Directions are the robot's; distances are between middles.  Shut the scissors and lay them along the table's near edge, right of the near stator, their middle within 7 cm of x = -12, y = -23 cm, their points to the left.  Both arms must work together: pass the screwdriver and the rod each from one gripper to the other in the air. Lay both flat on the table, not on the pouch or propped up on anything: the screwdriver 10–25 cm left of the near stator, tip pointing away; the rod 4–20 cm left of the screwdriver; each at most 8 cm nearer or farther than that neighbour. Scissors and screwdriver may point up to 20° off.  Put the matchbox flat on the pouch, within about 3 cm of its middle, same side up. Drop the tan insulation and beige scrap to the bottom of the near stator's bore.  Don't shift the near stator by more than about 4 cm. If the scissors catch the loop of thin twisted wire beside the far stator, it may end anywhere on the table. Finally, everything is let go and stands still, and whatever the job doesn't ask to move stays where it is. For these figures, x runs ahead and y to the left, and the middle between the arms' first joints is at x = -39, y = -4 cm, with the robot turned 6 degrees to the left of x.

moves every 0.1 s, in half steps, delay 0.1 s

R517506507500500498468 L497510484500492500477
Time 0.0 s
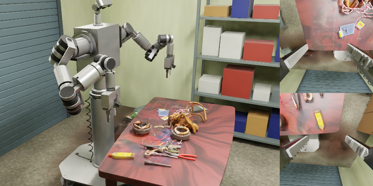C520 R462661595499600501468500405077e416616564 L555661795497600502465501406077e531615844

R533510510498498494468 L496520472502484498476
R562518520495498488487e533490508 L492540442502472498492e510504469
R584526528493498486500e545492515 L488554421500462498500e511506455
R601530531493496484500 L487560409500458498500
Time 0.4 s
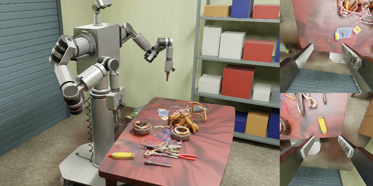C520 R474665599506600499468501405048e422616567 L553669783497600501486500401056e531618836

R607532536493496482500 L485566403500456498500
R609532538493498480500 L483568399500454498500
R609530538493496480500 L483568399502454498500
R609532536493496480500 L482568397502454498500
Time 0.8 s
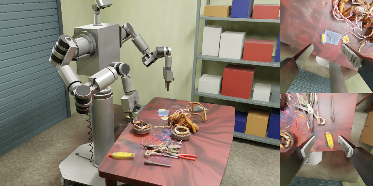C520 R497672607520598494469501405047e433618575 L549683761498600500522501402056e528626818

R609532538495496482500 L484568397500454498500
R603530537495496482500e542518559 L485570401500452498500
R595526533493498484500e539518561 L485572403500450498500
R566522527495498488500 L489584433500470498500e457516427
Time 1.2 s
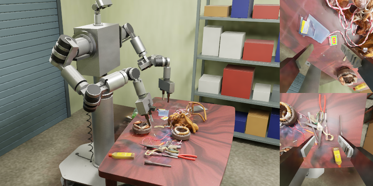C520 R517677613531595491470501404047e441620584 L546696742498600499553500415056e522630802

R545512519497498492500 L495594462502488498500e462514451
R523506506 L499576488
R504500504 L502552496
L504528504
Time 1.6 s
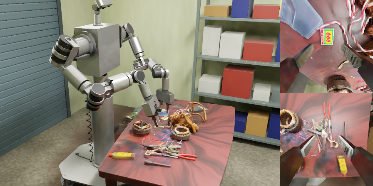C520 R525680616535593491471501404047e445622590 L544713734498600500562501422056e515633791

Re496508506 L504506504
Re496508506 L504500506
L506500506
L506500506
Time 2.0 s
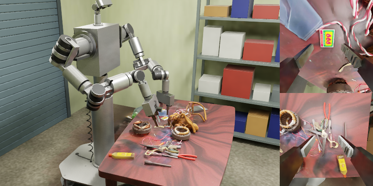C520 R526680616536593490471501404047e445622590 L544715734498600500562501422056e514633790

L504500506
L502502504
hold
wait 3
R510514505500492494487 L504514502
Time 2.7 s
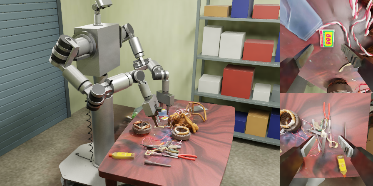C520 R525680616536593490471501404047e445623590 L544715734499600500562501422056e514633790

R521526511499484488487 L506526504498502500500
R536548519498472478495 L504534504
R550566526498464468500 L502540502
R552572528498462466500 L502536502
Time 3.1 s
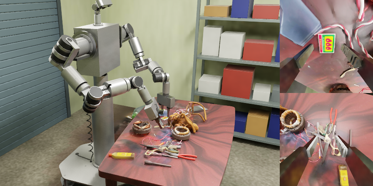C520 R532687620549587496487503401036e441626590 L545721735499600499561500421056e514633790

R550572528498460468500 L500530498
R538554521498470476500 L500516498500500500471
R525536516499480482500 L500504500500500500471
R513516509499490492500 L500500500500500500489
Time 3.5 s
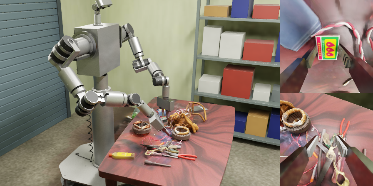C520 R542699624565575508512501401035e435632591 L545726735499600500561500421034e513632788

R502506504 L500500500500500500495
L500500500500500500495
L500500500500500500495
R512514501 L500484500500500500505
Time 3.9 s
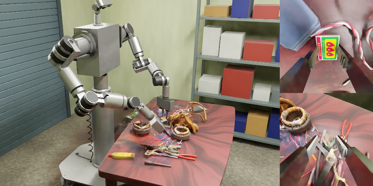C520 R542701624567574510515500401035e435633593 L545726735499600500561500421032e513632788

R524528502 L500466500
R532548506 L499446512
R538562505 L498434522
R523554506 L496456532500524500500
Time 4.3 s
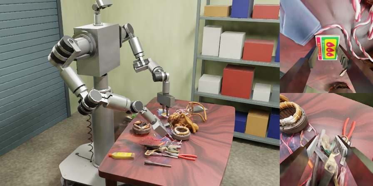C520 R547710624566574510515500401035e439633599 L546717736500600499561499420031e515633792

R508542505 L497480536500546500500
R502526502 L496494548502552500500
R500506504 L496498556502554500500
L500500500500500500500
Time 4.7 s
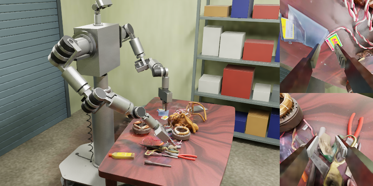C520 R550717625567574510515500401035e443633607 L545712744500600499532499405028e517635802

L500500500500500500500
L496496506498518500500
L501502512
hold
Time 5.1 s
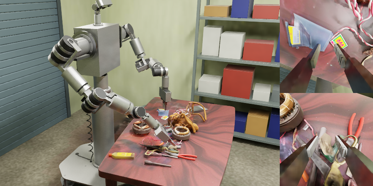C520 R550717625567574510515500401035e443633607 L545712747500600499526499403028e518635805

hold
hold
L500500496500492500527
L499502492500484500527
L501506486502474500509
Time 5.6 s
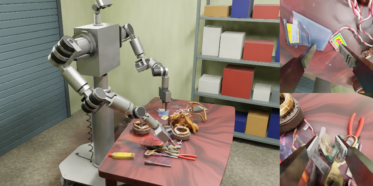C520 R550717625567574510515500401035e443633607 L545712746499600499530499405050e517635804

L501506482502466500500e475510466
L500504478500466500500e475510466
L498508478500466500500
L500506478500466500500
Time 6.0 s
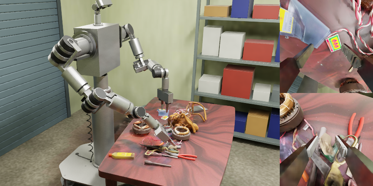C520 R550717625567574510515500401035e443633607 L544714742499600500552500415055e514636798

L501506480500466500500
L503506480500466500500
L500506478500466500500
L501504482500474500500
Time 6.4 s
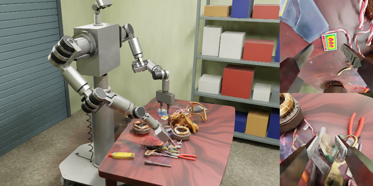C520 R550717625567574510515500401035e443633607 L544716738499600500573501432055e512636793

L501502486500480500500e512488493
L502500494500490500500e514490503
hold
hold
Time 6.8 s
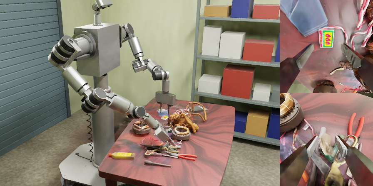C520 R550717625567574510515500401035e443633607 L545716735499600500581501441055e513634790

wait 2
L500514502
L500526504498502500500
L500534504
L500538504
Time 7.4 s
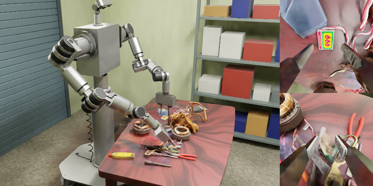C520 R550717625567574510515500401035e443633607 L545720736499600499580500440055e513634790

L500534500
L500530498
L500516498500500500467
L500502498500500498467
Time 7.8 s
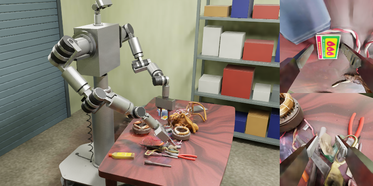C520 R550717625567574510515500401035e443633607 L545726737499600500580501440046e512634789

L500500500500500500486
L500500502500500500491
L500500500500500500491
L500500500500500500491
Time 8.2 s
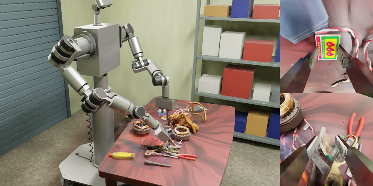C520 R550717625567574510515500401035e443633607 L545726736499600499580500440032e512634788

hold
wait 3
L500482500
L500464500
L499446512
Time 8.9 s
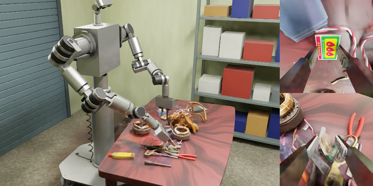C520 R550717625567574510515500401035e443633607 L545722736500600499580500440032e512634791

L500434522
L498458526500520500490
L498484524500540500490
L498494526502546500490
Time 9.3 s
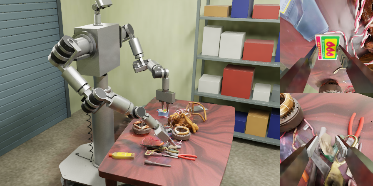C520 R550717625567574510515500401035e443633607 L545713740500600499570499429032e514636797

L500494528502546500490
L498496530500546500490
L499500534500546500490
L499500536500546500490
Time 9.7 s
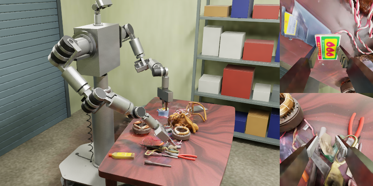C520 R550717625567574510515500401035e443633607 L545712746500600499540499408032e516636804

L499500536500546500490e492514531
L498502532502546500490e486516523
L496502528502546500490
L498502524500544500490
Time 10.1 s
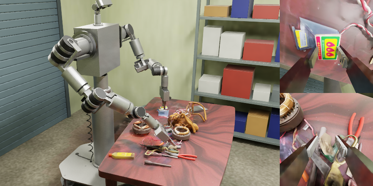C520 R550717625567574510515500401035e443633607 L544713752500600500510500400032e516638810

L500502522500540500490
L500508522500522500490e485514513
L500514524500506500490e473522510
L495510514
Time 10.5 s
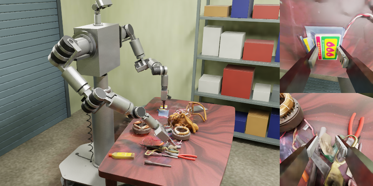C520 R550717625567574510515500401035e443633607 L544714758499600500487500401032e516639815

L498502504
hold
hold
R500502500 L500502500
R500504502 L500504500
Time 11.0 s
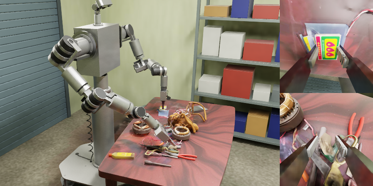C520 R550717625567574510515500401035e443633607 L543715758499600500487500401032e514640816

R500504502 L500506500
R498504502 L502506500
R498504502500498500500 L500504500e487508493
R500506502 L500504500e485510491
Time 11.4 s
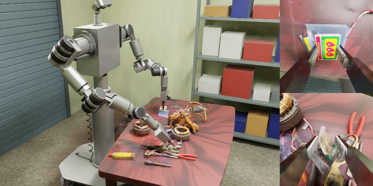C520 R549718625567574510516500401035e443633607 L544715759500600500487500401032e514640815

R500504500 L498506500
R500504502 L500506500
hold
L500502500
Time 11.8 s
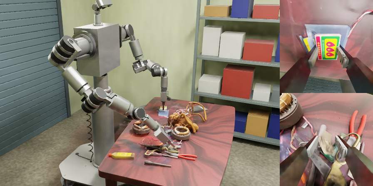C520 R549719625567574510516500401035e443633608 L544716759500600500487500401032e512641815

R500502500 L500504500
L500506500
R500502500 L500504498
R500504500 L500504498
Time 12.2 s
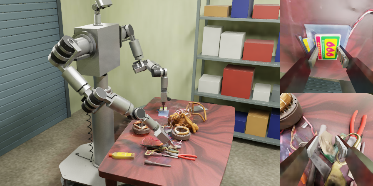C520 R549719625567574510516500401035e443633608 L544717759500600500487500401032e512641815

R500504502 L500506500
L500506500
R500502500 L500504500
Le491506493
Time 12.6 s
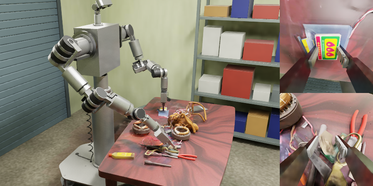C520 R550719625567574510516500401035e444633609 L544718759500600500487500401032e512642814

R500504500 L502504500e491506493
L500504498
R500504500 L500504500
L500504500
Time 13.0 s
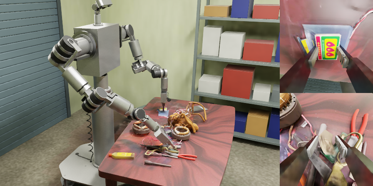C520 R549720625567574510516500401035e444633610 L544719759500600500487500401032e511642814

R500502500 L500506500
R500502500 L500506500
R500504500 L500504500
L500504500
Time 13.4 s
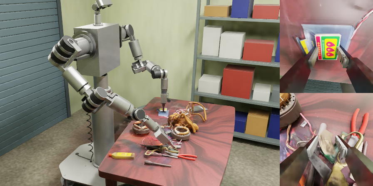C520 R549721625567574510516500401035e444633610 L544720759500600500487500401032e511642813

hold
R500502500 L500504498
L502504500
R500504500 L500504500500502500490
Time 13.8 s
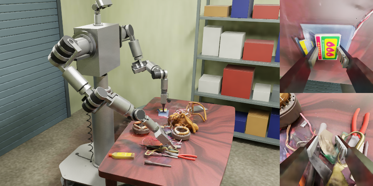C520 R550721626567574511516500401035e444633611 L544721759500600500487500401032e511642813

R500504500 L500504500
R500500500 L500500500
L500500500
hold
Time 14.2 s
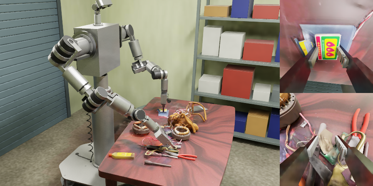C520 R550721626567573511516500401034e444633611 L544721759500600500486500401032e511642813

hold
L500502500
R500502500 L500504500
R500504500 L500506500
L500506498
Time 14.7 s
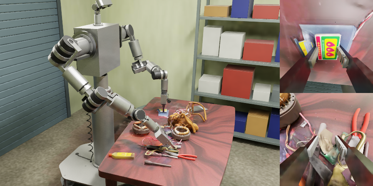C520 R550721626567573511516500401034e445633611 L545722759500600500486500401032e511642813

R500500500 L500500500
L500500500
R498500498
hold
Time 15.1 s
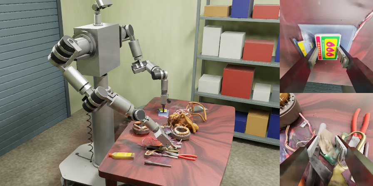C520 R550721626567574511515500401034e445633611 L545722759500600500486500401032e510642813

hold
hold
hold
R498496500 L500500500500500500514
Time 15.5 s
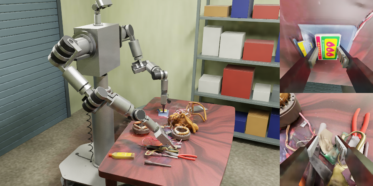C520 R550721626567574511516500401034e444633611 L545722759500600500486500401032e510642813

R496492498500496500500 L500500500500500500513
R494494498500494500500
R496496498502492500500
R498496496502492500500
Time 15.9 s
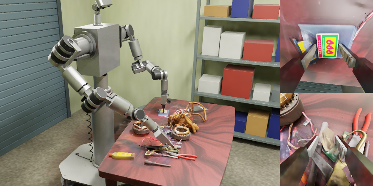C520 R548720626566574513520500402034e444633608 L545722759500600500486500401045e510642813

R498496494500494500500
R498500498500494500500
R500504498e517480489
Re512486493
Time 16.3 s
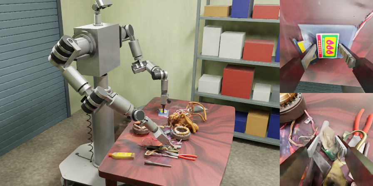C520 R548721626565574517523502403034e445630605 L545722759500600500486500401045e510642813

R502498496
hold
hold
hold
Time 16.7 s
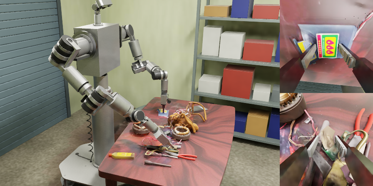C520 R548721626565574517524501403034e447629604 L545722759500600500486500401045e510642813

R502500500500498498500
R502502500
R502504500
R502504500
R502504500
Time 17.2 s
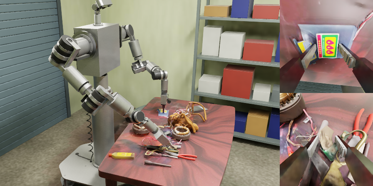C520 R548721625566573517525500403034e447629605 L545722759500600500486500401045e510642813

R500504500
R500500500
hold
hold
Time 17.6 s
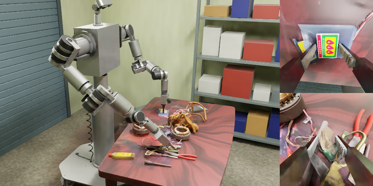C520 R548721626566573517525500403034e448628605 L545722759500600500486500401045e510642813

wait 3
R500500502
R500498504
R500502504
R500504500
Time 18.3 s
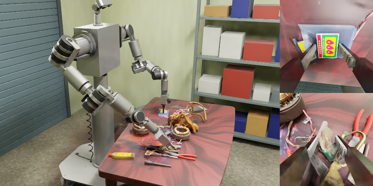C520 R548721626566573517526500403034e448628605 L545722759500600500486500401045e510642813

R500502500
R500504500
R500500500
R500500500
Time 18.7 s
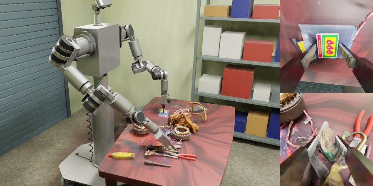C520 R549721626566573517526500403034e448628606 L545722759500600500486500401045e510642813

hold
R500498500
R498496498
hold
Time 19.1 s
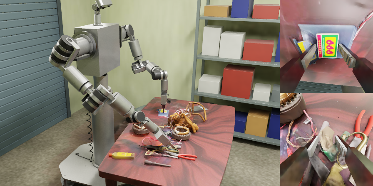C520 R549721626566573517525500403034e448628606 L545722759500600500486500401045e510642813

hold
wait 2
R502498502
R504498502
hold
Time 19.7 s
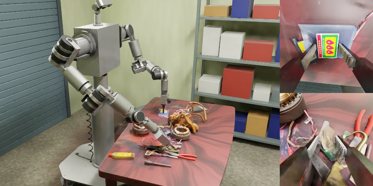C520 R548721626566573518526500403034e448628606 L545722759500600500486500401045e510642813

R502498500502500500500
R502500500504500500500
R504500500
R504498500504500502500
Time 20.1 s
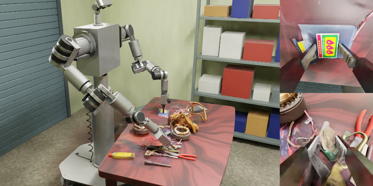C520 R549721626566573519526501403034e450627606 L545722759500600500486500401045e510642813

R504500500
R504500496504500502500
R502502498
R502502496
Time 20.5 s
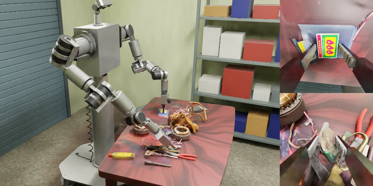C520 R550721626565573521525504403034e453624607 L545722759500600500486500401045e510642813

hold
R500500500
hold
hold
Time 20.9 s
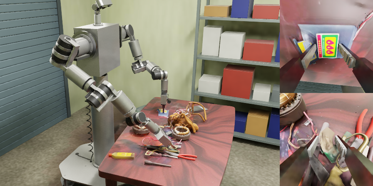C520 R550721626565573520526504403034e454623608 L545722759500600500486500401045e510642813

hold
hold
R500502498500500500493
R498502498500500500493
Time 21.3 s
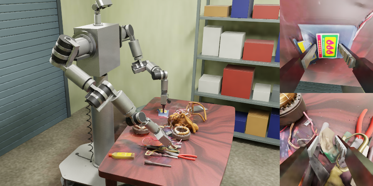C520 R550721627565573520526504403030e454623608 L545722759500600500486500401045e510642813

hold
R498502498
hold
hold
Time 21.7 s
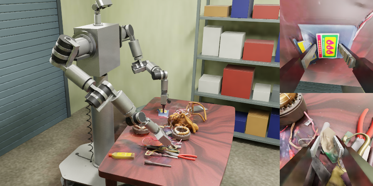C520 R550721627565573521526504403028e454623608 L545722759500600500486500401045e510642813

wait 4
R500502500
R500504500
hold
hold
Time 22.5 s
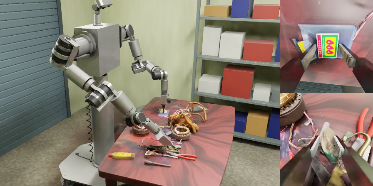C520 R550722627565573521525505403028e454624608 L545722759500600500486500401045e510642813

hold
R500498500
R498496500
hold
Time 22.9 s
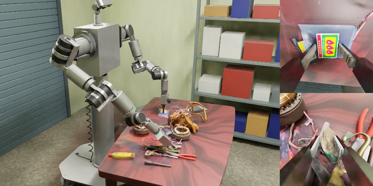C520 R550722627565573521526505403028e454624608 L545722759500600500486500401045e510642813

hold
hold
hold
R500500500500500500495
R500500500500500500495
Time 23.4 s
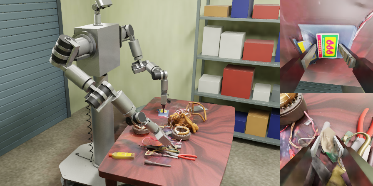C520 R549721627565573521525505403027e453624607 L545722759500600500486500401045e510642813

R500500500500500500495
R502500500500500500495
R500500500500500500495
R500500498500500500509
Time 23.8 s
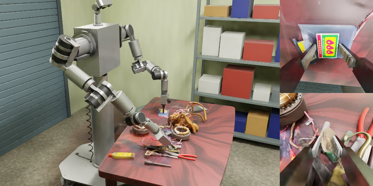C520 R549721627565573521526505403025e453624608 L545722759500600500486500401045e510642813

hold
hold
hold
hold
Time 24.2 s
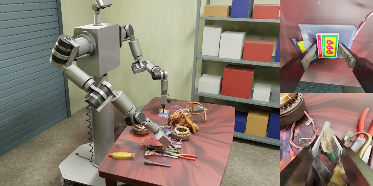C520 R549722627565573521525505403025e453624607 L545722759500600500486500401045e510642813

R498488498 L500484500
R494478498 L500470500
R490472495500508502500 L500448496
R487470493496514502500 L498432494500502500500
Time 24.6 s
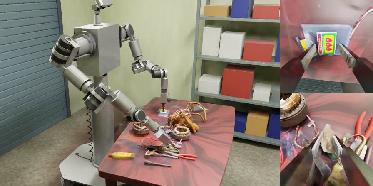C520 R549718627565573520525505403025e450625603 L544718758500600500485500401045e511642813

R485470491494518502500 L497432482500520500500
R485472493492516503500 L494438472500534500500
R492484497496508502500 L494452474500528500500
R498496498 L495466480500520500500
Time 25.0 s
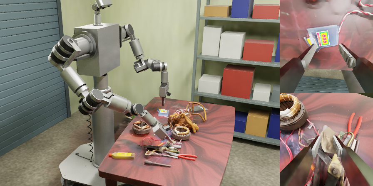C520 R546713626565575511515501401025e440632600 L544704755500600500471500404045e515639812

L497484490500510500500
L500496496e495504492
Le494506494
hold
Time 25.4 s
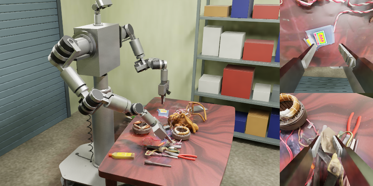C520 R546713626565575510514501401025e440632599 L543701753500600500464500407045e516638810

hold
hold
R490482503 L497500490498508498513
R480466505 L494502476494518496513
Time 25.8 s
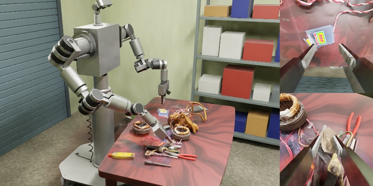C520 R545712626565575511514502401025e439632598 L543701752500600500463500407049e516638809

R471458508 L491504457489532493500
R463454515500502502500 L486504443485544489500
R450450532509512515500 L483504433483552489500e479516489
R439448547516522525500 L481506427481554489500e473518484
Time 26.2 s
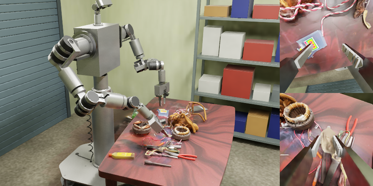C520 R538703629563577510512503401026e436632593 L540702742504599490439495421058e515639809

R438452561518524527500 L480506423479554488500
R437460569518522527500 L480506425481554487500
R437474577516528527500 L481506427481554487500
R442486580514536529500 L481506427481554487500e478512480
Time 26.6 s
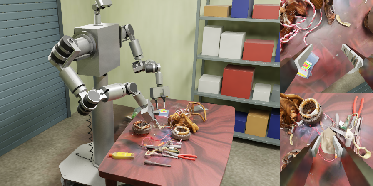C520 R525694642548587510491517402026e438632595 L536703726506596473412493454058e512641806

R444496588512538529500 L483508429481554489500e474512472
R445502592512536527500 L479508427481554489500
R445504594512536527500 L487514435485542491500
R443506592512538529500 L494520440490530495500
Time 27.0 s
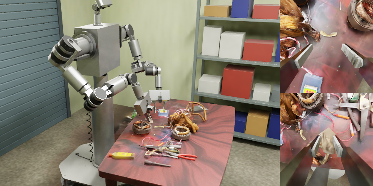C520 R512693663530595508456521413026e444633612 L533706710500591458400499496058e509641801

R452508580512534525500 L500532440494514496500e482492443
R461508567510530523500 L506542439e475488428
R475518542505516514500 L502540450
R486526527e502498506 L505530460
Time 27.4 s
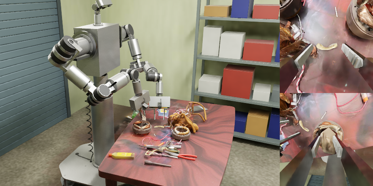C520 R504695676517598509436518425026e446634624 L533713700499590456400500503058e508638792

R493518511e504496494 L503514480
R498504500 L502500494
hold
hold
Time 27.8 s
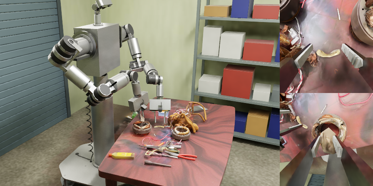C520 R502698678516598510436517425026e447633625 L533716696499590456400500503058e507636786

hold
R504510502 L504508494500498500474
R508520501 L507516489498496500474
R508522503 L507516485496494500491
R508522503 L507516485496494500500
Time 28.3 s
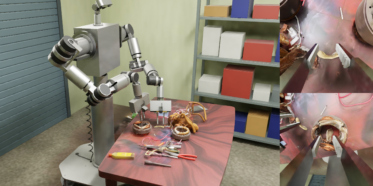C520 R504701678516598509435518426025e447633625 L534718695500589455400500501034e507635784

R504514504502500500519e511490489 L505522490
R500504502502500500519e513488483 L504526494498498500500
R502500498500500500505 L502522496
L500520496
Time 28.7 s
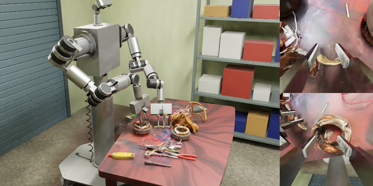C520 R504703679516598511435518426044e448632624 L536723693501589454400500498033e506633781

L500510498
hold
hold
hold
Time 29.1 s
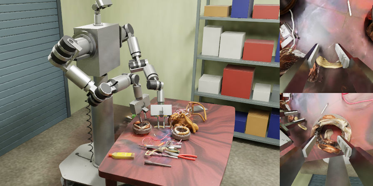C520 R504703679516598511435518426044e448632624 L536725693501588453400500499033e506632779

hold
L498502504
L495502508
L496502506
hold
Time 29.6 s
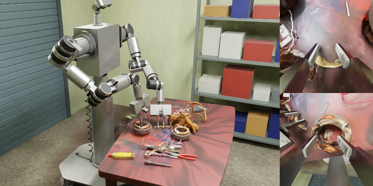C520 R504703679516598511435518426044e448632624 L535724693501588453400500498033e506633780

hold
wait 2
R500480500 L498504506
R500462500 L497508510
R512454473496498496494 L493506515
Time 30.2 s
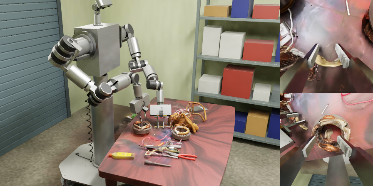C520 R504700679516598510435518426044e449631623 L535725694501588453400500498033e506634781

R526450448491494493494 L491502517
R544478419485492489500e518472447 L483504519
R555506398483488485500e510478441 L479502520
R558516389481488485500 L478502522500500500507
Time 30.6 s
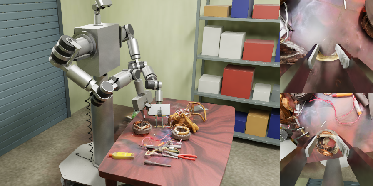C520 R511694666522598504440517422039e452627616 L532725697501588453400500498033e504638787

R556518390481490485500 L476502522500500500507
R556518392483488485500 L476504524
R556518390483488485500 L478504526500502502500
R556518390481488485500 L488504525500492502500
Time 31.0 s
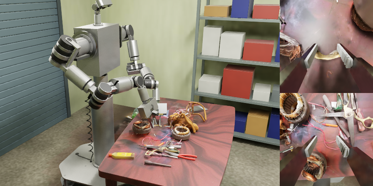C520 R523698643532594494450512414039e450625606 L528725701501588452400500498039e501644794

R556518392481488485500 L496502522500482500500
R550528410485492487500 L496502524500478500500
R543538429487494489500 L498502526502478500500
R535554455494496494500 L498504524502478500500
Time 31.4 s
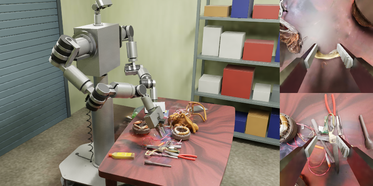C520 R534703622543589485457506410039e449624600 L526725706506588452401499485039e496648799

R526566476 L498502522500478500500
R517558491 L498502522500478500500
R512546497 L498504524500478500500
R506524500 L497502536500488500500
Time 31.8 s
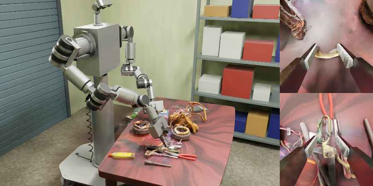C520 R540716616544588483458504410039e450626606 L527725711515588454406499467039e489652804

R500506504 L496502548
L496502548
L495500544
L497490534
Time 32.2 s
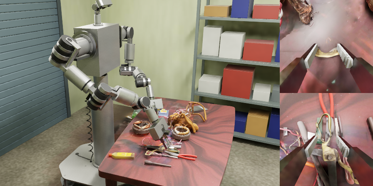C520 R540716616544588484458505410039e450627609 L526725720516588455406499465039e486654811

L498480524
L497482512506510500507
L494488506510518497507
L496492502514534495500
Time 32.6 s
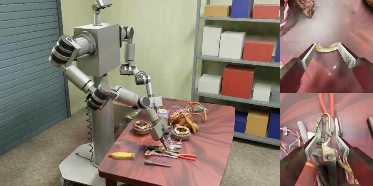C520 R540716616544588484458505410039e450627609 L525722724514589457405501470045e487654814

L494496502520548495500
L496496502524552494500e543480459
L496496500524554494500e530480450
L492494499524552496500
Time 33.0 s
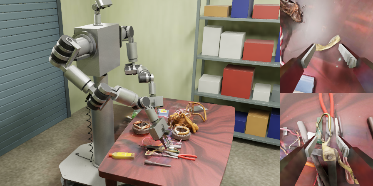C520 R540716616544588484458505410039e450627609 L524722725503595470401507511046e498649808

L494494500524554494500
L494496500524554494500
L496496500524554494500e508478439
L496494500522552494500e492482440
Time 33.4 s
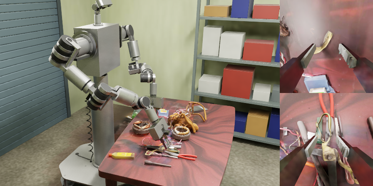C520 R540716616544588484458505410039e450627609 L522721726499599485412506547046e505643799

L492496499520546495500
L496498500514534495500
L498498498510522497500
L498498500506510500500e487500481
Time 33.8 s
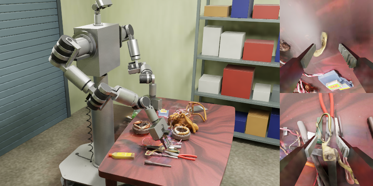C520 R540716616544588484458505410039e450627609 L521721726500600498430501572046e504640789

Le483506491
hold
hold
hold
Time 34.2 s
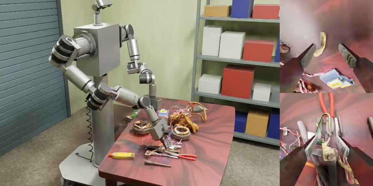C520 R540716616544588484458505410039e450627609 L521721726500600500432500574046e503640787

L503510486500500500484
L504518470500500500484
L505518462498500500494
L505520460
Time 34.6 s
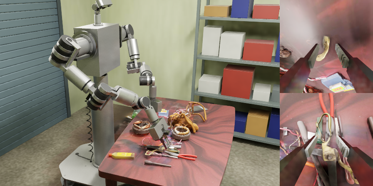C520 R540716616544588484458505410039e450627609 L521723722499600500432500574032e502638783

L499516482e494488474
L492510505
L491510519
L491510519
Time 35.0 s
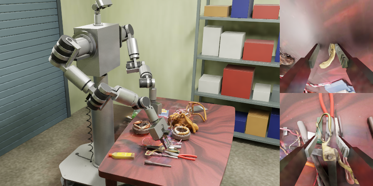C520 R540716616544588484458505410039e450627609 L520726719499600499433500574031e501636779

L495506512
L498502504
Le492502497
hold
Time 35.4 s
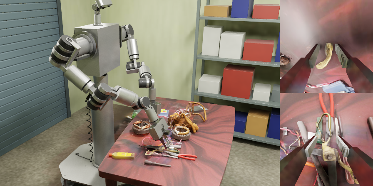C520 R540716616544588484458505410039e450627609 L520727720499600498433501574031e501638781

hold
hold
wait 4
L500500500502500500495
L500500500502500500495
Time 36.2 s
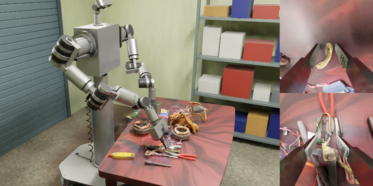C520 R540716616544588484458505410039e450627609 L520727721499600499433500574029e500638781

L500500500500500500495
L500500500500500500495
L500502502500500500495
L500502500500500500495
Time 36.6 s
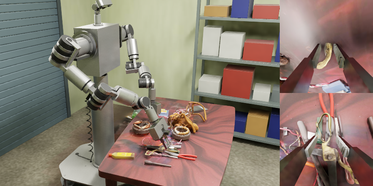C520 R540716616544588484458505410039e450627609 L520727721499600499433500574024e500638781

L500500500500500500495
L502500500500500498495
L500498500500500500495
L500500502500500500495
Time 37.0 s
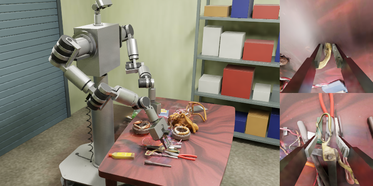C520 R540716616544588484458505410039e450627609 L519727721499600499433500574020e500638781

L500500500500500500495
L500500500502500500495
L500500500500500500495
L500500500500500500495
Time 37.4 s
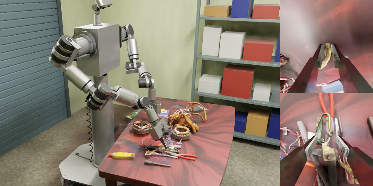C520 R540716616544588484458505410039e450627609 L519727721499600499433500574015e500638781

L500500500500500500495
L502500500500500500495
L500500500500500500509
hold
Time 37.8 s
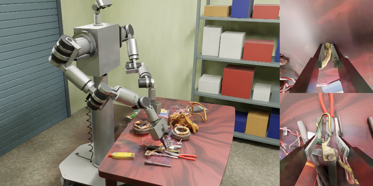C520 R540716616544588484458505410039e450627609 L519727721499600499433500574014e500638781

L500502502
hold
hold
hold
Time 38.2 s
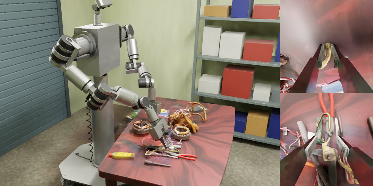C520 R540716616544588484458505410039e450627609 L519727721499600499433501574014e500638781

L500498500
L500496500
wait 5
L496484494496494504500
L493468486492490507500
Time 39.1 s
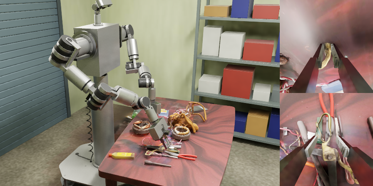C520 R540716616544588484458505410039e450627609 L519725721499600498432501573014e500639782

L493460482491486509500
L493454480489484511500
L490454477489486511500
L490458475489486509500
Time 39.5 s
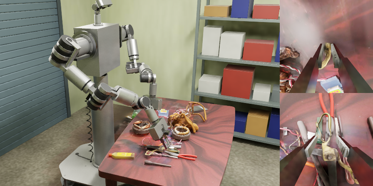C520 R540716616544588484458505410039e450627609 L518717717493599491425501566014e500639784

L490462471487484509500
L488466471487482511500e513498509
R498510504500492504500 L486466467487482513500e517494507
R495522510503484508500 L487468463487484511500
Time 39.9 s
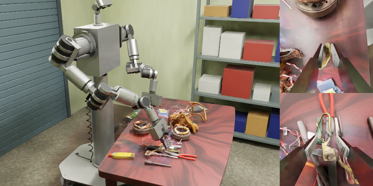C520 R540717616544588484459504409039e450627609 L515709711487597480417500556014e501640785

R497526508502490506500 L485468461487484511500
R498528504 L485468459487482513500
R500516504500500500461 L485470457485482513500e510496505
R500504504500500500461 L485472457485482511500e515496509
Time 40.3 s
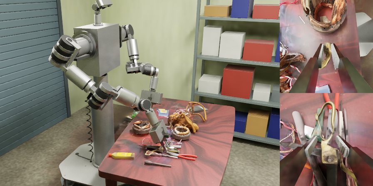C520 R539722617542590487464504407031e451627613 L512702703482593469411498545014e501640785

R500500500500500500478 L487476461487482511500
R500500500500500500478 L483478457487484511500
R500500500500500500478 L483482457487484511500
L485486459487482513500e503502508
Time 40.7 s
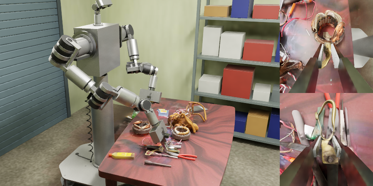C520 R539722618542590487464503407023e451627614 L509698694479588457406494533014e501640785

L485490459485482513500e507502512
L487492461485482511500
L483494459487482511500
L483496457487482511500
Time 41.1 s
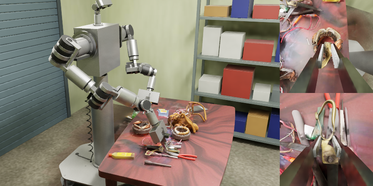C520 R539722618542590487464503407023e451627614 L506695685478580445403488521014e499641786

L483496457487482513500e494504502
L485496457487482513500e498504504
L489496463487484509500
L488496467489486509500
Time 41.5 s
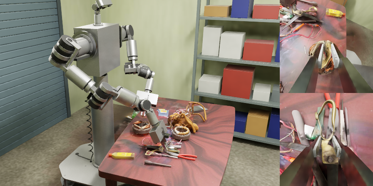C520 R539722618542590487464503407023e451627614 L503694676479573434402481509014e496642786

L491498481494492506500
L498498494
Le508498503
Le508498505
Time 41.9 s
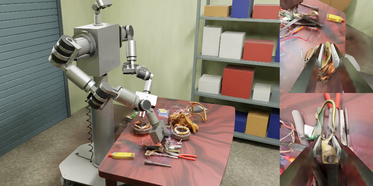C520 R539722618542590487464503407023e451627614 L501694673480569431403477505014e494643785

hold
hold
hold
R498492494 L500510500
R495484490 L500518498
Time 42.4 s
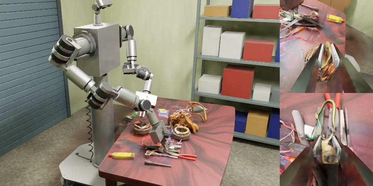C520 R539722619542590488465504406023e451627612 L502695673480570431403477505015e494643785

R490486477 L500522498498502498500
R486490471 L500522498
R484490467 L500522498
R484488467 L502522498e512494499
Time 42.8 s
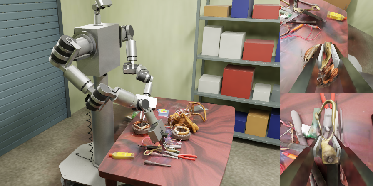C520 R537720614542590488465504406023e449627606 L502699673481569431403479506015e495643785

R488474479 L502512498500500500522e514494501
R493460490 L502502500500500500522
R498452494 L500500500500500500506
R496452494
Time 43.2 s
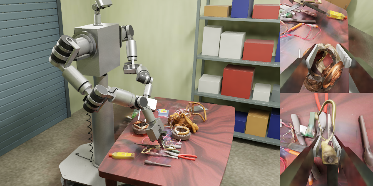C520 R534712611541590488465504406023e446625597 L501701672480569430403478506037e496642785

R498458496
R498464496
R500480498
R500494498
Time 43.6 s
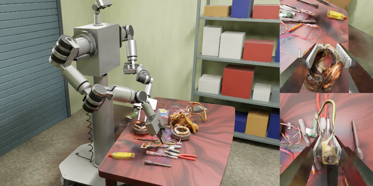C520 R533706611541590488465504406023e446623593 L501701672480569430403478506037e496642785

hold
hold
L502480504
L503460508
R495486508 L509432515500500498463
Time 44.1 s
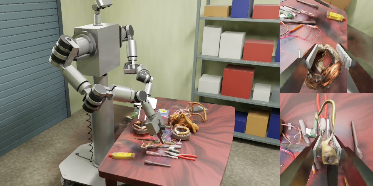C520 R533705611541590488465504406023e445623592 L502696673480569430403478506037e497642786

R487474517 L517408519500502498463
R474460530 L529432514497518482483
R465450543 L538462505496534466500
R460460559 L534482501496528470500
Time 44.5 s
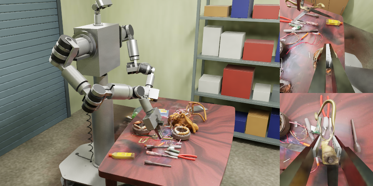C520 R529699616541590488465504406023e445623591 L506683675480569431402488515000e502641788

R455474569500498500490e489522517 L526490500497518480500
R452484578500496500490e490528525 L512496501499508492500
R452490582500496500490 L504498500
R454492582500494500490 Le488506497
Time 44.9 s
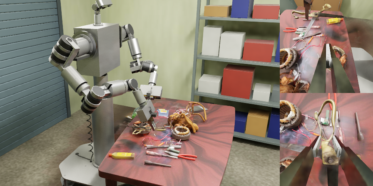C520 R520693630542590488465504406023e443626594 L511681675481571432404500527000e508637788

R454492582 Le486508497
R454492582500496500490
R454492584
R454494582500496500490
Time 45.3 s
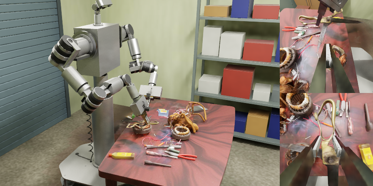C520 R509691649542590489468504405023e444631603 L510681676481571432404499527000e507637787

R456492579500494500490
R466494559
R475496542
R488498521
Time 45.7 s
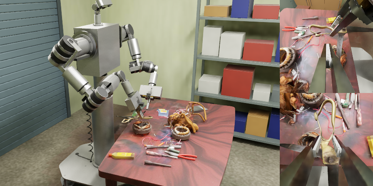C520 R502690661542590490470504405023e445633610 L511682676481571432404499526000e507637787

R496500506
hold
hold
L494520498498506500500
L488542497498510500500
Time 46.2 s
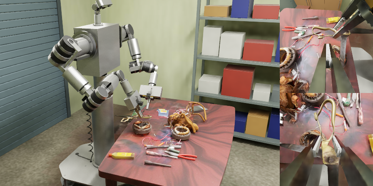C520 R501690663542590490471504404023e445633612 L511682676480571432404500528000e506637787

L484556497500512500500
L480564495500516500500
R500500498500508500490 L476538502500510500500
R500500496500518502490 L475510508
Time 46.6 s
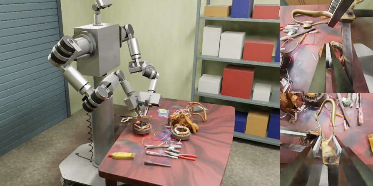C520 R501690663542590490470503405023e445633613 L507694675474571434407501537000e505637785

R497500490500534502490 L482504507
R497500486500546502490 L494504502
R495500486502556504490
R493500484502562504490
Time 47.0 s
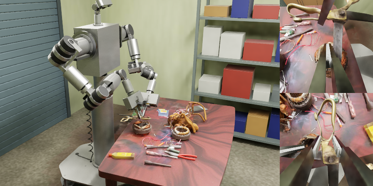C520 R501690660536591479444503417023e445634620 L504694676474570434407501538000e504638786

R491502487502564504490
R489502487502566504490e519482541 Le490504499
R485500489504564502490e522478532 Le490506499
R487496487502564502490
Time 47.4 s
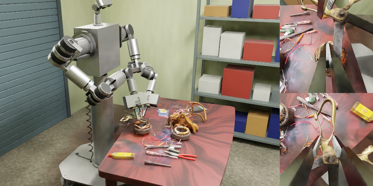C520 R498691657520592467411503455023e447633630 L504695676474571434407500537000e504639786

R485498489502564502490
R483498493502564500490
R484500495500558500490e521474516
R484500499500552500490e534462500
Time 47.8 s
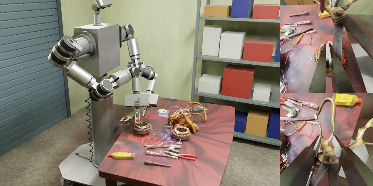C520 R495691654502593462400503502023e449630636 L504695676474571434407500537000e503639786

R490498497500536500490
R494498496500524500490
R498498498500512500490
Re510488497
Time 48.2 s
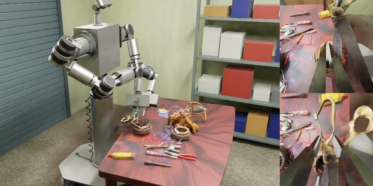C520 R493691654493593463404503527023e453625636 L504695676474571434407500537000e503639786

Re508490495
hold
hold
hold
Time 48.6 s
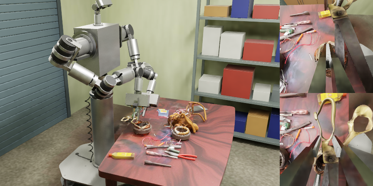C520 R493691655492593464404502527023e454624636 L504695676474571434407500537000e503639786

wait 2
L514484505
L527470512
R489510489 L536456525500494504540
R478518476e501504456 L539448535501490508540
R458532453e491516426 L527458538506476524530
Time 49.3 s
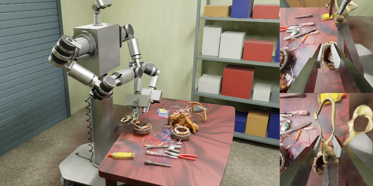C520 R491692653492593464404503527023e453626633 L509687679474570433406499535028e506639789

R447542436 L517468537509460539506
R441552430500500502490 L509474539509456541500
R441554430502498502490 L507474544507456542500
R449562440e457526433 L507472546507456542500e492520549
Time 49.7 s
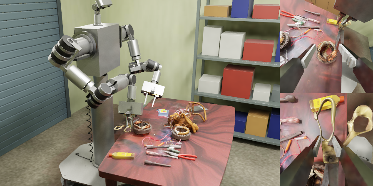C520 R479702639492593464404502526023e447632616 L513678689475566429406467503046e505643798

R460570451e464518450 L508472548509454541500e494516549
R478566468 L508472548509456541500
R489562481 L508472548509456541500
R493548490 L507472546509456541500
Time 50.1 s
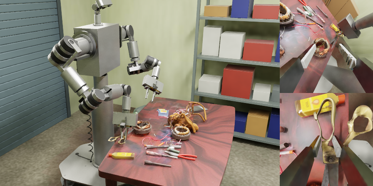C520 R474714631492593464404502527023e441636608 L515672697478563426423442474046e501647805

R494536494 L507472546509456541500
R498530498 L505472544507458540500e480512524
R498530500 L505474542507460538500e484510523
R498518502500500500514 L506482532506470528500
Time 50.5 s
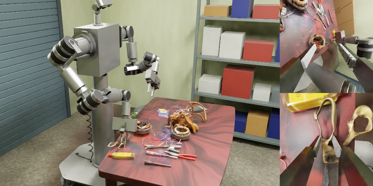C520 R474722630492593464404502527023e439637609 L516666707483562423457426449046e495650809

R498506502500500500507 L504488522503480518500
L501494510503490510500
Le506498506
Le507498508
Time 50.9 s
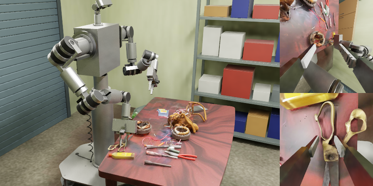C520 R474724630492593464404502527031e439638610 L517664711486563423473423442046e493651811

hold
R500482500
R502462500
R506462522512500497515
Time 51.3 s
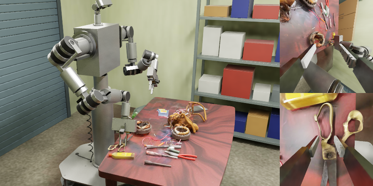C520 R473721631492593464403502526031e438638609 L517664711486563423473423442046e494651811

R509468543526500494515
R511488567538500493505
R514504583546500493500
R509508568538500493500
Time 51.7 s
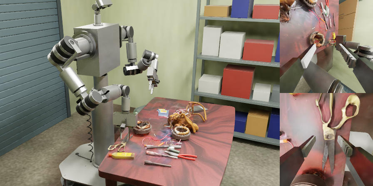C520 R476717644498599489403501526046e437637604 L517664711486563423473423442046e494651811

R505506544526500494500
R501502520512500497500
R500500504
hold
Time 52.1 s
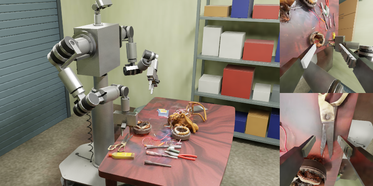C520 R477717650500600500403500526046e434638602 L517664711486563423473423442046e494651811

hold
R498514500
R496526500500498502500
R496528500
R498528500
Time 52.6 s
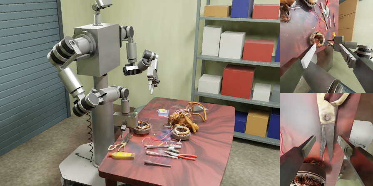C520 R477721649499600500403499526046e433639603 L517664711486563423473423442046e494651811

R498526502
R498524500
R500514500500500500468
R500504500500500500468
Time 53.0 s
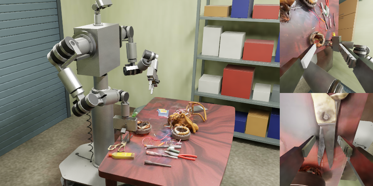C520 R476726649499600500403499526037e432640604 L517664711486563423473423442046e494651811

R500500500500500500486
R500500500500500500492
R500500500500500500492
R500500500500500500492
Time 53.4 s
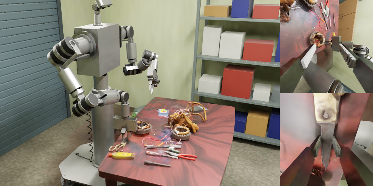C520 R476726649499600500403499526022e432640604 L517664711486563423473423442046e494651811

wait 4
R500500500500500500522
R500500500500500500522
R500500500500500500509
hold
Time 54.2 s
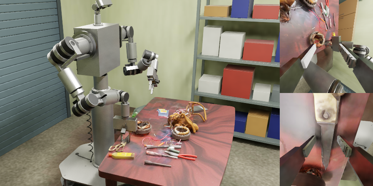C520 R476726649499600500403499526044e432640604 L517664711486563423473423442046e494651811

hold
hold
R500480500
R500462500
R511444489500496500500
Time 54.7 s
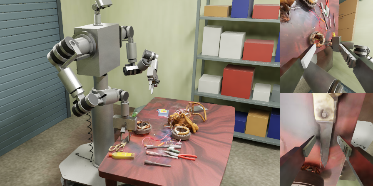C520 R476723650499600500403499525044e433639603 L517664711486563423473423442046e494651811

R520430478498490498500
R534450467496468496500
R541476461494446496500
R549488452492442495500
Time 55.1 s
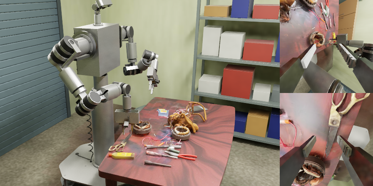C520 R482712644501600498400501501044e438634598 L517664711486563423473423442046e494651811

R554492446492442495500
R556492444492442495500
R558492446492442495500
R558494446492442495500
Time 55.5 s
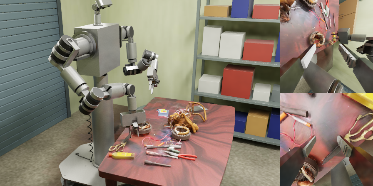C520 R492711635506600494408504462044e442627594 L517664711486563423473423442046e494651811

R556492446492442495500
R556492446492442495500
R556492446494442494500e503484484
R554494448494442494500e499490486
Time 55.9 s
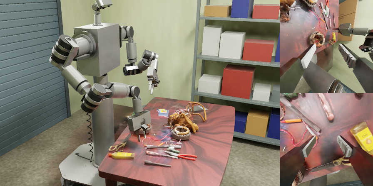C520 R504709623513599493435503424044e445621589 L517664711486563423473423442046e494651811

R551498452494444494500
R543508459494456496500
R536518465496468496500
R519530483498484498500
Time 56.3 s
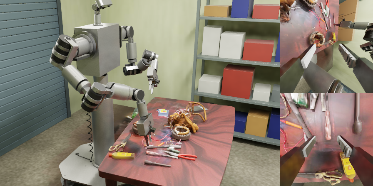C520 R515711612520598494470500405044e446619588 L517664711486563423473423442046e494651811

R506540496e494528525
R500526502e493524519
R498510504
hold
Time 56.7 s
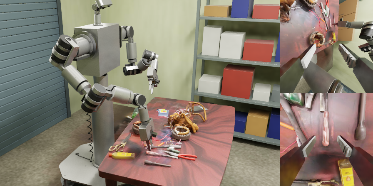C520 R515716611520598494471500404044e445622590 L517664711486563423473423442046e494651811

hold
hold
R498512500
R498526500
R498532500500502500500
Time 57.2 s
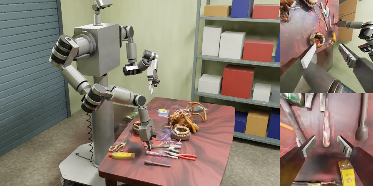C520 R515718611520598494471500404044e445623591 L517664711486563423473423442046e494651811

R498532502
R498528502
R500526502
R500516502500500500460
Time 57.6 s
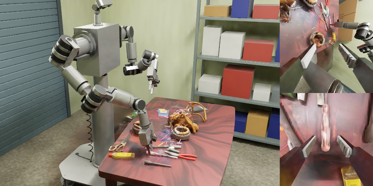C520 R515724611520598494470500405044e445625594 L517664711486563423473423442046e494651811

R500504502500500500460
R500500500500500500476
R500500500500500500481
R500500498500500500482
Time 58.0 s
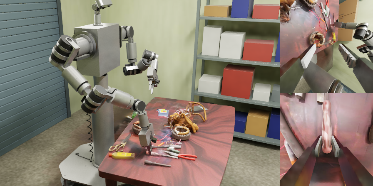C520 R515725612520598494470500404019e445625595 L517664711486563423473423442046e494651811

R500500500500500500482
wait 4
R500482500
R500464500
R500440500
R500422502
R498420522510502495490
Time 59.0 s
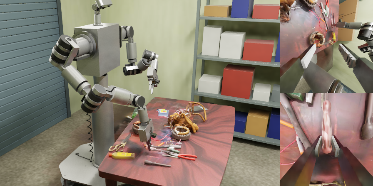C520 R514716613519598495471500404019e445623591 L517664711486563423473423442046e494651811

R495424546520504493490 Le511498511
R487438575529506488490e462516473 Le511496513
R483448597537508485490e451534482
R480456606541508485490
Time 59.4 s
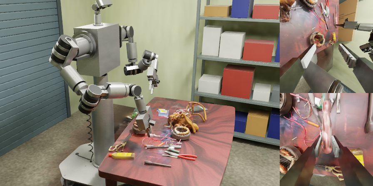C520 R513701626527596511468519407019e440622584 L517664711486563423473423442046e495651812

R482456608541506485490
R480458608541506485490 L497512484
R480456608541508483490 L494526468498502498500
R480456608541508483490 L491538453
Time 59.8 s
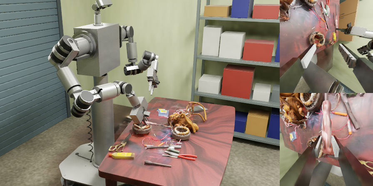C520 R509691650539585537468550419019e429630583 L517666709486563423473423442046e495651811

R480456610541508485490 L488546441
R484464613535506487490 L490538447e507496481
R488472615531506488490 L493530458e515494491
R496490609518502493490 L499516480
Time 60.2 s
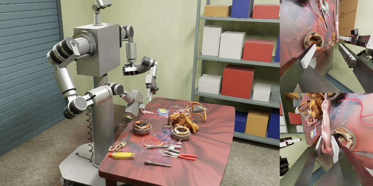C520 R506682676551565557471575441019e421640592 L514676697485562423472423443046e493651807

R503506602 L500504496
R508504576
R504502552
R502504524 Le517496509
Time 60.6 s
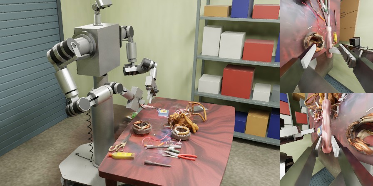C520 R507683691552563558471576442019e421645604 L514677697485562423472423443046e494650807

R501500508 Le517496509
hold
hold
hold
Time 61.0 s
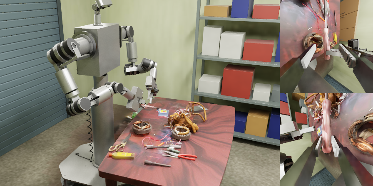C520 R507683693551563558472577442019e422646605 L515676696486562423472423443046e496650807

hold
L497508490
L495518480
L494524472
L496526468
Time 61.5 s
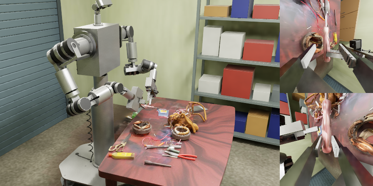C520 R507683693551563558472577442019e422646605 L514679694486562423473423443046e495650806

L496522470e511494487
L496520474e513492491
L499512488500500498460
L500502498500500500460
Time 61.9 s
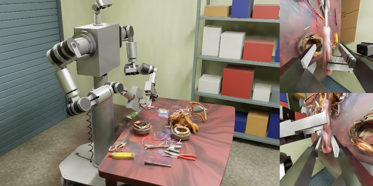C520 R507683693551563558472577442019e422646605 L513684688486563423472423442026e496649803

L500500500500500500474
L500500500500500500482
L500500500500500500482
L500500500500500500483
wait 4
R500500500500500500528
R500500500500500500528
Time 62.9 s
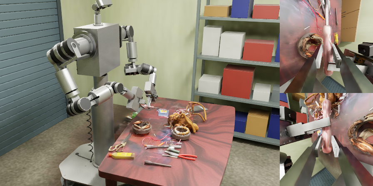C520 R507683693551563558472577442029e422646605 L513684688486563423472423443018e496649803

R500500500500500500517
hold
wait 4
R491488489
R480476477
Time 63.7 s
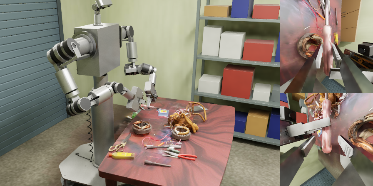C520 R506682693551563559472577442047e421645603 L513684688486563423472423443018e496649804

R476470452498500500491 L509502517
R475466432494500500491 L516504533
R506498413474490502500 L520512557
R537532403454482501500 L521520573
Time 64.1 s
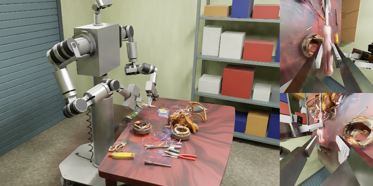C520 R502678682550566556472574438039e420642596 L515684693486562423472423443018e497649806

R555542398450482502500 L507530568525500490490
R557548400452482502500 L492536555547500479490
R561548399452482502500 L481538547552502474490
R559548401452482502500 L474546550552502474490
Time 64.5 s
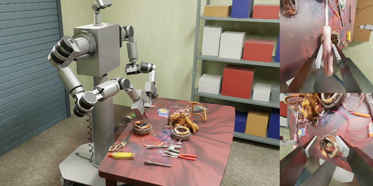C520 R514689657542585532483542411039e436630590 L514693708494582443464445424018e497649808

R559548403452482502500 L472546550552502474490e459504433
R559548401452482502500 L472546550554500474490e444504424
R552550418458484501500 L473544540552500476490
R545552435466488502500e529498546 L480540532548500476490
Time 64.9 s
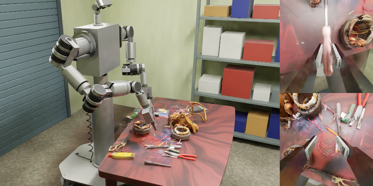C520 R525699639538592509494512401039e446623593 L509702717509597475457481412018e491649797

R537560459482494501500e513514545 L486550523527500486490
R528566478 L487562517508500497490
R519558489 L493560513e461514511
R514546495 L498548504e458512501
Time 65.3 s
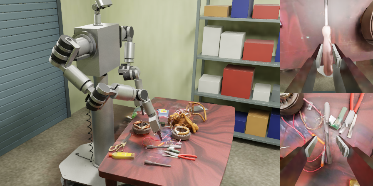C520 R532711630537593499498500400039e449624601 L506713722517598492456500410018e486649790

R506524500 L496524498
R502506504 L500506500
hold
hold
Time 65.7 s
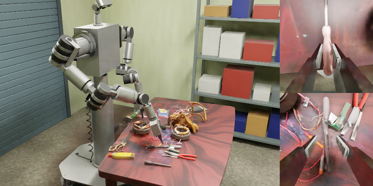C520 R533716630537593499498500400039e450625605 L506718722516598493457500410018e481650791

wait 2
R504512500500496500500 L500514500
R508524499500492498500 L500528498
R506530502 L498532500
R504532500 L498532500e478504500
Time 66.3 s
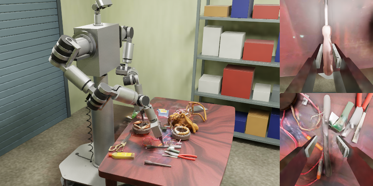C520 R535719629538592500501500400039e450626607 L506721722516598492456500410018e481650791

R502528502 L500518500500502500523e476504498
R500526504 L498504498498500500523
R500516502500498500461 L500500500498500500513
R500504502500498500461
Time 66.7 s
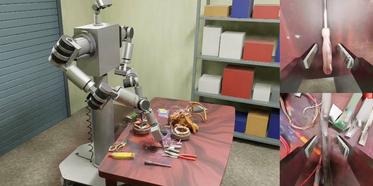C520 R535725629538592501502500400029e451627613 L506724722517598492456500410041e478651791

R500500500500500500481
R498500500500500500486
R500500500500500500486
R500500500500500500486
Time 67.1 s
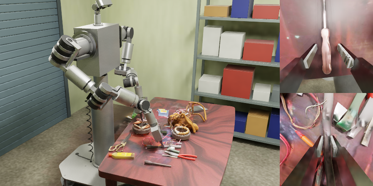C520 R535725630538592501503500400015e451628613 L506724722517598491456499410041e478651791

hold
hold
hold
hold
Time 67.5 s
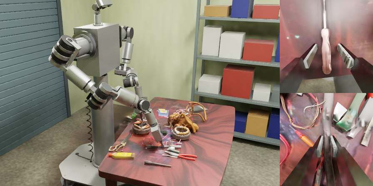C520 R535725630538592501503500400015e451627612 L506724722517598491456499410041e478651791

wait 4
R500482500
R500462500
R500436498
R498416500
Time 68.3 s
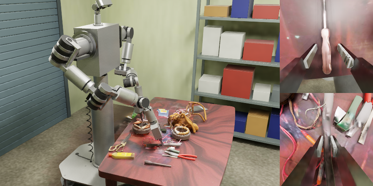C520 R534720631538593502503501400015e450626608 L506724722517598491456499410041e478651791

R487416517512508497490 L500482500
R473424538526514494490 L500462500e487500493
R454436562538520493490 L502432498e491496487
R442444580547526491490 L504410494
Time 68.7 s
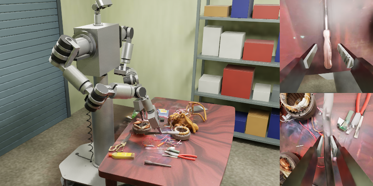C520 R530703638541591512496514401015e445625596 L506719722516598492456500410041e477651791

R436448589551526490490 L511402483479498510500
R434448587551526490490 L516402475455498521500
R434448589549528488490 L522402474446498526500
R434448589549528488490 L524396470444498526500e546508555
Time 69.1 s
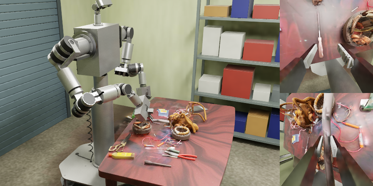C520 R517691657552578534479551416015e428636592 L509697718507595470458476413041e479651793

R443456594547524491490 L526394470446498524500e558502558
R453464600545522491490 L528392470446500524500
R476482604526512494490e447544596 L522414466450500524505
R494502605506502500490 L517436463453498521505e521500543
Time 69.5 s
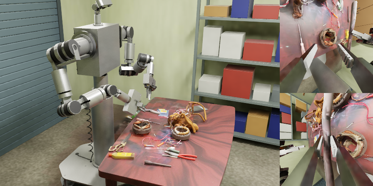C520 R506683677564561547471576441015e410648602 L514675711491575435467436431042e486652802

R504504582 L504484450475498512500e524498522
R504504556 L498524440494500502500
R502502526 L492532446
R501498508 L493528458
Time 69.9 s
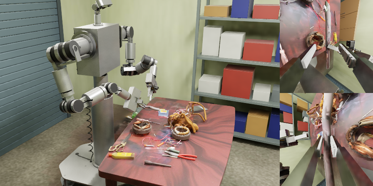C520 R507683692564560547471576443015e410651616 L515674700486563424473423442045e489652805

L497516480e520494505
L500502494e523496514
hold
hold
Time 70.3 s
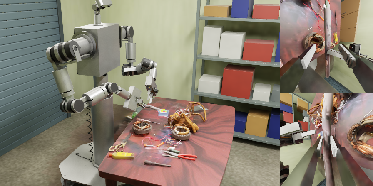C520 R507683692564560547471577443015e410651617 L514677697487563424472424442045e491651804

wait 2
L497508490
L495516480
L494520472
L494522466e524490494
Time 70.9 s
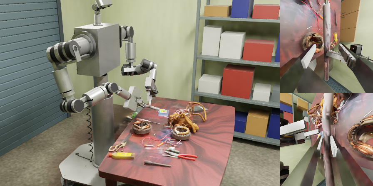C520 R507683692564560547471577443015e410651617 L513679694486563424473423442045e491651803

L494520468e530488500
L498520476
L499510486500500500460
L500500496500500500460
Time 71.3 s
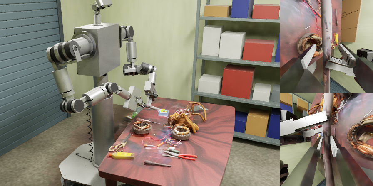C520 R507683692564560547471577443015e410651617 L513683688487563424472424442036e494649801

L500500500500500500474
L500500500500500500484
L500500500500500500484
L500500500500500500484
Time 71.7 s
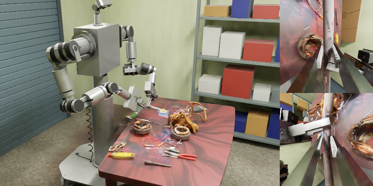C520 R507683692565560547471577443015e410651617 L513684688487564424472424441016e494649801

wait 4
R500500500500500500532
R500500500500500500532
R500500500500500500519
hold
hold
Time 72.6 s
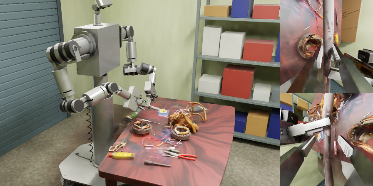C520 R507683692565560547471577443046e410651616 L513684688487564424472424441016e494649801

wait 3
R487490491
R475478482
R459468459 L507500518
R448460442496500502500 L516502533e525498538
R460478415475498518500 L526512556e528500558
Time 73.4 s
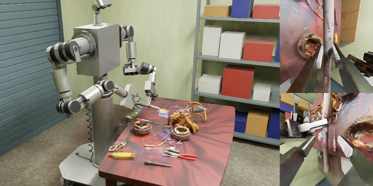C520 R500677687564560548471577442046e408651612 L513683689486563423472423442016e495649803

R474498394456494531500 L533516574
R485500381450492534500 L530528574521500490490
R491504372450492534500 L523536568543500479490
R493504378454492533500e583458480 L521542567550502474490
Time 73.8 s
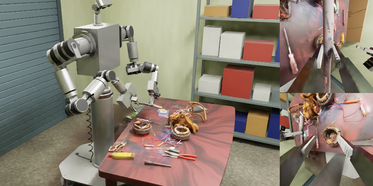C520 R494677660543587524459543419046e422644602 L519689706491575435467436431016e500649811

R492504386456494531500e569460487 L521548573552502474490
R494502418468496522500 L523548572554500472490e493498456
R498500444479496514500 L523548572554500472490e478502449
R498500474490498507500 L515546561550500476490
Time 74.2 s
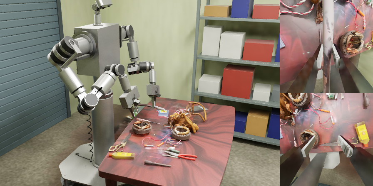C520 R493678643528596504457517411046e433637599 L524698720506593465459470414016e502647805

R499498492 L514544553548502476490
L511552535529502486490
L508562522508500495490e462518501
Re505490490 L503558514e454522503
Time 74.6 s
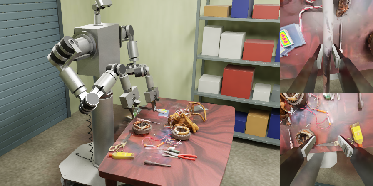C520 R493677641526597502457513411046e435636598 L526709729518598490456499410016e499646798

Re507490489 L496548504
L500526500
L500506500
hold
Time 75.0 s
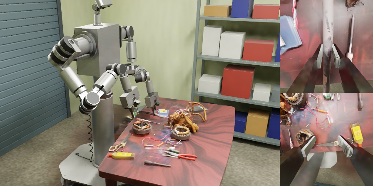C520 R493677641526597502457513411046e436635598 L526717731518598491456500410016e494649799

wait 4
L502514500
L502528500
L500534500
L500534500502500500490e479504489
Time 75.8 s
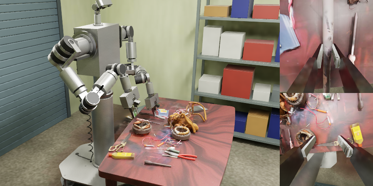C520 R493677641526597502457513411046e436635597 L527722731518598491456500410016e493649799

L500518500502500500522e481504489
L498504498500500500522
L500500500500500500513
hold
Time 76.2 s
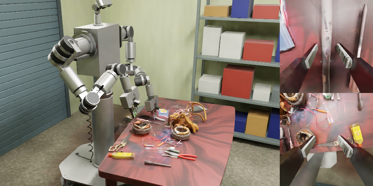C520 R493677641526597502457513411046e436635597 L526724731518598492457500410038e491649798

hold
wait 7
L500484500
L498468500
L498442500
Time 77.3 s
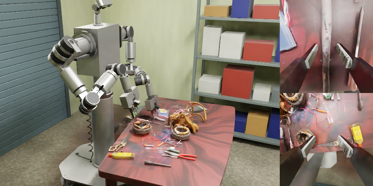C520 R493677641526597502457513411046e436635597 L526721731518598492457500410038e492649797

L500422500
L500408500
L498400500
L500404500
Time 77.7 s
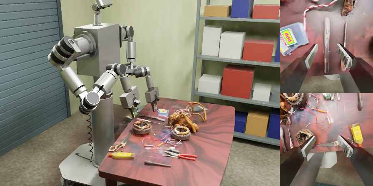C520 R493677641526597502457513411046e436635597 L526702731518598492457501410038e493648795

L500412498
L500434498
L500454500
L500478500
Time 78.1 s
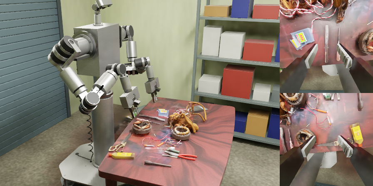C520 R493677641526597502457513411046e436635597 L526687731518598492457501410038e495645791

L500494500
hold
hold
hold
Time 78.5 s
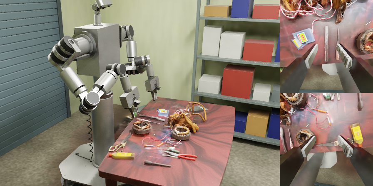C520 R493677641526597502457513411046e436635597 L527686731519598492457500410038e496645790

hold
hold
hold
hold
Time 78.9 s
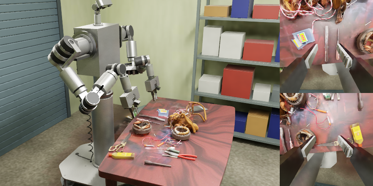C520 R493677641526597502457513411046e436635597 L527686731519598492457500410038e496645790

hold
hold
hold
hold
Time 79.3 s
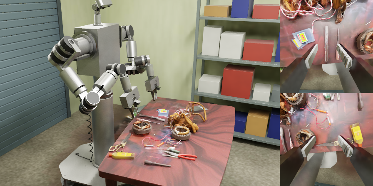C520 R493677641526597502457513411046e436635597 L527686731519598492457500410038e496645790

hold
hold
hold
hold
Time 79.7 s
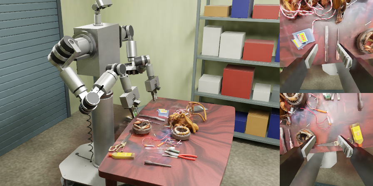C520 R493677641526597502457513411046e436635597 L527686731519598492457500410038e496645790

done
